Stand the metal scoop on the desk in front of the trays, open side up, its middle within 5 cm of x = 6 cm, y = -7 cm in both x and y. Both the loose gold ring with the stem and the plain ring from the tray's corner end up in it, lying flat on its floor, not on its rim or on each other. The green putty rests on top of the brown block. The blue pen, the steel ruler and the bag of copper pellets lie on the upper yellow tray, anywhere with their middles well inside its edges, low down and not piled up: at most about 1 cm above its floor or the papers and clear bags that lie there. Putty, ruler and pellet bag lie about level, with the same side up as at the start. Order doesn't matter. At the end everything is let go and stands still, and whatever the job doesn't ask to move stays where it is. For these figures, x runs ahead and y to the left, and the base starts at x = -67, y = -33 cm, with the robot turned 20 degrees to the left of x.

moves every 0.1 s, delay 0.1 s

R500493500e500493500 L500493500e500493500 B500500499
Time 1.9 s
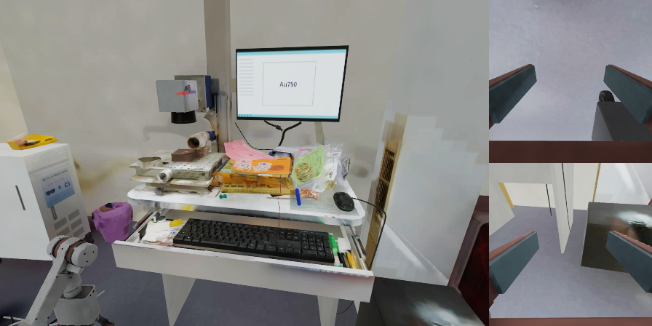C519 R603670338502538592600500498078e580640178 L398667354498600499600502500078e391644293 E500519

R501486500e500486500 L502487500e501487499
R502483500e500482500 L502483500e501483499
R501483500e499482500 L501482500e501483500
R501482500e499482500 L501482500e500483500
R501482500e500482500 L502483499e500483499
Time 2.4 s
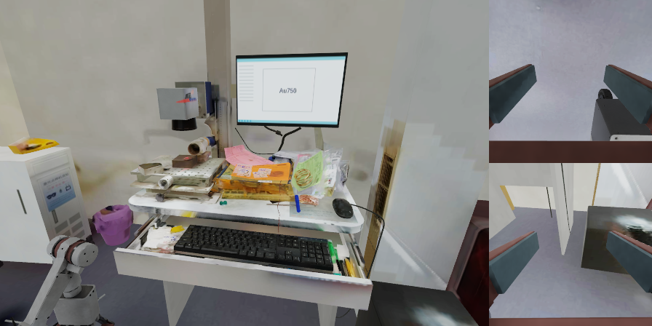C519 R603666341501539592600500498078e580637181 L397662356498600499600502500078e391641295 E500519

R501482500e500482500 L501483499e501483499
R501482499e499482500 L501483500e501483500
R501483499e499482500 L502482500e500483500
R501483500e500482500 L502482500e500482500
R501482500e500483500 L501483500e501483500
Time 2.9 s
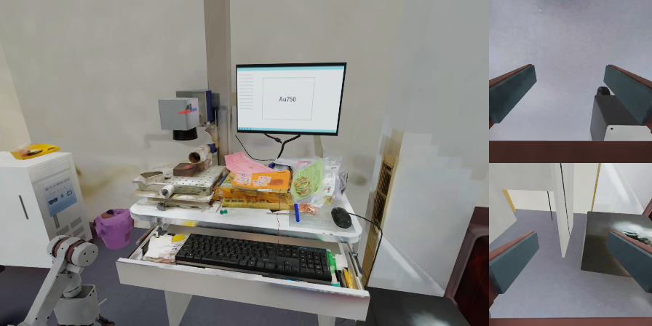C519 R604664340501539592600500498078e581635180 L399661356498600499600502500078e392639295 E500519

R501482500e500483500 L501483500e501483500
R501483500e500482500 L501483500e501482500
R501483500e499482500 L501483500e500482499
R501482500e499482500 L501482500e500482500
R501482500e500482500 L502482500e501483500
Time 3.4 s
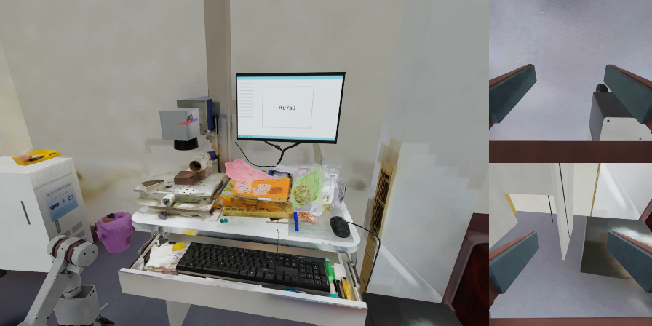C520 R601669339503539592600500496078e575639179 L397665358498600499600502498078e389643297 E500519

R501482500e500482500 L502483500e501483500
R501482500e499482500 L501483500e501483499
R501483500e499482500 L501483500e501483499
R501483500e500482500 L502483499e500483500
R501482500e500483500 L502482499e500483500
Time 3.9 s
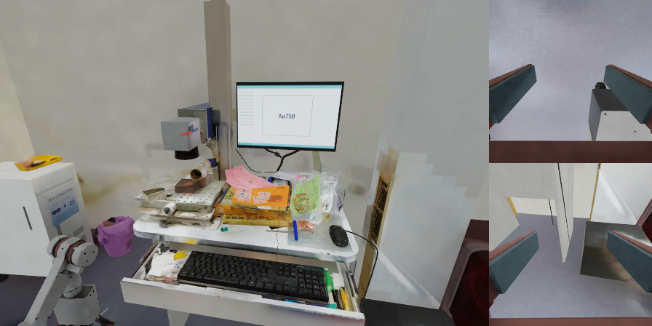C519 R604666340502539592600500498078e580637180 L399662356498600499600502499078e392641295 E500519

R501482499e499482500 L501482500e501483500
R501482500e499482500 L501483500e501482500
R501483500e500482500 L501483500e500482499
R501482500e500482500 L501482500e500482500
R501482500e500482500 L501482500e501483500
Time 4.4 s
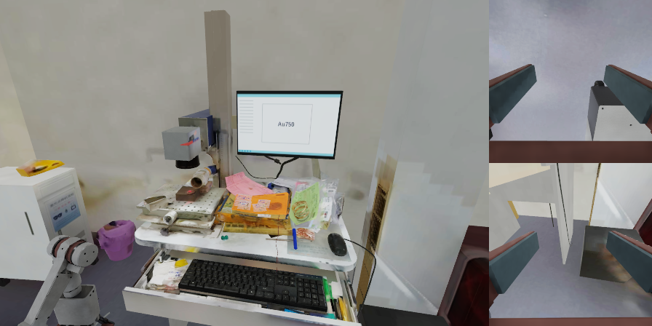C518 R603669341500539592600500500078e583639180 L398665354498600499600502501078e392643293 E500519

R501483500e499482500 L501483500e501483500
R501483500e499482500 L502483500e500483499
R501482499e500482500 L502483500e500483500
R501482500e500482500 L501482500e501483500
R501483500e499483500 L501482500e501483500
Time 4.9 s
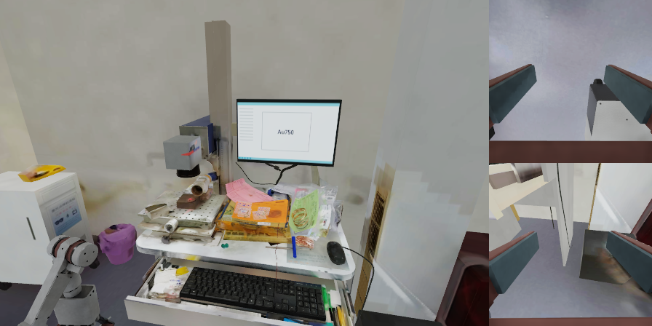C519 R605668342502539592600500498078e582638182 L400664358498600499600502500078e393642297 E500519

R501483500e499482500 L502483499e501483499
R501482500e500482500 L501483500e500483499
R501482500e500482500 L501482500e500483500
R501482500e499482500 L501483500e501483500
R501483499e499482500 L501483500e501483499
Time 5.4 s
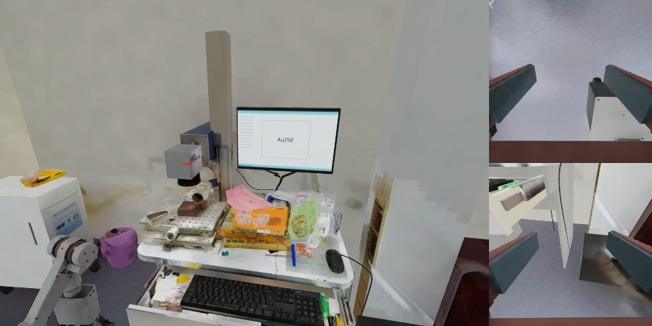C519 R605666334501539592600500499078e582636174 L400662350498600499600502500078e393641289 E500519

R501482499e500482500 L502482499e501483500
R501482500e500482500 L502482500e500483500
R501482500e500482501 L502483500e500482499
R501483500e500482500 L501483500e501483499
R501483500e500483500 L501483500e501483500
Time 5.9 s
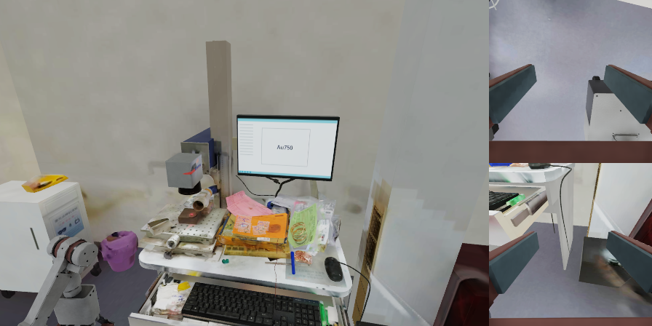C519 R604669340501539592600500499078e582639180 L399665355498600499600502501078e392644293 E500519

R501482500e499483500 L501482500e500483500
R501482500e499482500 L501482500e500482500
R501483500e499482500 L502483500e501482499
R501483500e500482500 L502483500e501483499
R501482500e500482500 L501482500e501483500
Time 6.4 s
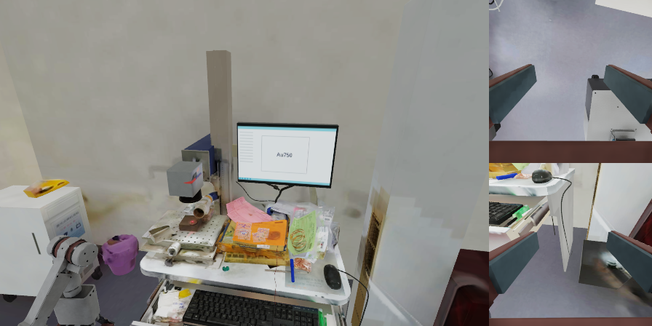C518 R605667344500539592600500500078e585637184 L400663357498600499600502501078e394642296 E500519

R501482500e499482500 L501483499e500483500
R501482500e499482500 L501483500e500483499
R501482500e500482500 L501482500e501482500
R501483500e500482500 L501482500e501483500
R501483500e499482500 L502483500e501483500
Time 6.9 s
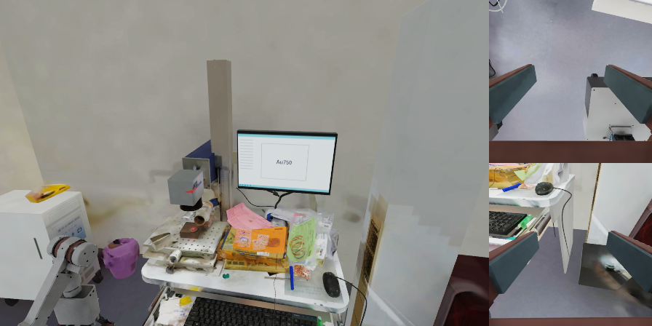C519 R600670342501539592600500499078e579640182 L395666356498600499600502501078e389644295 E500519

R501482499e499482500 L502483500e500483499
R501482499e500482500 L501483500e500483500
R501483500e500483500 L501483500e501483500
R500483500e500482500 L502482499e501483500
R501482500e500482500 L501482499e500482499
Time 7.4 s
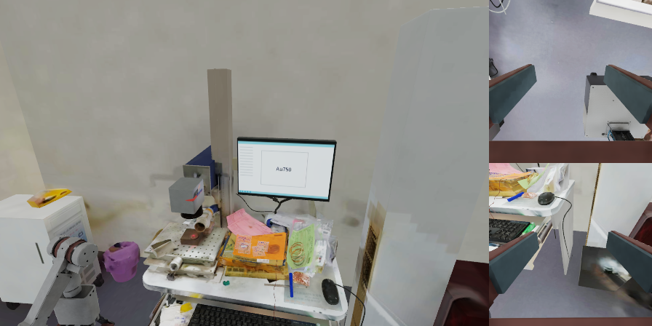C519 R603668340501539592600500499078e581639180 L398664355498600499600502501078e392644293 E500519

R501482500e499482500 L501483500e500482500
R501488500e499488500 L502489500e501489500
R501495500e500495500 L501496500e501496500
Re500498500 Le501499499
Re499499500 Le501499499
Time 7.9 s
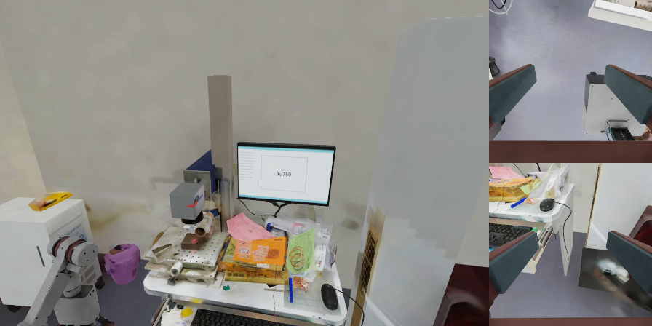C519 R602669339501539592600500499078e580639179 L397665355498600499600502500078e391643294 E500519

Re499498500 Le501499499
Re500498500 Le500499499
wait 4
R500493500e500492500 L501492500e500492500
R500486500e500485500 L501485500e500485500
R500482500e500482500 L500482500e500482500
R500482500e500483500 L500482500e500483500
R500482500e500483500 L500482500e500483500
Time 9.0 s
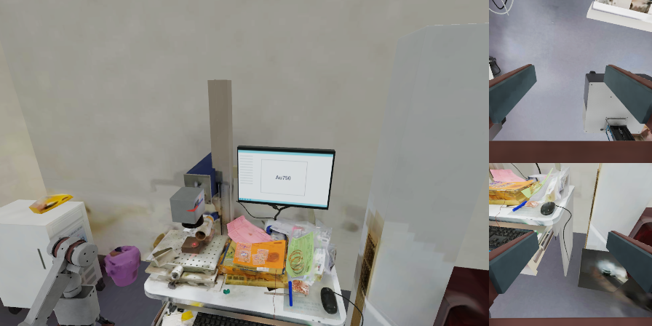C519 R603671340500539592600500500078e583641180 L398667353498600499600502501078e392646291 E500519

R500482500e500482500 L500483500e500482500
R500483500e500482500 L500483500e500482500
R500483500e500482500 L500482500e500482500
R500482500e500482500 L500482500e500482500
R500482500e500482500 L500482500e500482500
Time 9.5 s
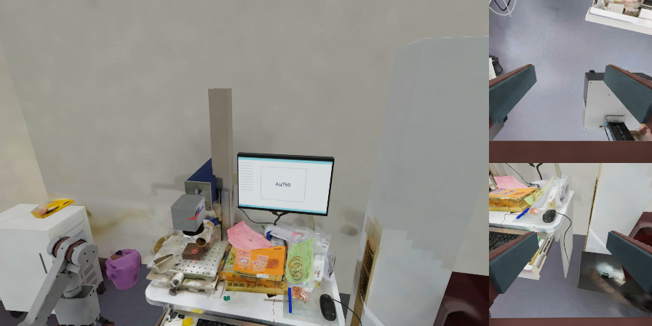C519 R603670339501539592600500499078e580641179 L398666354498600499600502500078e391645293 E500519

R500482500e500482500 L500482500e500482500
R500482500e500482500 L500482500e500482500
R500482500e500483500 L500482500e500483500
R500486500e500486500 L500485500e500485500
R500492500e500492500 L500492500e500492500
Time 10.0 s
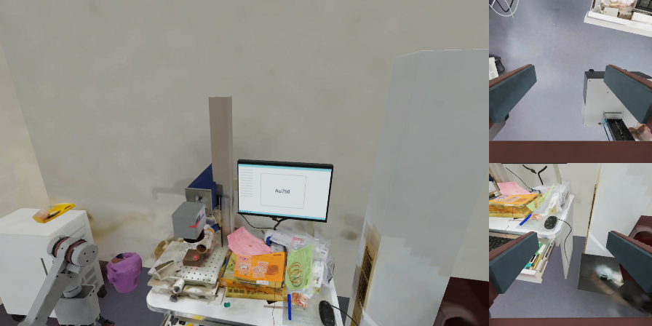C519 R602665340501539592600500499078e580636180 L397661355498600499600502500078e391641293 E500519

R500497500e500497500 L500498500e500498500
Re500500500 Le500500500
Re500500500 Le500500500
Re500499500 Le500499500
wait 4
E500663
E500663
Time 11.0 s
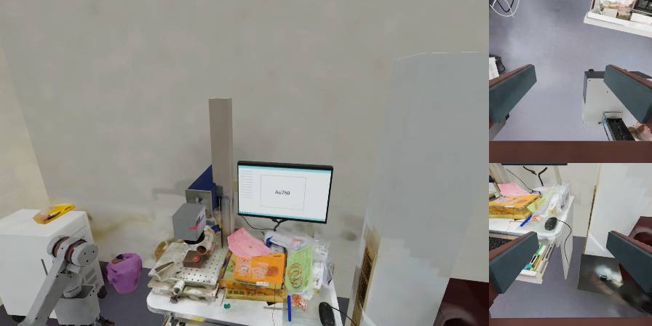C519 R604669341500539592600500500078e584640181 L399665354498600499600502501078e393644292 E500522

E500618
E500547
E500509
hold
hold
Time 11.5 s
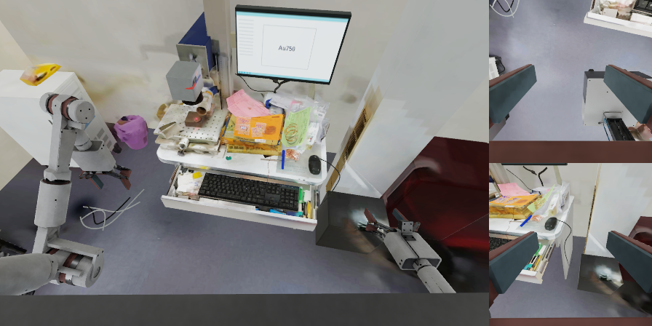C551 R602658337501539592600500498078e579628178 L397654353498600499600502500078e390633293 E500551

B505499500
B510498500
B515497500
B518496500
B519496501
B519496500
B519496500
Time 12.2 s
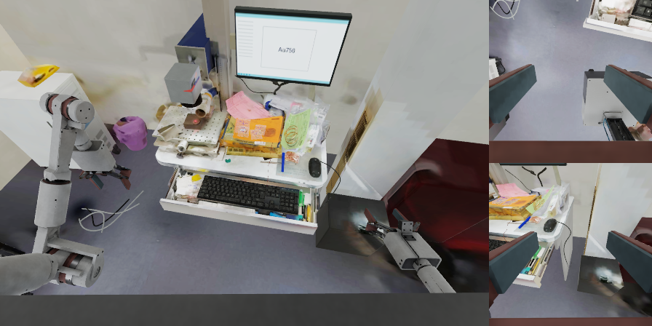C552 R601665332501539592600500499078e579635172 L396661347498600499600502500078e389640286 E500551

B519495500
B519495501
B519495501
B519495500
B519496500
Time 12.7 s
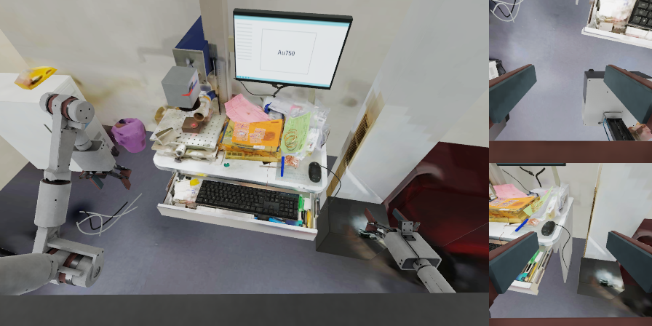C551 R604662338500539592600500500078e583633178 L399659351498600499600502501078e393637290 E500551

B519496500
B519496501
B519495501
B519495500
B519495500
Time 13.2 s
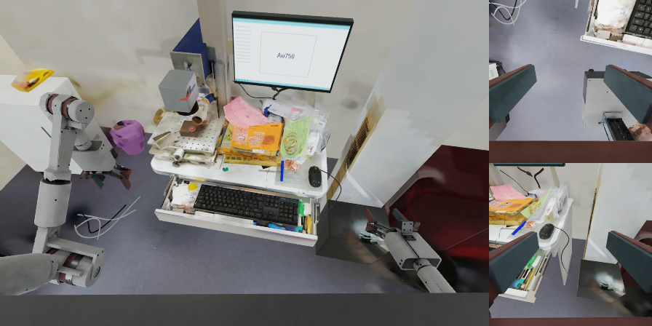C551 R600660339501539592600500499078e579631179 L395656353498600499600502501078e389635292 E500551

B519495501
B519495501
B519495500
B519496500
B519496500
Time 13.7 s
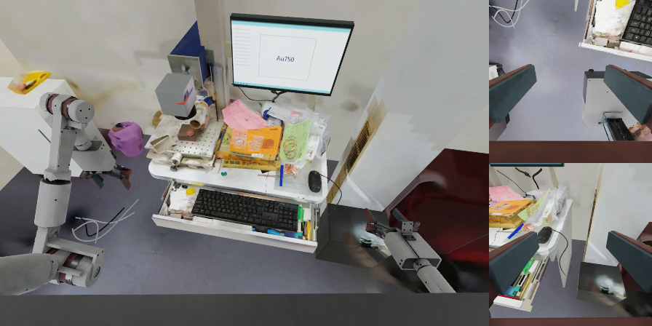C551 R603662335501539592600500499078e582633174 L398658348498600499600502501078e392637287 E500551

B519496501
B519495501
B519495501
B519495500
B519495500
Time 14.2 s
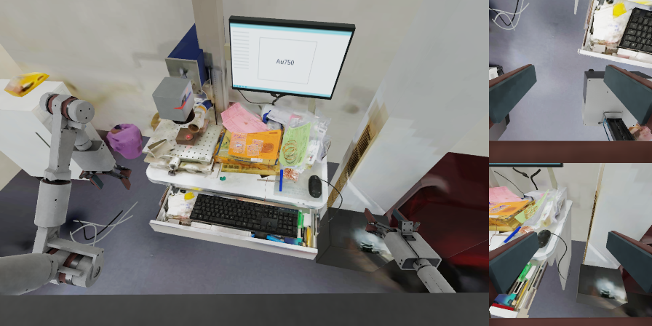C551 R605663336501539592600500499078e584634176 L400659350498600499600502500078e394638289 E500551

B519496501
B519496501
B519496500
B519495500
B519495501
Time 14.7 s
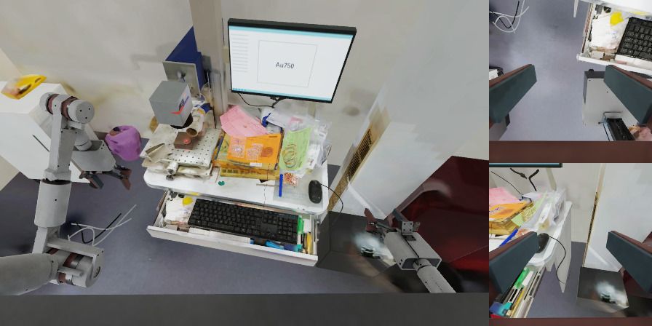C551 R604664331501539592600500499078e582634171 L399660346498600499600502500078e393639285 E500551

B519495501
B519495501
B519496501
B519496500
B519496500
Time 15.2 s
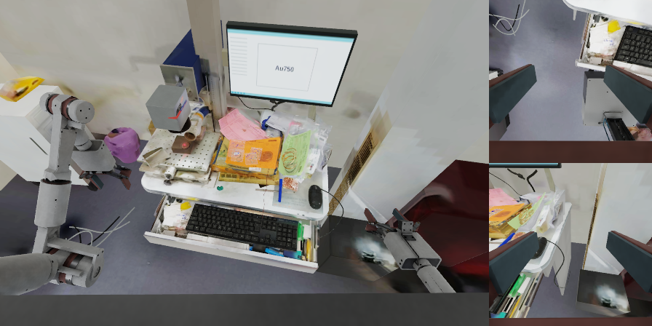C551 R600660335501539592600500498078e577630175 L395656351498600499600502500078e388634289 E500551

B519495501
B519495501
B519495500
B519495500
B519495501
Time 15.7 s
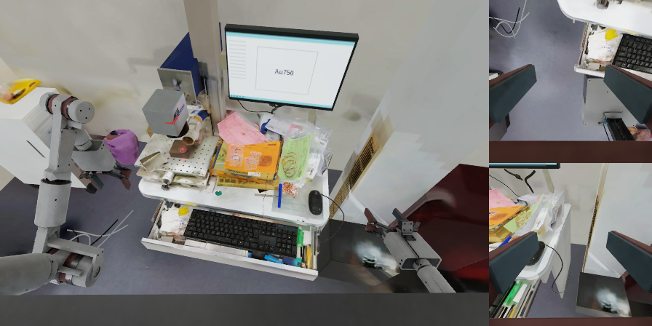C551 R604661339500539592600500500078e584632179 L398657351498600499600502502078e393636290 E500551

B519495501
B519496500
B519496500
B519496501
B519495501
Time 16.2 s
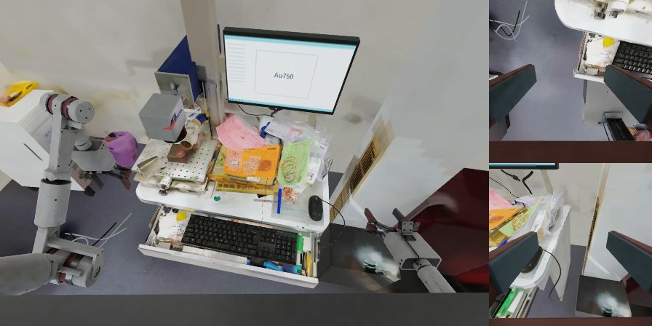C551 R605662333501539592600500498078e583633173 L400658348498600499600502500078e394637287 E500551

B519495501
B519495501
B519495500
B519496500
B519496501
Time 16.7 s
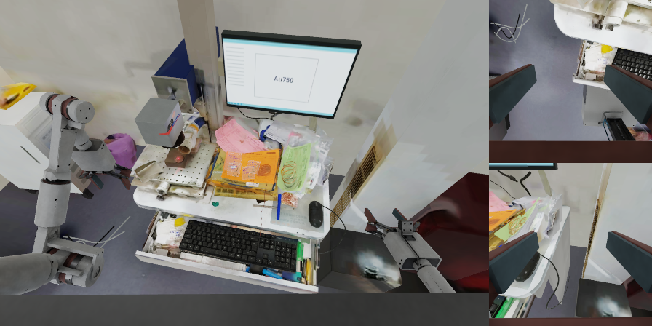C551 R602663338502539592600500498078e579633178 L397659354498600499600502499078e390638293 E500551

B519496501
B519495501
B519495500
B519495500
B519495501
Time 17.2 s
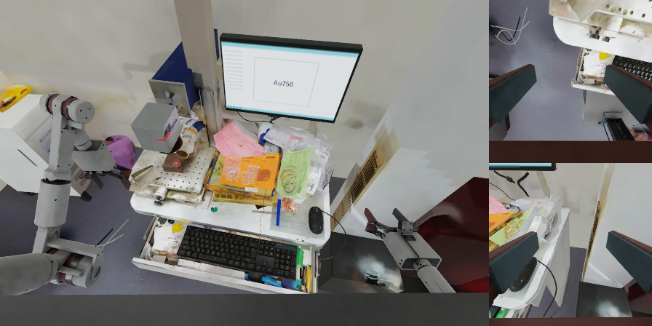C551 R602664333502539592600500498078e579634173 L397660349498600499600502500078e390639288 E500551

B519495501
B519495500
B514497500
B509498500
hold
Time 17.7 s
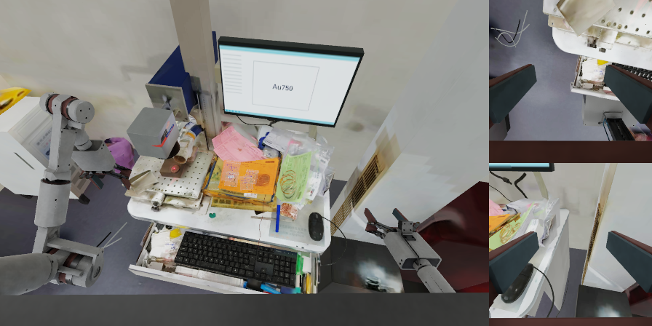C552 R603663336501539592600500498078e580634176 L398660352498600499600502500078e391638290 E500551

hold
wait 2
R489503501498499500500 L509503498
R479506503496499500500 L519505496502500500500
R462509506493498500494 L537511492504501500500
R448512507490497500494 L551516489504501499500
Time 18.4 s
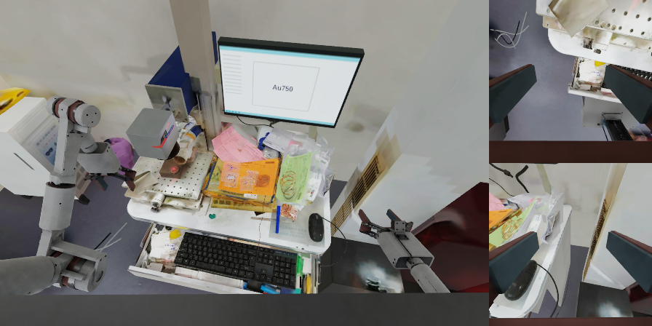C552 R597667336500544590600499500077e573634179 L404661351498600501600502500078e395640288 E500551

R440512509489497500490e455500525 L560519487504501499492
R439514510488497500494e463499525 L560519486505500499492
R437513510488495500492 L561519485506501499491
R437512510489496501495 L561519485507501499500
R436513510488497501491 L560521487514501499493
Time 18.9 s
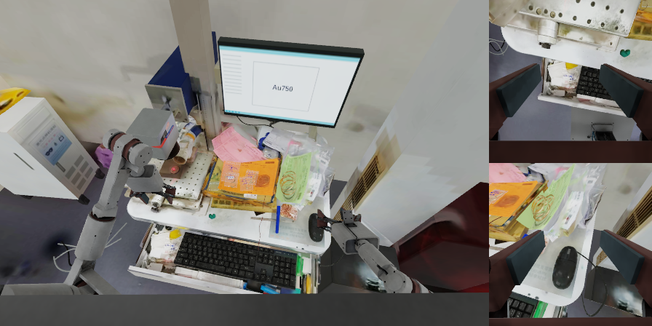C552 R563676340495565576600498508063e549635196 L438672344499599514600501500068e408649271 E500551

R437514510487496500494e502517532 L556523488520502499494
R444516509483501500490e507524548 L546523489524502499492
R451519508478506499493 L535522491528502500495
R466515508477511500490 L524521490529502501494
R479515505476515501494e504513581 L517520492529502501500e470501427
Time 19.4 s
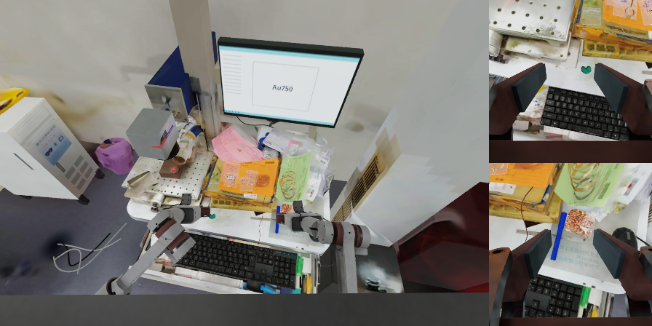C552 R537687342498587550600502502051e546641217 L460681343501583557600499499058e405656246 E500551

R486511506481512499493e506507568 L514519493529502500494e478495429
R492507507486508499500 L512520492529501500495
R496503503493504500500 L511522494529501501494
R498499503e517508513 L513522498529501502500e499497484
Re525512511 L507522504517501502500e509500495
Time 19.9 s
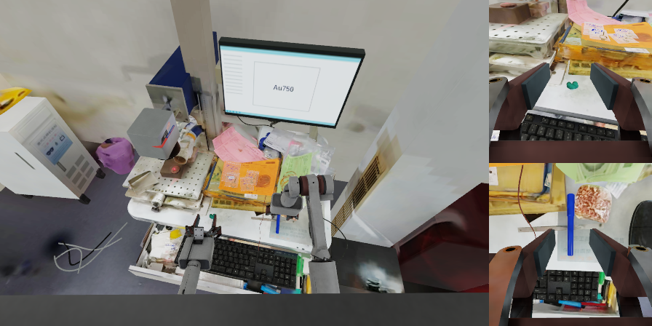C552 R531693343504597524599500485043e546643243 L468689342503537593600499497050e393655220 E500551

R504500502 L503522509505501502500
R502500500 L500510507
Re507502503 L501502502
Re510504504
hold
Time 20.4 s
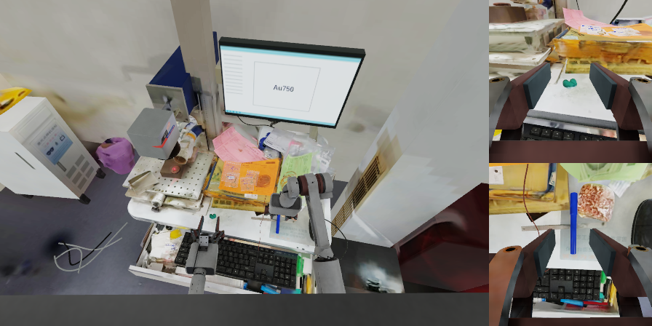C552 R531692343504597524599500485043e551646246 L470696344504527596600502496049e395655221 E500551

hold
hold
hold
hold
hold
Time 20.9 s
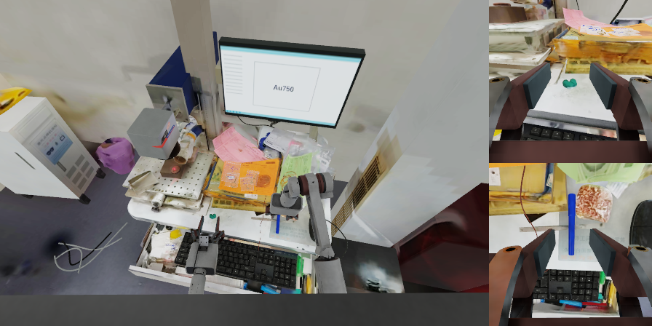C552 R531692343504597524599500485043e553647246 L470696344504527596600502496049e395655221 E500551

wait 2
R500505502500500500495 L500505504
R501512503500500500495 L500511508
R501516503500500500491e522508507 L500513511501500499493
R501517503500501500493e528510510 L500514512501500499493
R504515505500500499492 L501513511500500500492e509501504
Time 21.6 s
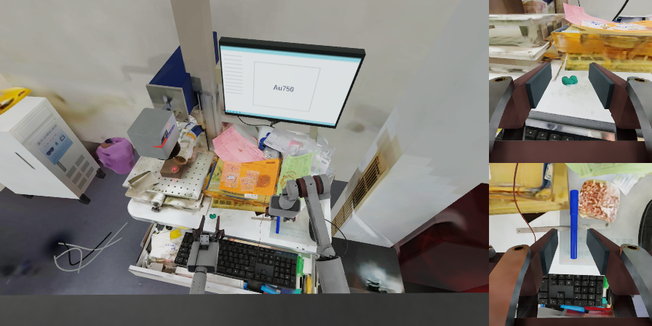C552 R531698344504597524599500484035e557649248 L470700347504526596600500496045e396656224 E500551

R502514504500500500495 L501511509e510501502
R501512503e518505507 L499508508
R501510502e521505510 L500507508
R503509504 L501506508
R501509502 L500505507
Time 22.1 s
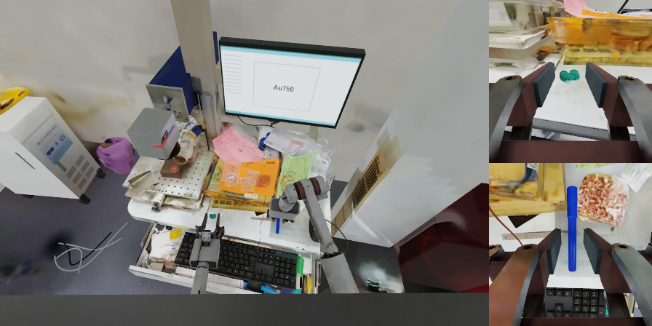C552 R532705346504597524599500484029e566651251 L470706352504526596600500496039e399656227 E500551

R501505501e509502504 L500502504
Re508501504
R502500501500499499471 L499501501500500500462
R500500500500499500471 L499501500500500500462
R500500500500500500484 L499503500499500500472
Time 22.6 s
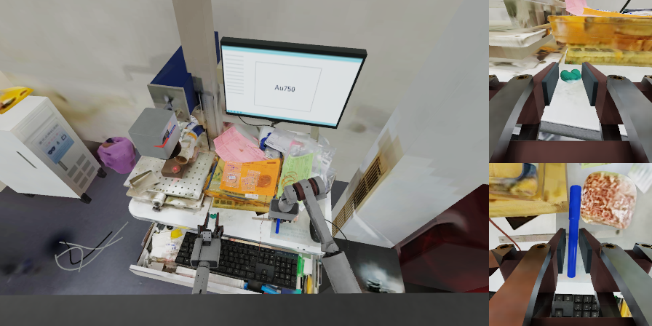C552 R532706346504597524599500484014e568652252 L470706353504526597600500496024e399656228 E500551

R500500500500500500489 L499499499500500500482
R499499500500500500489 L500499500500500500482
R500500500500500500489 L500500500500500500482
hold
hold
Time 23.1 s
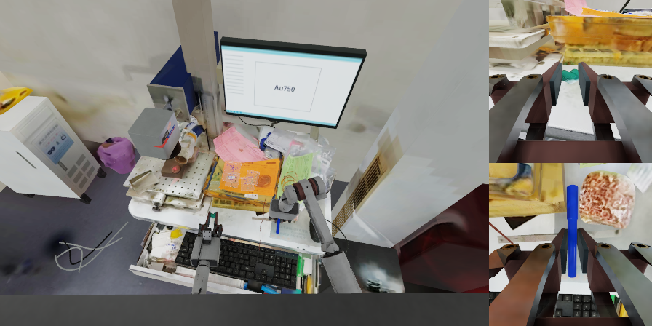C552 R532706346504597524599500484012e568652252 L470706353504526597600500496020e399656228 E500551

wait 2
R501490496 L498489495
R501481492 L496479491
R500466494 L500462492
R500453498e503497520 L505447495
R493451513e500492536 L496442502500506499490
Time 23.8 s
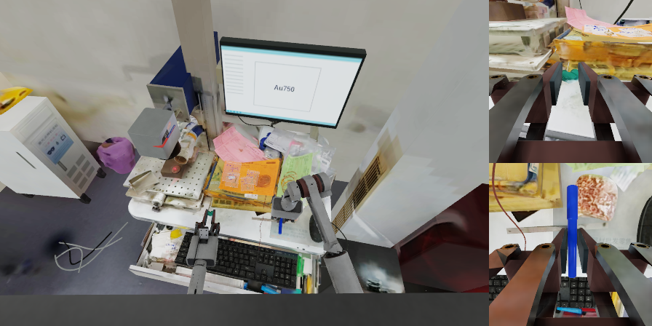C552 R532693343504597523599500484012e567650257 L470691350503526597600501496020e391654224 E500551

R489456525 L484443508500512500490
R481475541501502500490 L462457514500517501490
R473493554 L447472519500521500490
R470498557500502500490e490471554 L439482530501515501490
R471499558e493466556 L441488537501508502490
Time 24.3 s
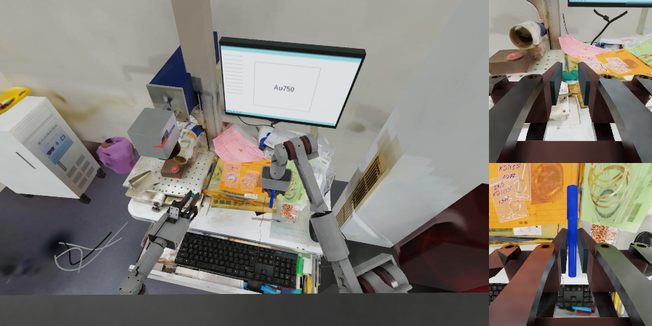C552 R523683362505597524598500482012e562642275 L454672357530527592595500469020e365646226 E500551

R480507547 L444493541500503502490
R484516532500501500490 L447495543
R491517516 L454498545
R498516503e509499507 L463500547
R500509500e513500507 L485506539
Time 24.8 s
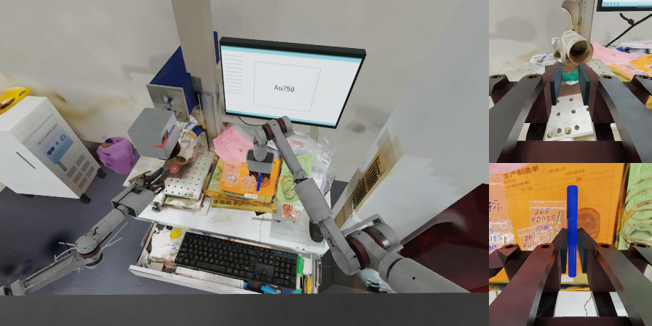C552 R513690380504597524598501480012e559632291 L426670382534528590593501464020e345635241 E500551

R503502501 L502511532e521514517
L505512518e522516504
L502511505
Re506498505 L499507501
Re506498505 L499502500
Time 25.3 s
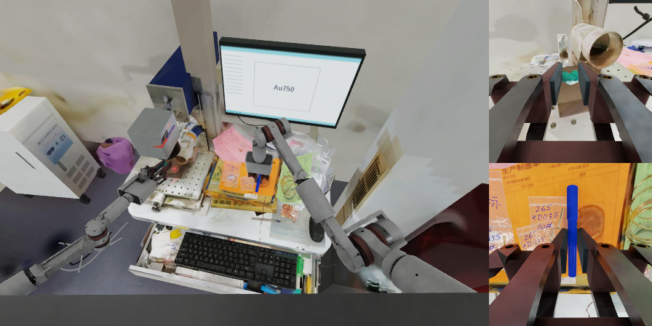C552 R514690380505597524598500480012e561632293 L427675390534527590593501464019e351639245 E500551

R502500501
hold
hold
hold
hold
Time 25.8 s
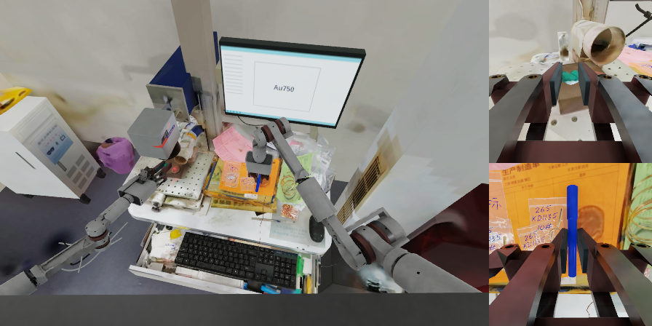C552 R514690380505597524598500480012e563632294 L427675390534528590593501464019e351639245 E500551

hold
hold
hold
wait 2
R500500500500500500514 L500500500500500500515e504502497
R500499500500500500512 L500500500501500500515e504502497
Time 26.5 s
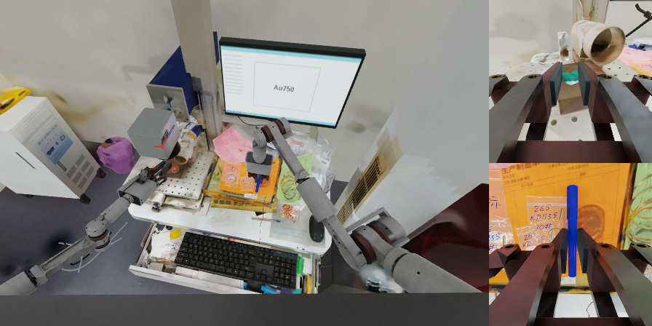C552 R514691380505597524598500480012e563632294 L427675390534528590593501464020e351639245 E500551

R500499500500500500510 L500500500500500500513
hold
Le505503496
Le506504495
hold
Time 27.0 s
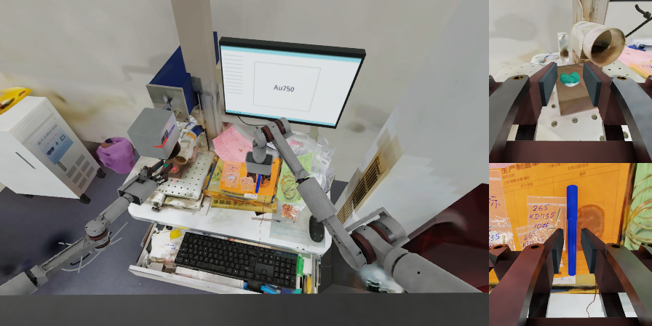C552 R514691380505597524598500480022e563632294 L427675390534527590593501464033e351639244 E500551

R500491500 L497494490
R500481500 L493488480
R511479488504499499512 L487485470494500503500
R523480476507498499512 L481484463488501505500
R530489467509497499523e539532470 L484488465478504509500
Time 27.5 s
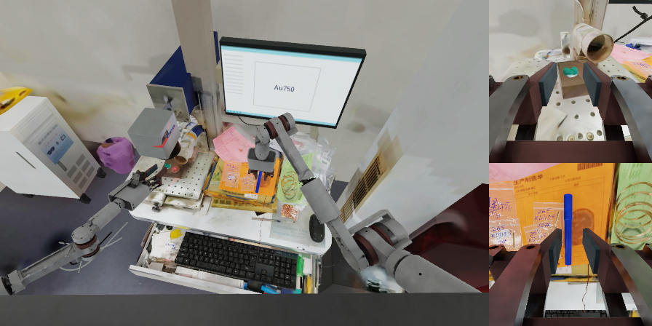C552 R517683377505596528598500481029e566635291 L422670380532534588594500466033e339627246 E500551

R537499461510497498517e547534462 L481490475471504513500
R540501459510497497525 L480491479471508514500
R538500459510497498517 L481490482472510514500
R535506463509497498523 L481488491477514515505e500453535
R534513466509497498516 L483494489477519515505e507474529
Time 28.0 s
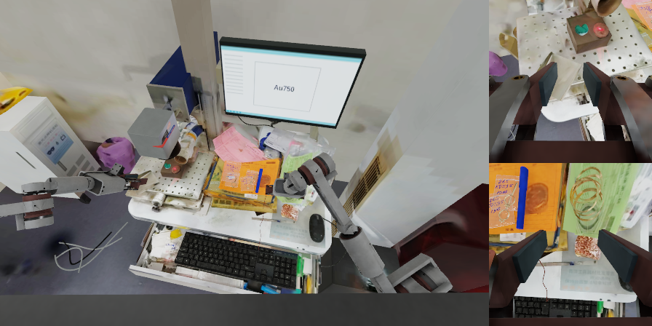C552 R536681357506589546599500487064e587650270 L409669367525579555589503455033e319583275 E500551

R520526483505498499510 L487497492480523513508
R509539499e509505475 L490499496483527511506
R503532504e500503485 L496507500489519507505e516514521
R502523501 L505512504494510503500e515528512
R501511501 L508511499497506500500
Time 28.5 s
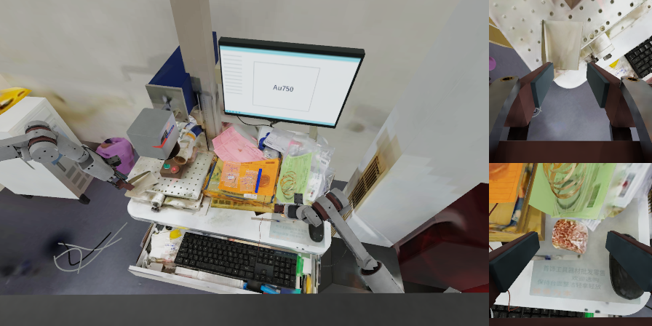C552 R544695352506586551599500489077e599655255 L400671364517597519567503425042e324577287 E500551

L508502500
L506500499
L506499499
L506499499
L506499499
L504499499
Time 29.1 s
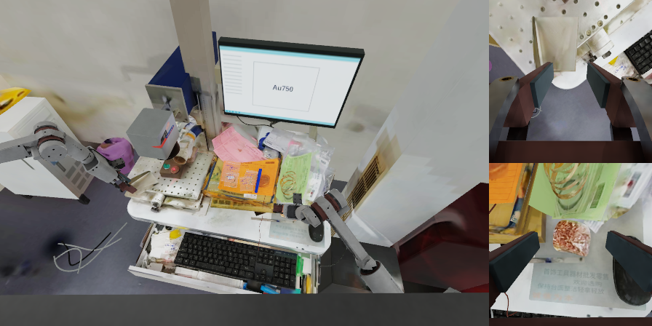C552 R543696353506585552599500489077e599655254 L401674363518597517564502423042e326582289 E500551

L502499499
hold
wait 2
R500506502 L505505501499501500491
R501512504 L510509503499502500491
R502514503 L512510503500502500484e512527503
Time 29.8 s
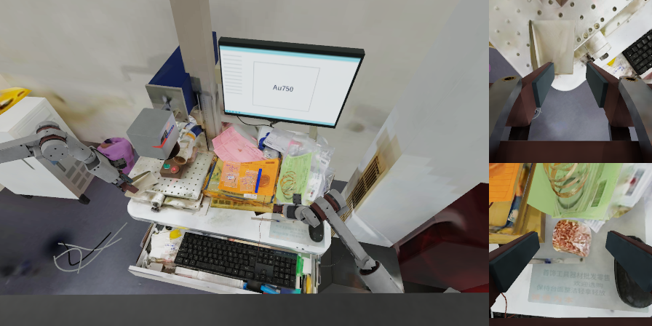C552 R543697353506585552599500489077e599655254 L403675364519597516563501422037e327583289 E500551

R502514503 L511511503500502500490e513533500
R501512503 L508512500499501500494
R501511503 L503512499
R501512503 L500511500e506522493
R500512503 L500512499e508527490
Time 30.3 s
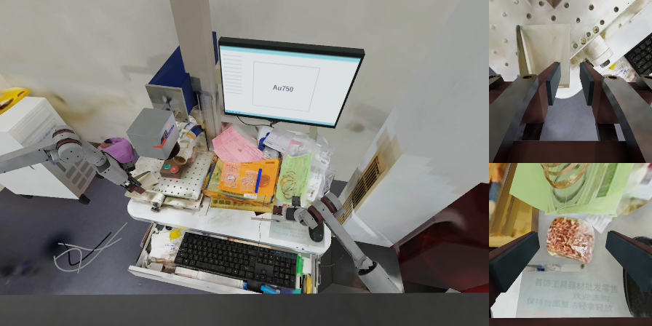C552 R544704355506585552599500489077e600655254 L406680365518597515561501421024e331593290 E500551

R500511503 L502508499
R501511503 L502503498
R501506501e497501496
Re496501496 Le501505497
Le501505497
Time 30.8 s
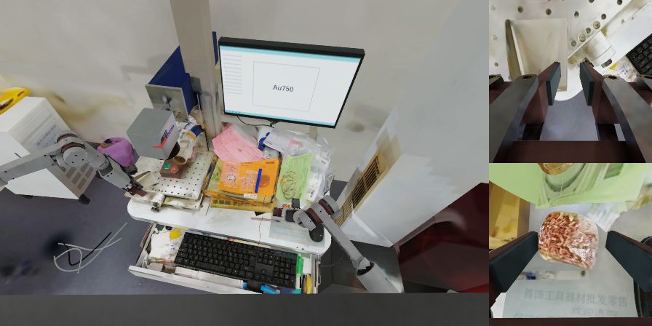C552 R545710356506586551599500489077e600655253 L407683365519597515561500421024e333599288 E500551

hold
R500500500501500500476 L500499500500500500476
R500500500501500500476 L499499500500500500476
R500500500500500500482 L499500500500500500487
R499500500500500500489
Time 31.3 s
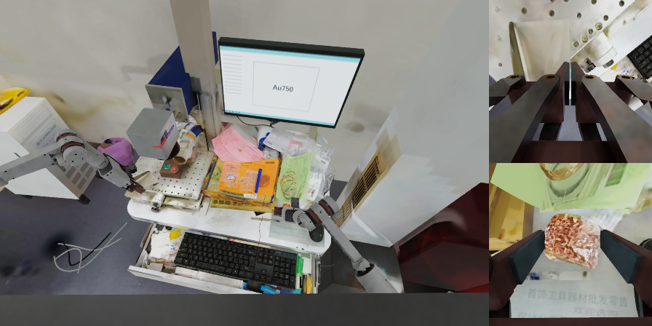C552 R544708357506585553599500489064e599655252 L407683365518597515561501421001e333600288 E500551

R500500499500500500489
R500501499499501500489
hold
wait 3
R500492494 L500489497
R500485489 L499478495
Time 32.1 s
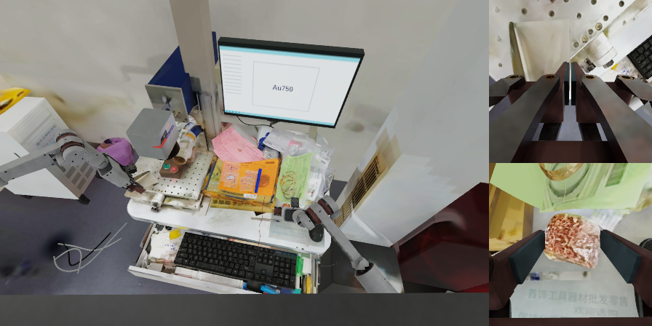C552 R544708356506585552599500488064e599655252 L407682364519597515561500421002e333601287 E500551

R498474484 L510478481501504500500
R498465481 L521483467501508499500e496504490
R497454492 L541492466500514499500e511519500
R495445503501499500490 L556501471500518500500
R480460527501496500490e472494529 L565503474500521499500
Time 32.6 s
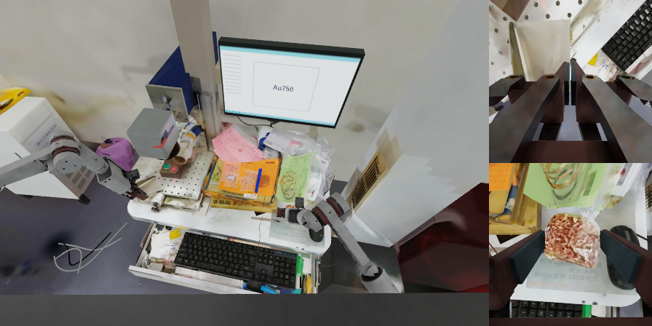C552 R544689349507586551599498488064e595654255 L422675350521597511545501411002e338605288 E500551

R467478546501494501490e465490537 L566503476500522499500
R462491552500494501490 L565508479500522500500e553543515
R460496556501493500490 L567512482500522500500e563549511
R461499555500493500490 L569519485499521498500
R460498556500493500490 L565525490500521499500
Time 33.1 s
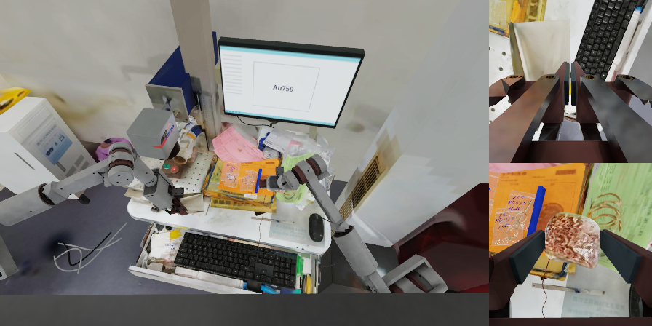C552 R527684374501585552600499499064e582648274 L453680340524597502508500400002e360621296 E500551

R461499556500493500490 L558531493500519500500e561530502
R461500555500493500490 L553534496500518500500e562532494
R466505546500494500490 L538538497499510499500
R475515534499495500490 L518540501499503500500
R486517519 L506531501e521521479
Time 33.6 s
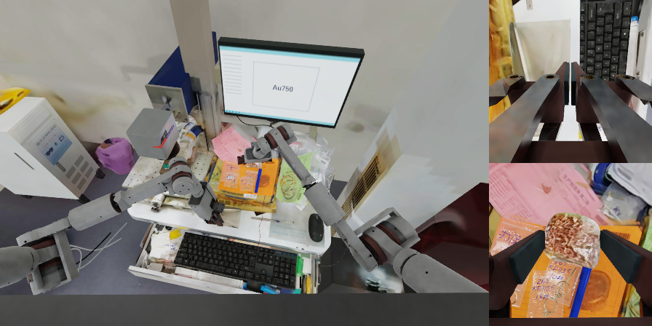C552 R508686401494585552599499512064e570634294 L479698339524597496479501402002e385633297 E500551

R497519504 L501519500e519522475
R499510499 L503509498
R500502499 L501502498
hold
hold
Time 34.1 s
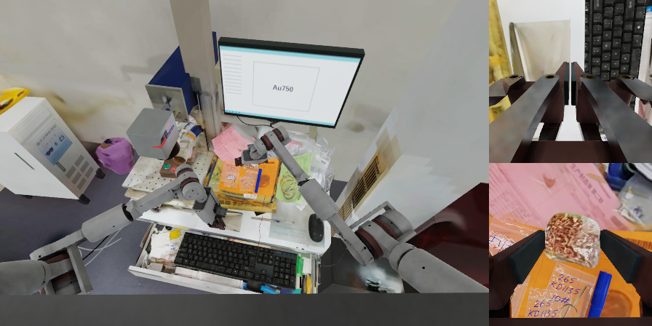C552 R506692404493586551599500513064e567632296 L480705339524597495479500402002e391639292 E500551

hold
hold
R500500500500500500514 L500500500500500500519
R500500500500500500514 L500500500500500500519
R500500500500500500512 L500500500500500500515
hold
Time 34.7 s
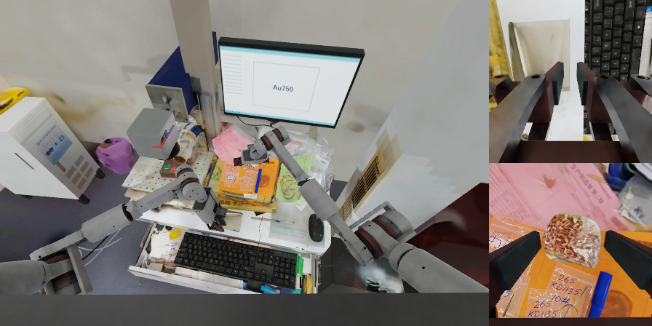C552 R506692404493586551599500514075e567632296 L480705339524597495479500402018e391639291 E500551

hold
hold
hold
R500490496 L500489500
R501480492 L500479500
R508478479498492497500 L498465509e509499503
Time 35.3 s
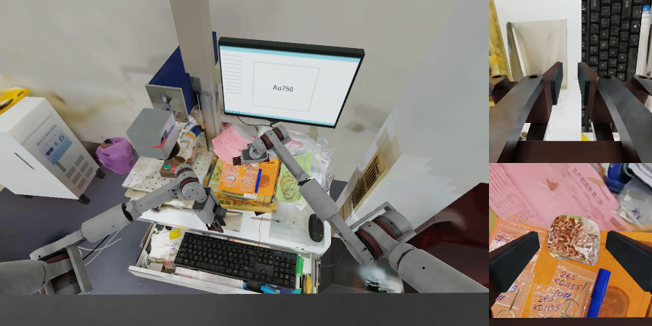C552 R505689403493586551599500514077e569633296 L480703338523597494478500402019e391638292 E500551

R515478468496484495500 L496454517e513495509
R524488463493478493490 L495452530501500500500
R527497460492474491490e537507501 L491454541501500502500
R529499460492473491486e537505502 L488466552502500508510
R529500460491473491492 L487477561504500512510
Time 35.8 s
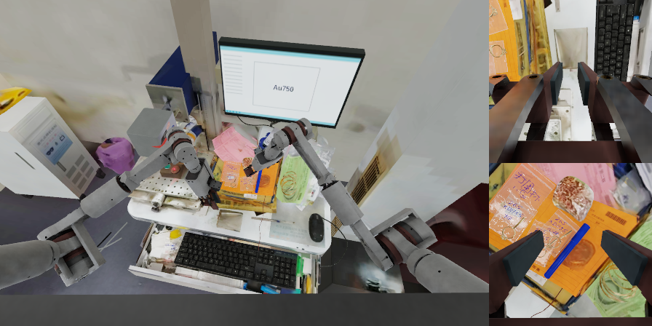C552 R516682381487593534583491556065e583637295 L474680356518598496479500402022e398629304 E500551

R528500459491473491489 L486488559504500514515
R530500459492473491493 L487495556504500514510
R530500459492473490489 L492506532503500508507e521485512
R528500460491473490493 L497515507e509505496
R528501461491473491489 L499512499
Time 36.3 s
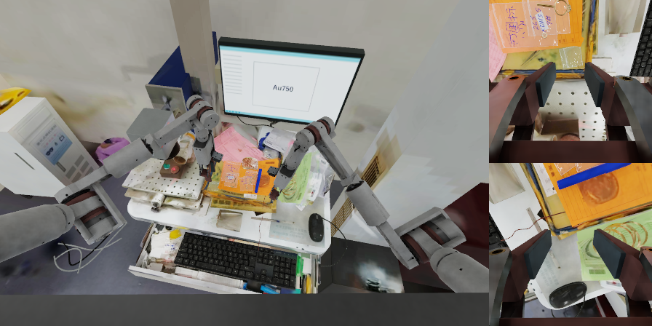C552 R530682360491599513546493589050e596637295 L469679377500600501478501402037e407615317 E500551

R529503460491473491492 L500503499
R517521473494482493493
R506537487497490496500
R501533493499495499500
R499525497e497509488
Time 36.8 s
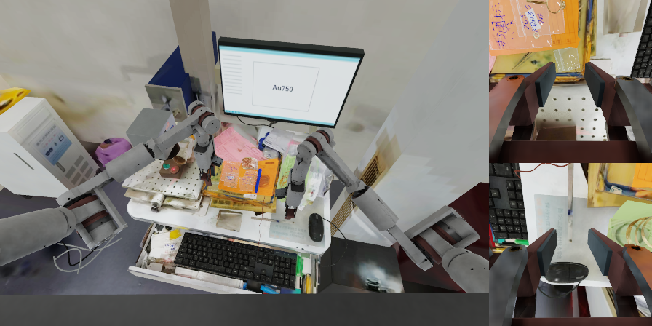C552 R538693345500600500511500599039e602638294 L469682376500600500478500402037e408617316 E500551

R499513498e495505493
R500503499
hold
hold
R495507501499502500500 L499506499500500501488
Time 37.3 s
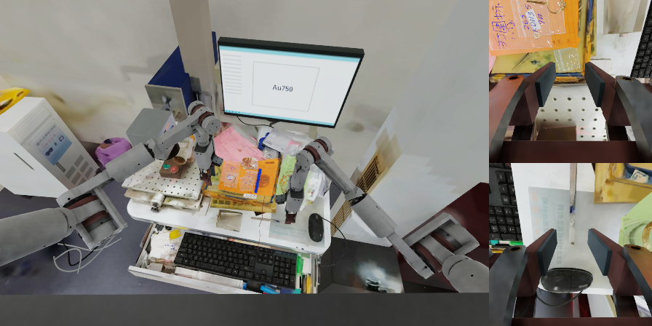C552 R539697345501600500511500599039e602640291 L469682376500600500478500402037e408618316 E500551

R490514502499503499500 L499513498499500501488
R492515501 L499516498499501501477
R496515500 L499517497500501501485
R498509499 L499516497500500500489
R500502499 L498514497e503509492
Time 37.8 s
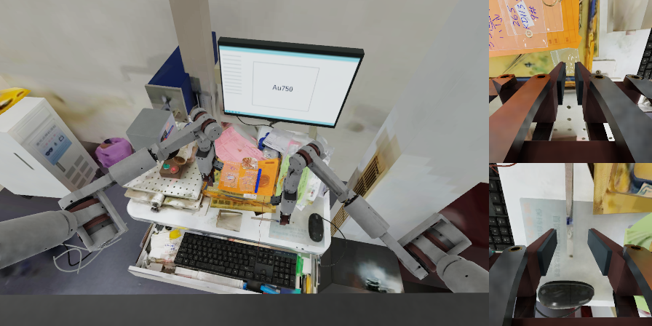C552 R536703346501600499514500599039e599640291 L469688375499600500478500403010e408619314 E500551

L497512498e504509492
L498511498
L499506499
hold
L501501502
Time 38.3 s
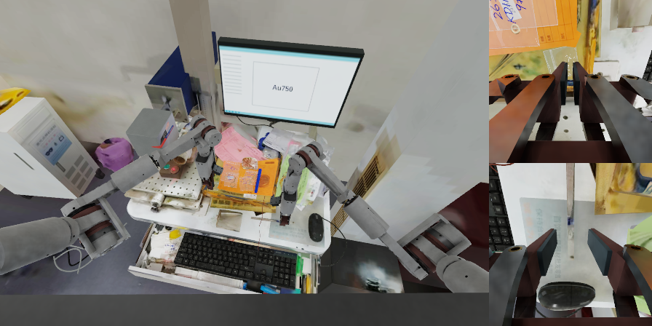C552 R536703346501600499514501599039e599640291 L468693375499600500478500403006e409622312 E500551

L502501505
L503500506
L502500506
L502500506
L502500506
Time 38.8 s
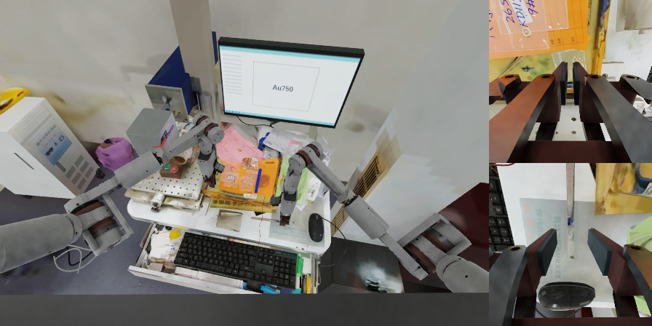C552 R536703346501600499514501599039e599640291 L469693378499600500477500403006e411620313 E500551

L502493504
L501486501
L500483499501500500509
L500482497502500500509
L499490496502500499514
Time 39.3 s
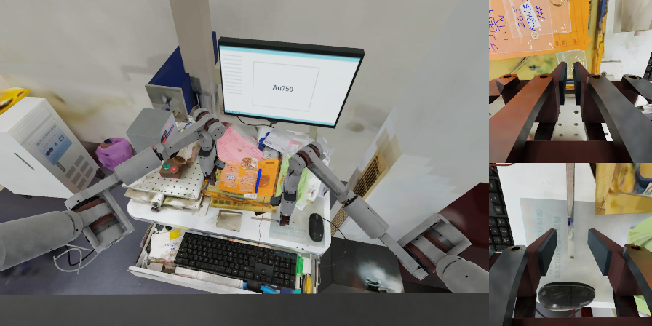C552 R536703346501600499514501599039e599640291 L470688378499600501477500403011e411619314 E500551

L499498497502500499510
L498505497501500500506
L498510497
L498507499
L499502500
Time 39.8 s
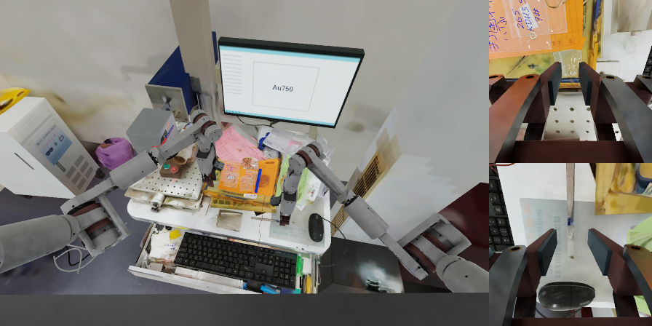C552 R536703346501600499514501599039e599640291 L469688377500600503477503403022e409621313 E500551

hold
hold
R499503500 L499503500
R498507499 L499507499
R498509499 L499509498499500500500
R499509499500500501500 L498509499
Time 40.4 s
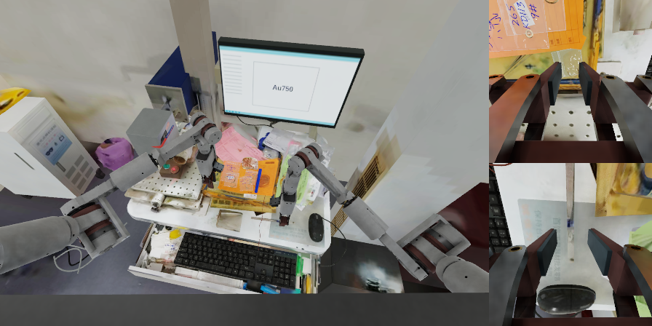C552 R535705346501600499514500599039e599641290 L469691377500600503477503403022e409622312 E500551

R499508499 L498508499
R499508499 L499508498499499500500
R499505499 L500504499
hold
hold
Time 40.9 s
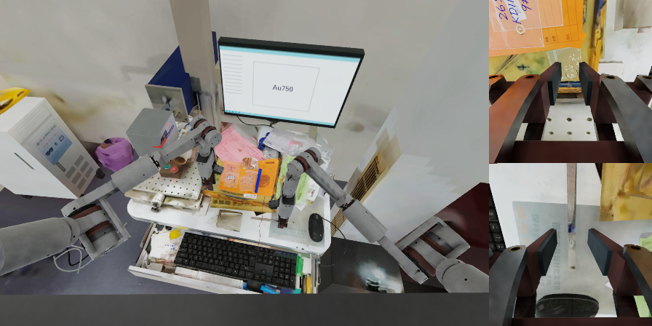C552 R535708346500600500514500599039e599641289 L468694376500600502478502403022e409622312 E500551

hold
R500500500500500500467 L499501500500500500489
R501500500500500500467 L500501500500500500489
R501501499500500500478 L500500499500500500491
R500500499
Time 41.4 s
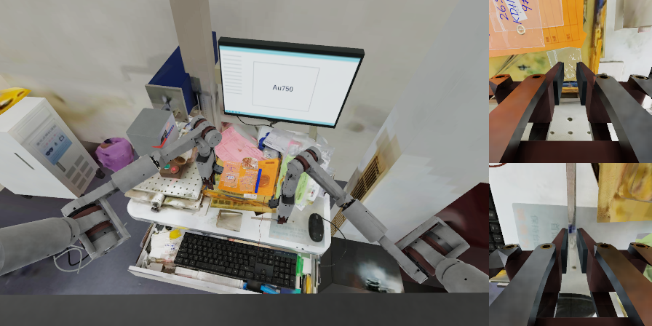C552 R534708346500600500514500599009e599641289 L468693376500600502477502403014e409622312 E500551

R499500500
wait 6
R508494498 L500491500
R516488497 L500480500
R527485497 L508479483500499500500
R535483497 L516482466499497500500
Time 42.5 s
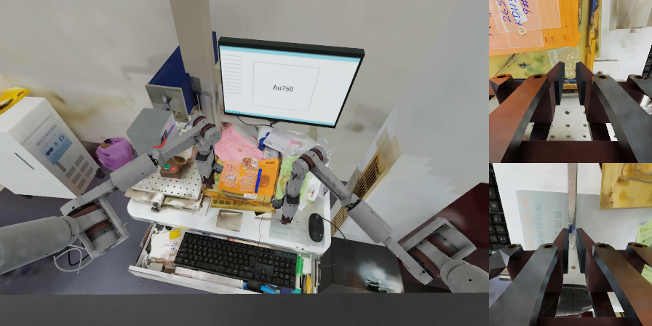C552 R539705345500600500514500599009e602641289 L469689374499600502478501402014e409623311 E500551

R525469499 L523494454499496500500
R513454500 L526504447500496500500
R498456510501511500500 L522522454
R489463519501523500500 L517535463e511527468
R483480522501528501500 L509539476e510522471
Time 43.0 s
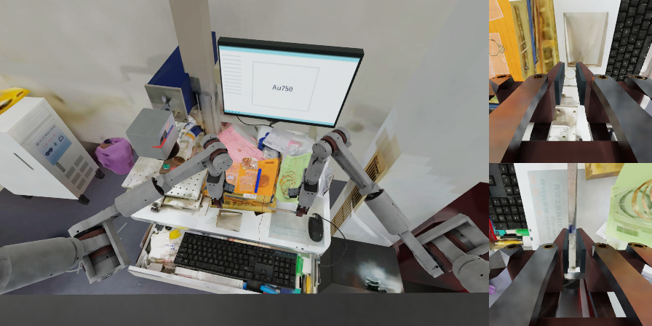C552 R547687345501600499526500597009e606638292 L479692352499600501484501401014e412632302 E500551

R481494524501531501500 L505539488
R481498523500531500500 L502528495
R481499523500531500500 L500519498
R481499523500531501500 L500508499e506505492
R481499524500532501500e465492506 L499502499e507504492
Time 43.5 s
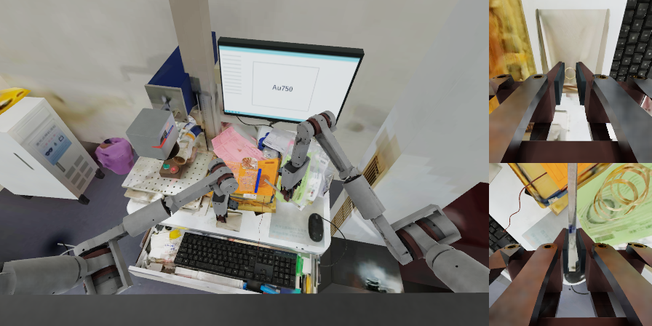C552 R538684358501600500576499565009e590635298 L481707348499600501484501401014e414638294 E500551

R481500523499532500500e465490506
R481501522499532500500
R481499523500531501500
R481499523500531501500
R483507520500528500500
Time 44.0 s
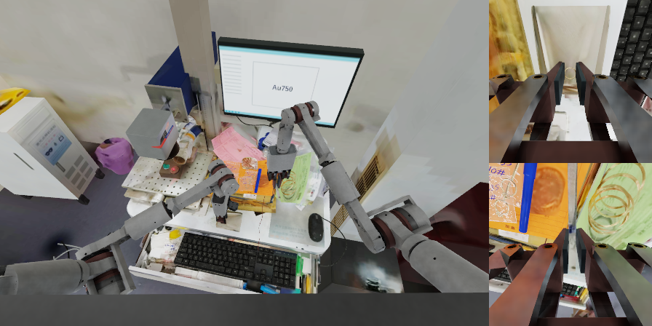C552 R528684373501600500600499501009e574629302 L481707347499600501484501401014e415640292 E500551

R484514519500525500500
R492517510500513500500 Le505502496
R498517501 Le505502496
R500510499
R500502499
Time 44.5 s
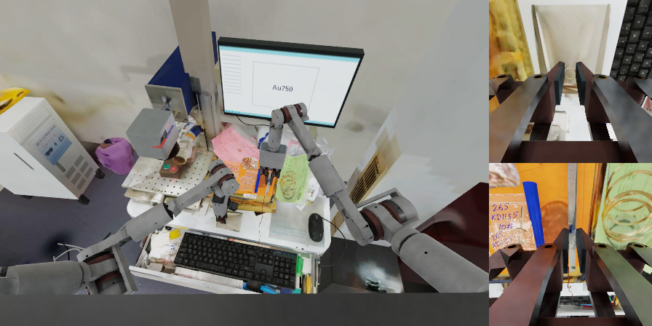C552 R524691378500600500598500479009e568625304 L481707347499600501484500401014e416640291 E500551

hold
hold
hold
R500500500500500500510 L500500500499499500507
R500500500500500500510 L500500500499499500507
R500500500500500500508 L500499500500500500505
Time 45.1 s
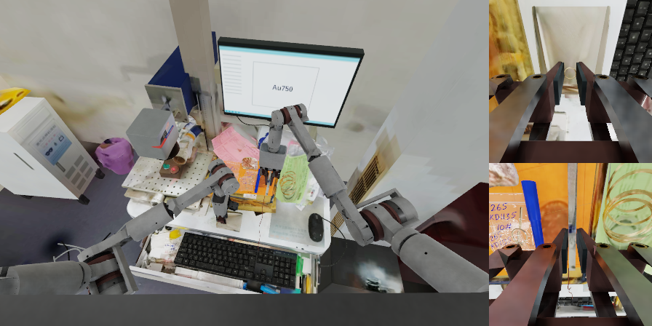C552 R524691378500600500598500479016e568625304 L481707347499600500485500401019e416640291 E500551

hold
hold
hold
hold
R500490500 L500489500
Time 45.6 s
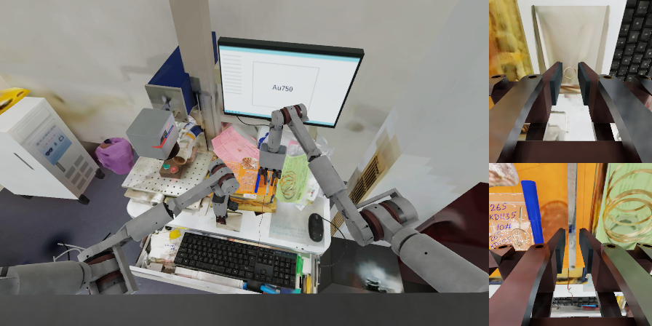C552 R524692378501600500598500479018e568625304 L481707347499600500485500401020e417640291 E500551

R500481500 L500478501
R511476490503498500505 L502461506
R522471479506497500505 L504447510
R534479468508495499511 L508446519501492499500
R540486462509494499509 L508450524501485500500
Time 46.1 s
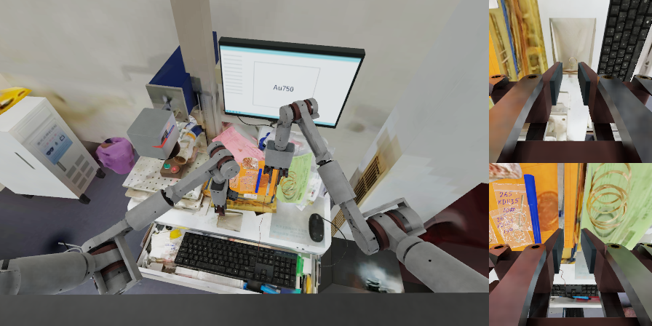C552 R532679370501600508599500484024e576633296 L482687351499600500489500401020e421635297 E500551

R542487460510494499513 L509466525500477500507e516478522
R542486460510494499509 L510481525501470499507e513480518
R539487463510494499512 L508488524501468500508
R535487467509494499508 L508493521500468500505
R526492475506496499507 L508496520500469500507e511484511
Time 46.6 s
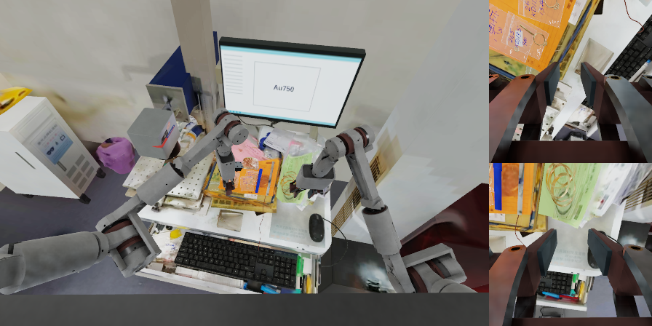C552 R552671349500597526600501496043e594646279 L486676363499600500543501410028e430625305 E500551

R517494484504498499500 L508498520500469500505e506482514
R509498492 L505498521500469500507
R502499499 L507497520500468500505
L508499519500468500507e508481512
L508500519500469500500e504479515
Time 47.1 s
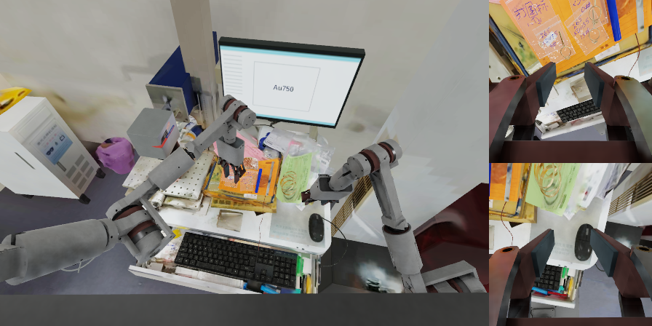C552 R557670345501596529600500498045e601649273 L490675373499600500585500447037e436619309 E500551

L500509513500481501500
L497518504499492500500
L499512500500497500500e492500503
L499504499e492499504
L498500501
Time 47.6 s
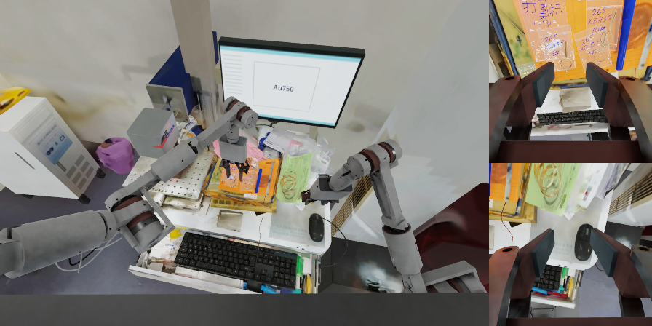C552 R557670345501596529600500498045e601649273 L491680377499600499596500470040e436615312 E500551

hold
hold
hold
hold
L500508499500498499489
L499516499500497499489
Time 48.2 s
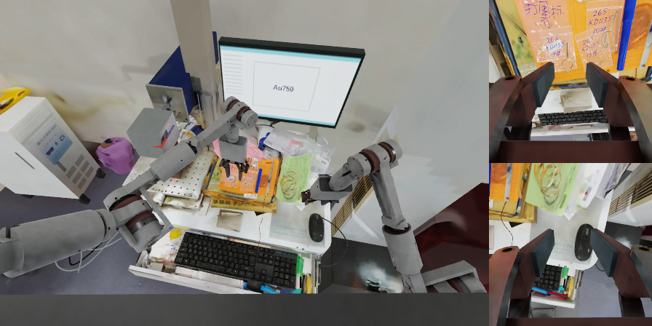C552 R557670345501596529600500498045e601649273 L491680377499600500596501471038e435615313 E500551

L498518498500498500492
L497517497e487500505
L498509498e487497507
L496502501
L500499501
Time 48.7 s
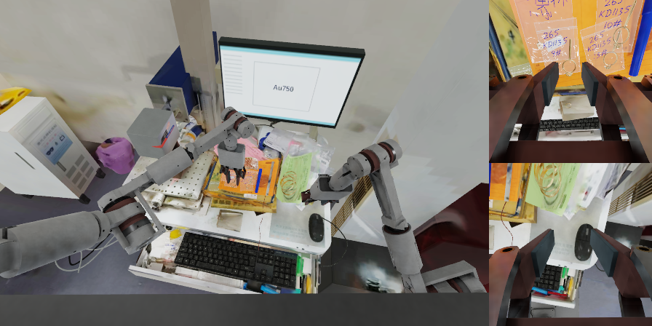C552 R557670345501596529600500498045e601649273 L490688377500600500596500473029e431616313 E500551

hold
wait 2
L500503499500501500500
L499507499
L499508499500502500500
L499508498e491496506
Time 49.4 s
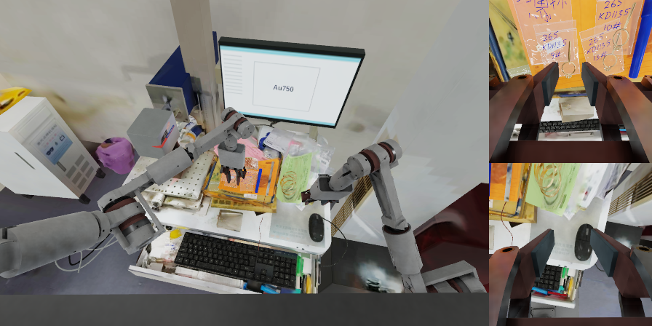C552 R557670345501596529600500498045e601649273 L490688377500600500596500473029e431616313 E500551

L499508498500502501500e490495507
L496508499
L499505499
hold
hold
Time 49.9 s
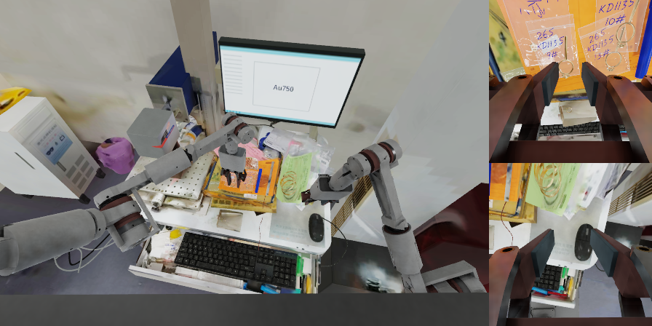C552 R557670345501596529600500498045e601649273 L490691376500600501595501470029e429615314 E500551

hold
L499500500499500500486
L499500500500500500486
L500500500500500500490
hold
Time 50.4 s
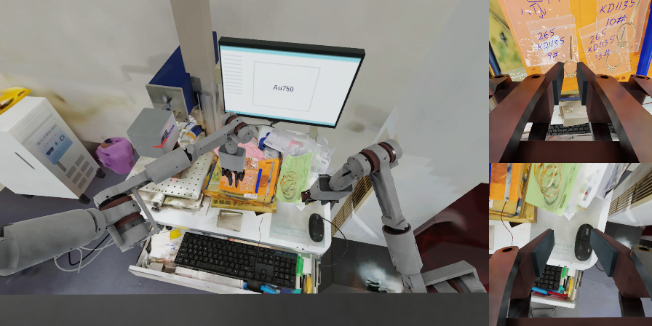C552 R557670345501596529600500498045e601649273 L490691377499600501595501470016e429615314 E500551

hold
hold
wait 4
L501493500
L502487501501500501500
L506482504503500503512
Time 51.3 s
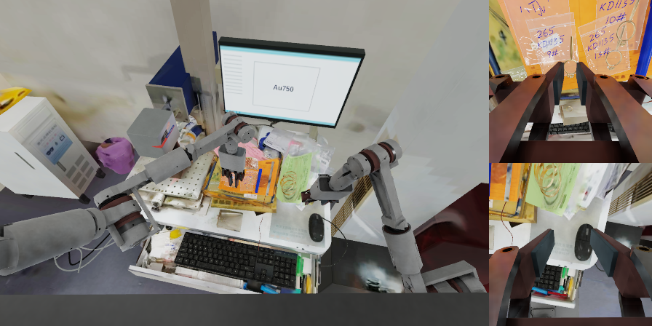C552 R557670345501596529600500498045e601649273 L490690376498600500595501470015e430615314 E500551

L509478505504500504512
L506492502503500502508
L501508500
L499507499e498499501
Le498497503
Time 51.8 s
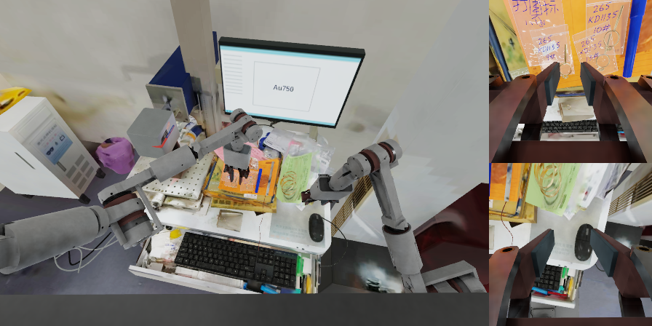C552 R557670345501596529600500498045e601649273 L492687377495600504595506470026e432613315 E500551

hold
hold
hold
L498503500500501501500
L496507499
L495509498
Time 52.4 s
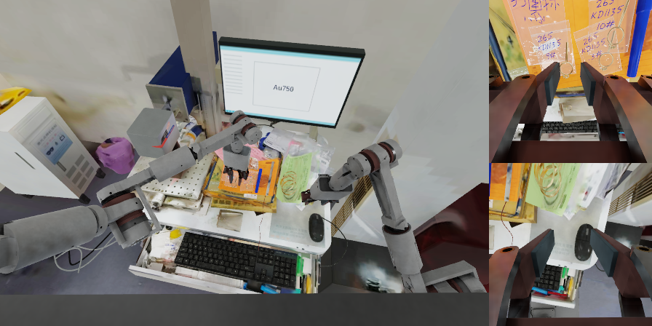C552 R557670345501596529600500498045e601649273 L491688377494600504595507470026e431613315 E500551

L495510498
L497509499
L498508499
L499504499
hold
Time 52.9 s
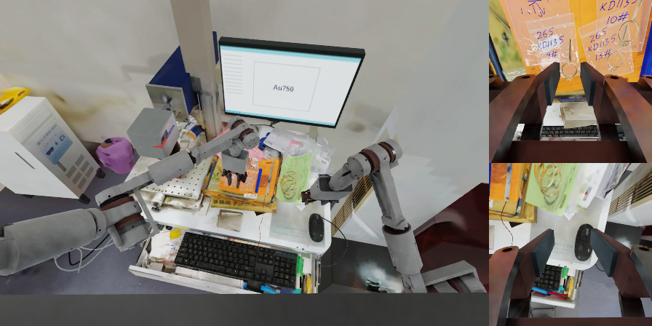C552 R557670345501596529600500498045e601649273 L490692376495600505595507470026e430615314 E500551

hold
hold
L500500500499500500489
L500500500499500500489
L500500500500500500492
hold
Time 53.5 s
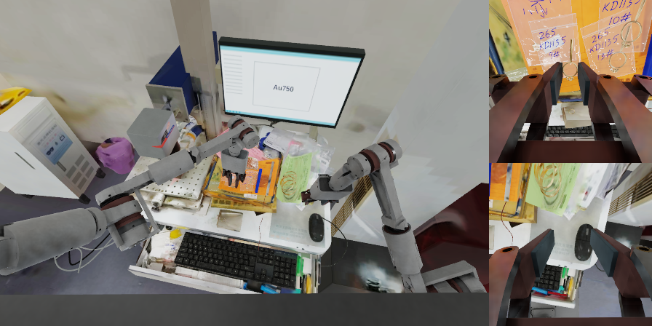C552 R557670345501596529600500498045e601649273 L490692377494600504595507470019e430615315 E500551

hold
hold
L500500500500501500506
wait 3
L500490499
L500480498
L500484477499499499500
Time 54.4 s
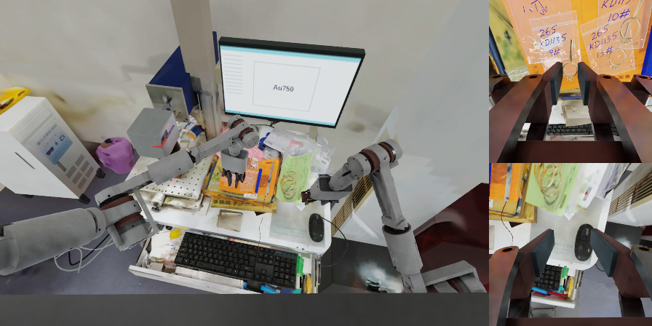C552 R557670345501596529600500498045e601649273 L490690376494600504595507469019e429616314 E500551

L500490456498499497500
L500500445498500496500
L500507441498500496500
L499524450e491537463
L499536461e497533462
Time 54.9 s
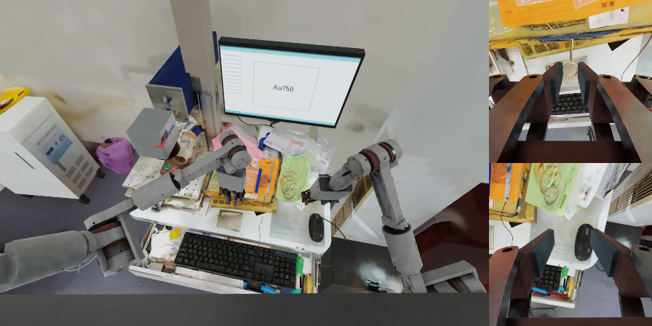C552 R557670345501596529600500498045e601649273 L489689352499600501595501470019e421628305 E500551

L501539474
L500538487
L499528495
L499517499e506508487
L499508500e507506490
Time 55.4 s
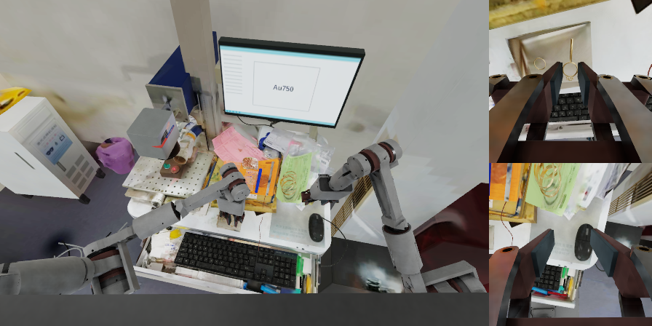C552 R557670345501596529600500498045e601649273 L489706343499600501595501470019e419638293 E500551

L502502497
hold
hold
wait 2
L500500500500500500514
L500500500500500500506
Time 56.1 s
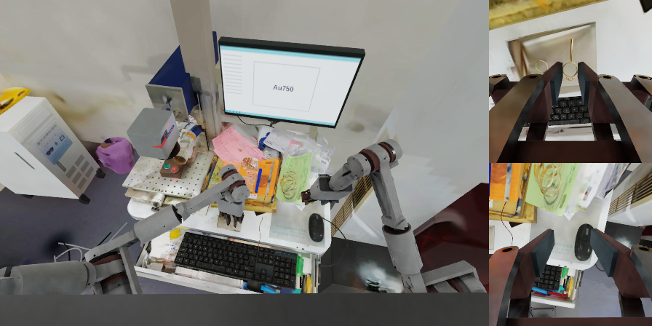C552 R557670345501596529600500498045e601649273 L489707343499600501595501470020e420640291 E500551

hold
hold
hold
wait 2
L500488500
L500477501
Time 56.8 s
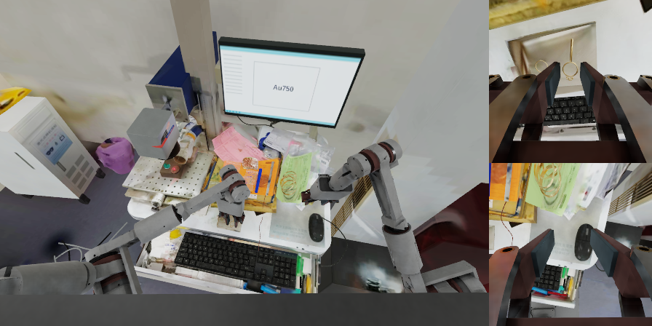C552 R557670345501596529600500498045e601649273 L488707342498600500595502469025e420640290 E500551

L496464499504499498505
L490456496508497497505
L483454492514495496516e483517475
L476455488519494495513e479523464
L481468486514496495514
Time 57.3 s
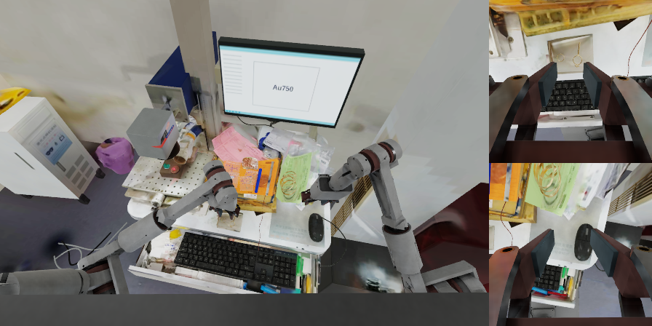C552 R557670344501596529600500498045e601649273 L483685341503598517597501475037e416643286 E500551

L487479490509497497507
L494489496505498499505e500507485
L499497499e506504490
hold
hold
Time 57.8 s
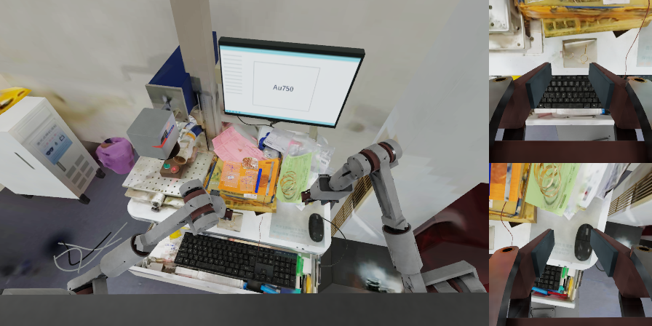C552 R557670344501596529600500498045e601649273 L478678337505596529598501479047e411648277 E500551

hold
hold
hold
hold
hold
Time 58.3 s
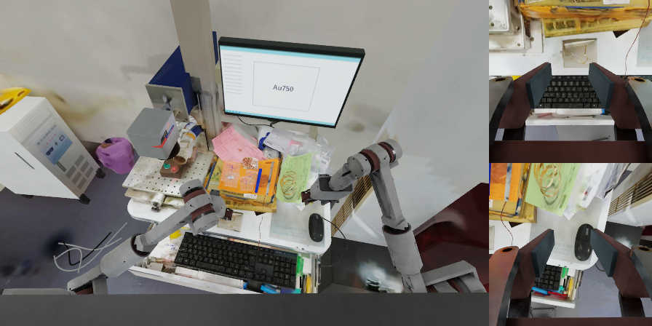C552 R557670344501596529600500498045e601649273 L478678337505596529598501479047e411648277 E500551

hold
hold
hold
hold
hold
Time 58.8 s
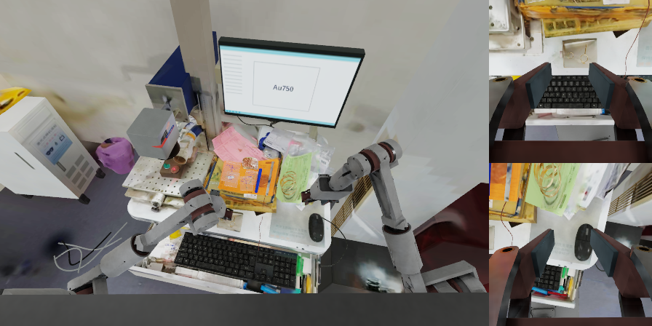C552 R557670344501596529600500498045e601649273 L478678337505596529598501479047e411648277 E500551

hold
hold
hold
hold
hold
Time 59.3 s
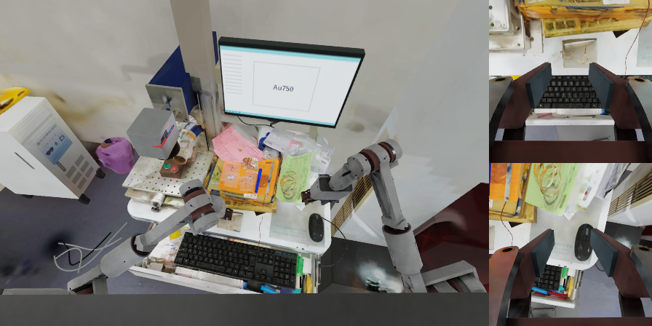C552 R557670344501596529600500498045e601649273 L478678337505596529598501479047e411648277 E500551

done
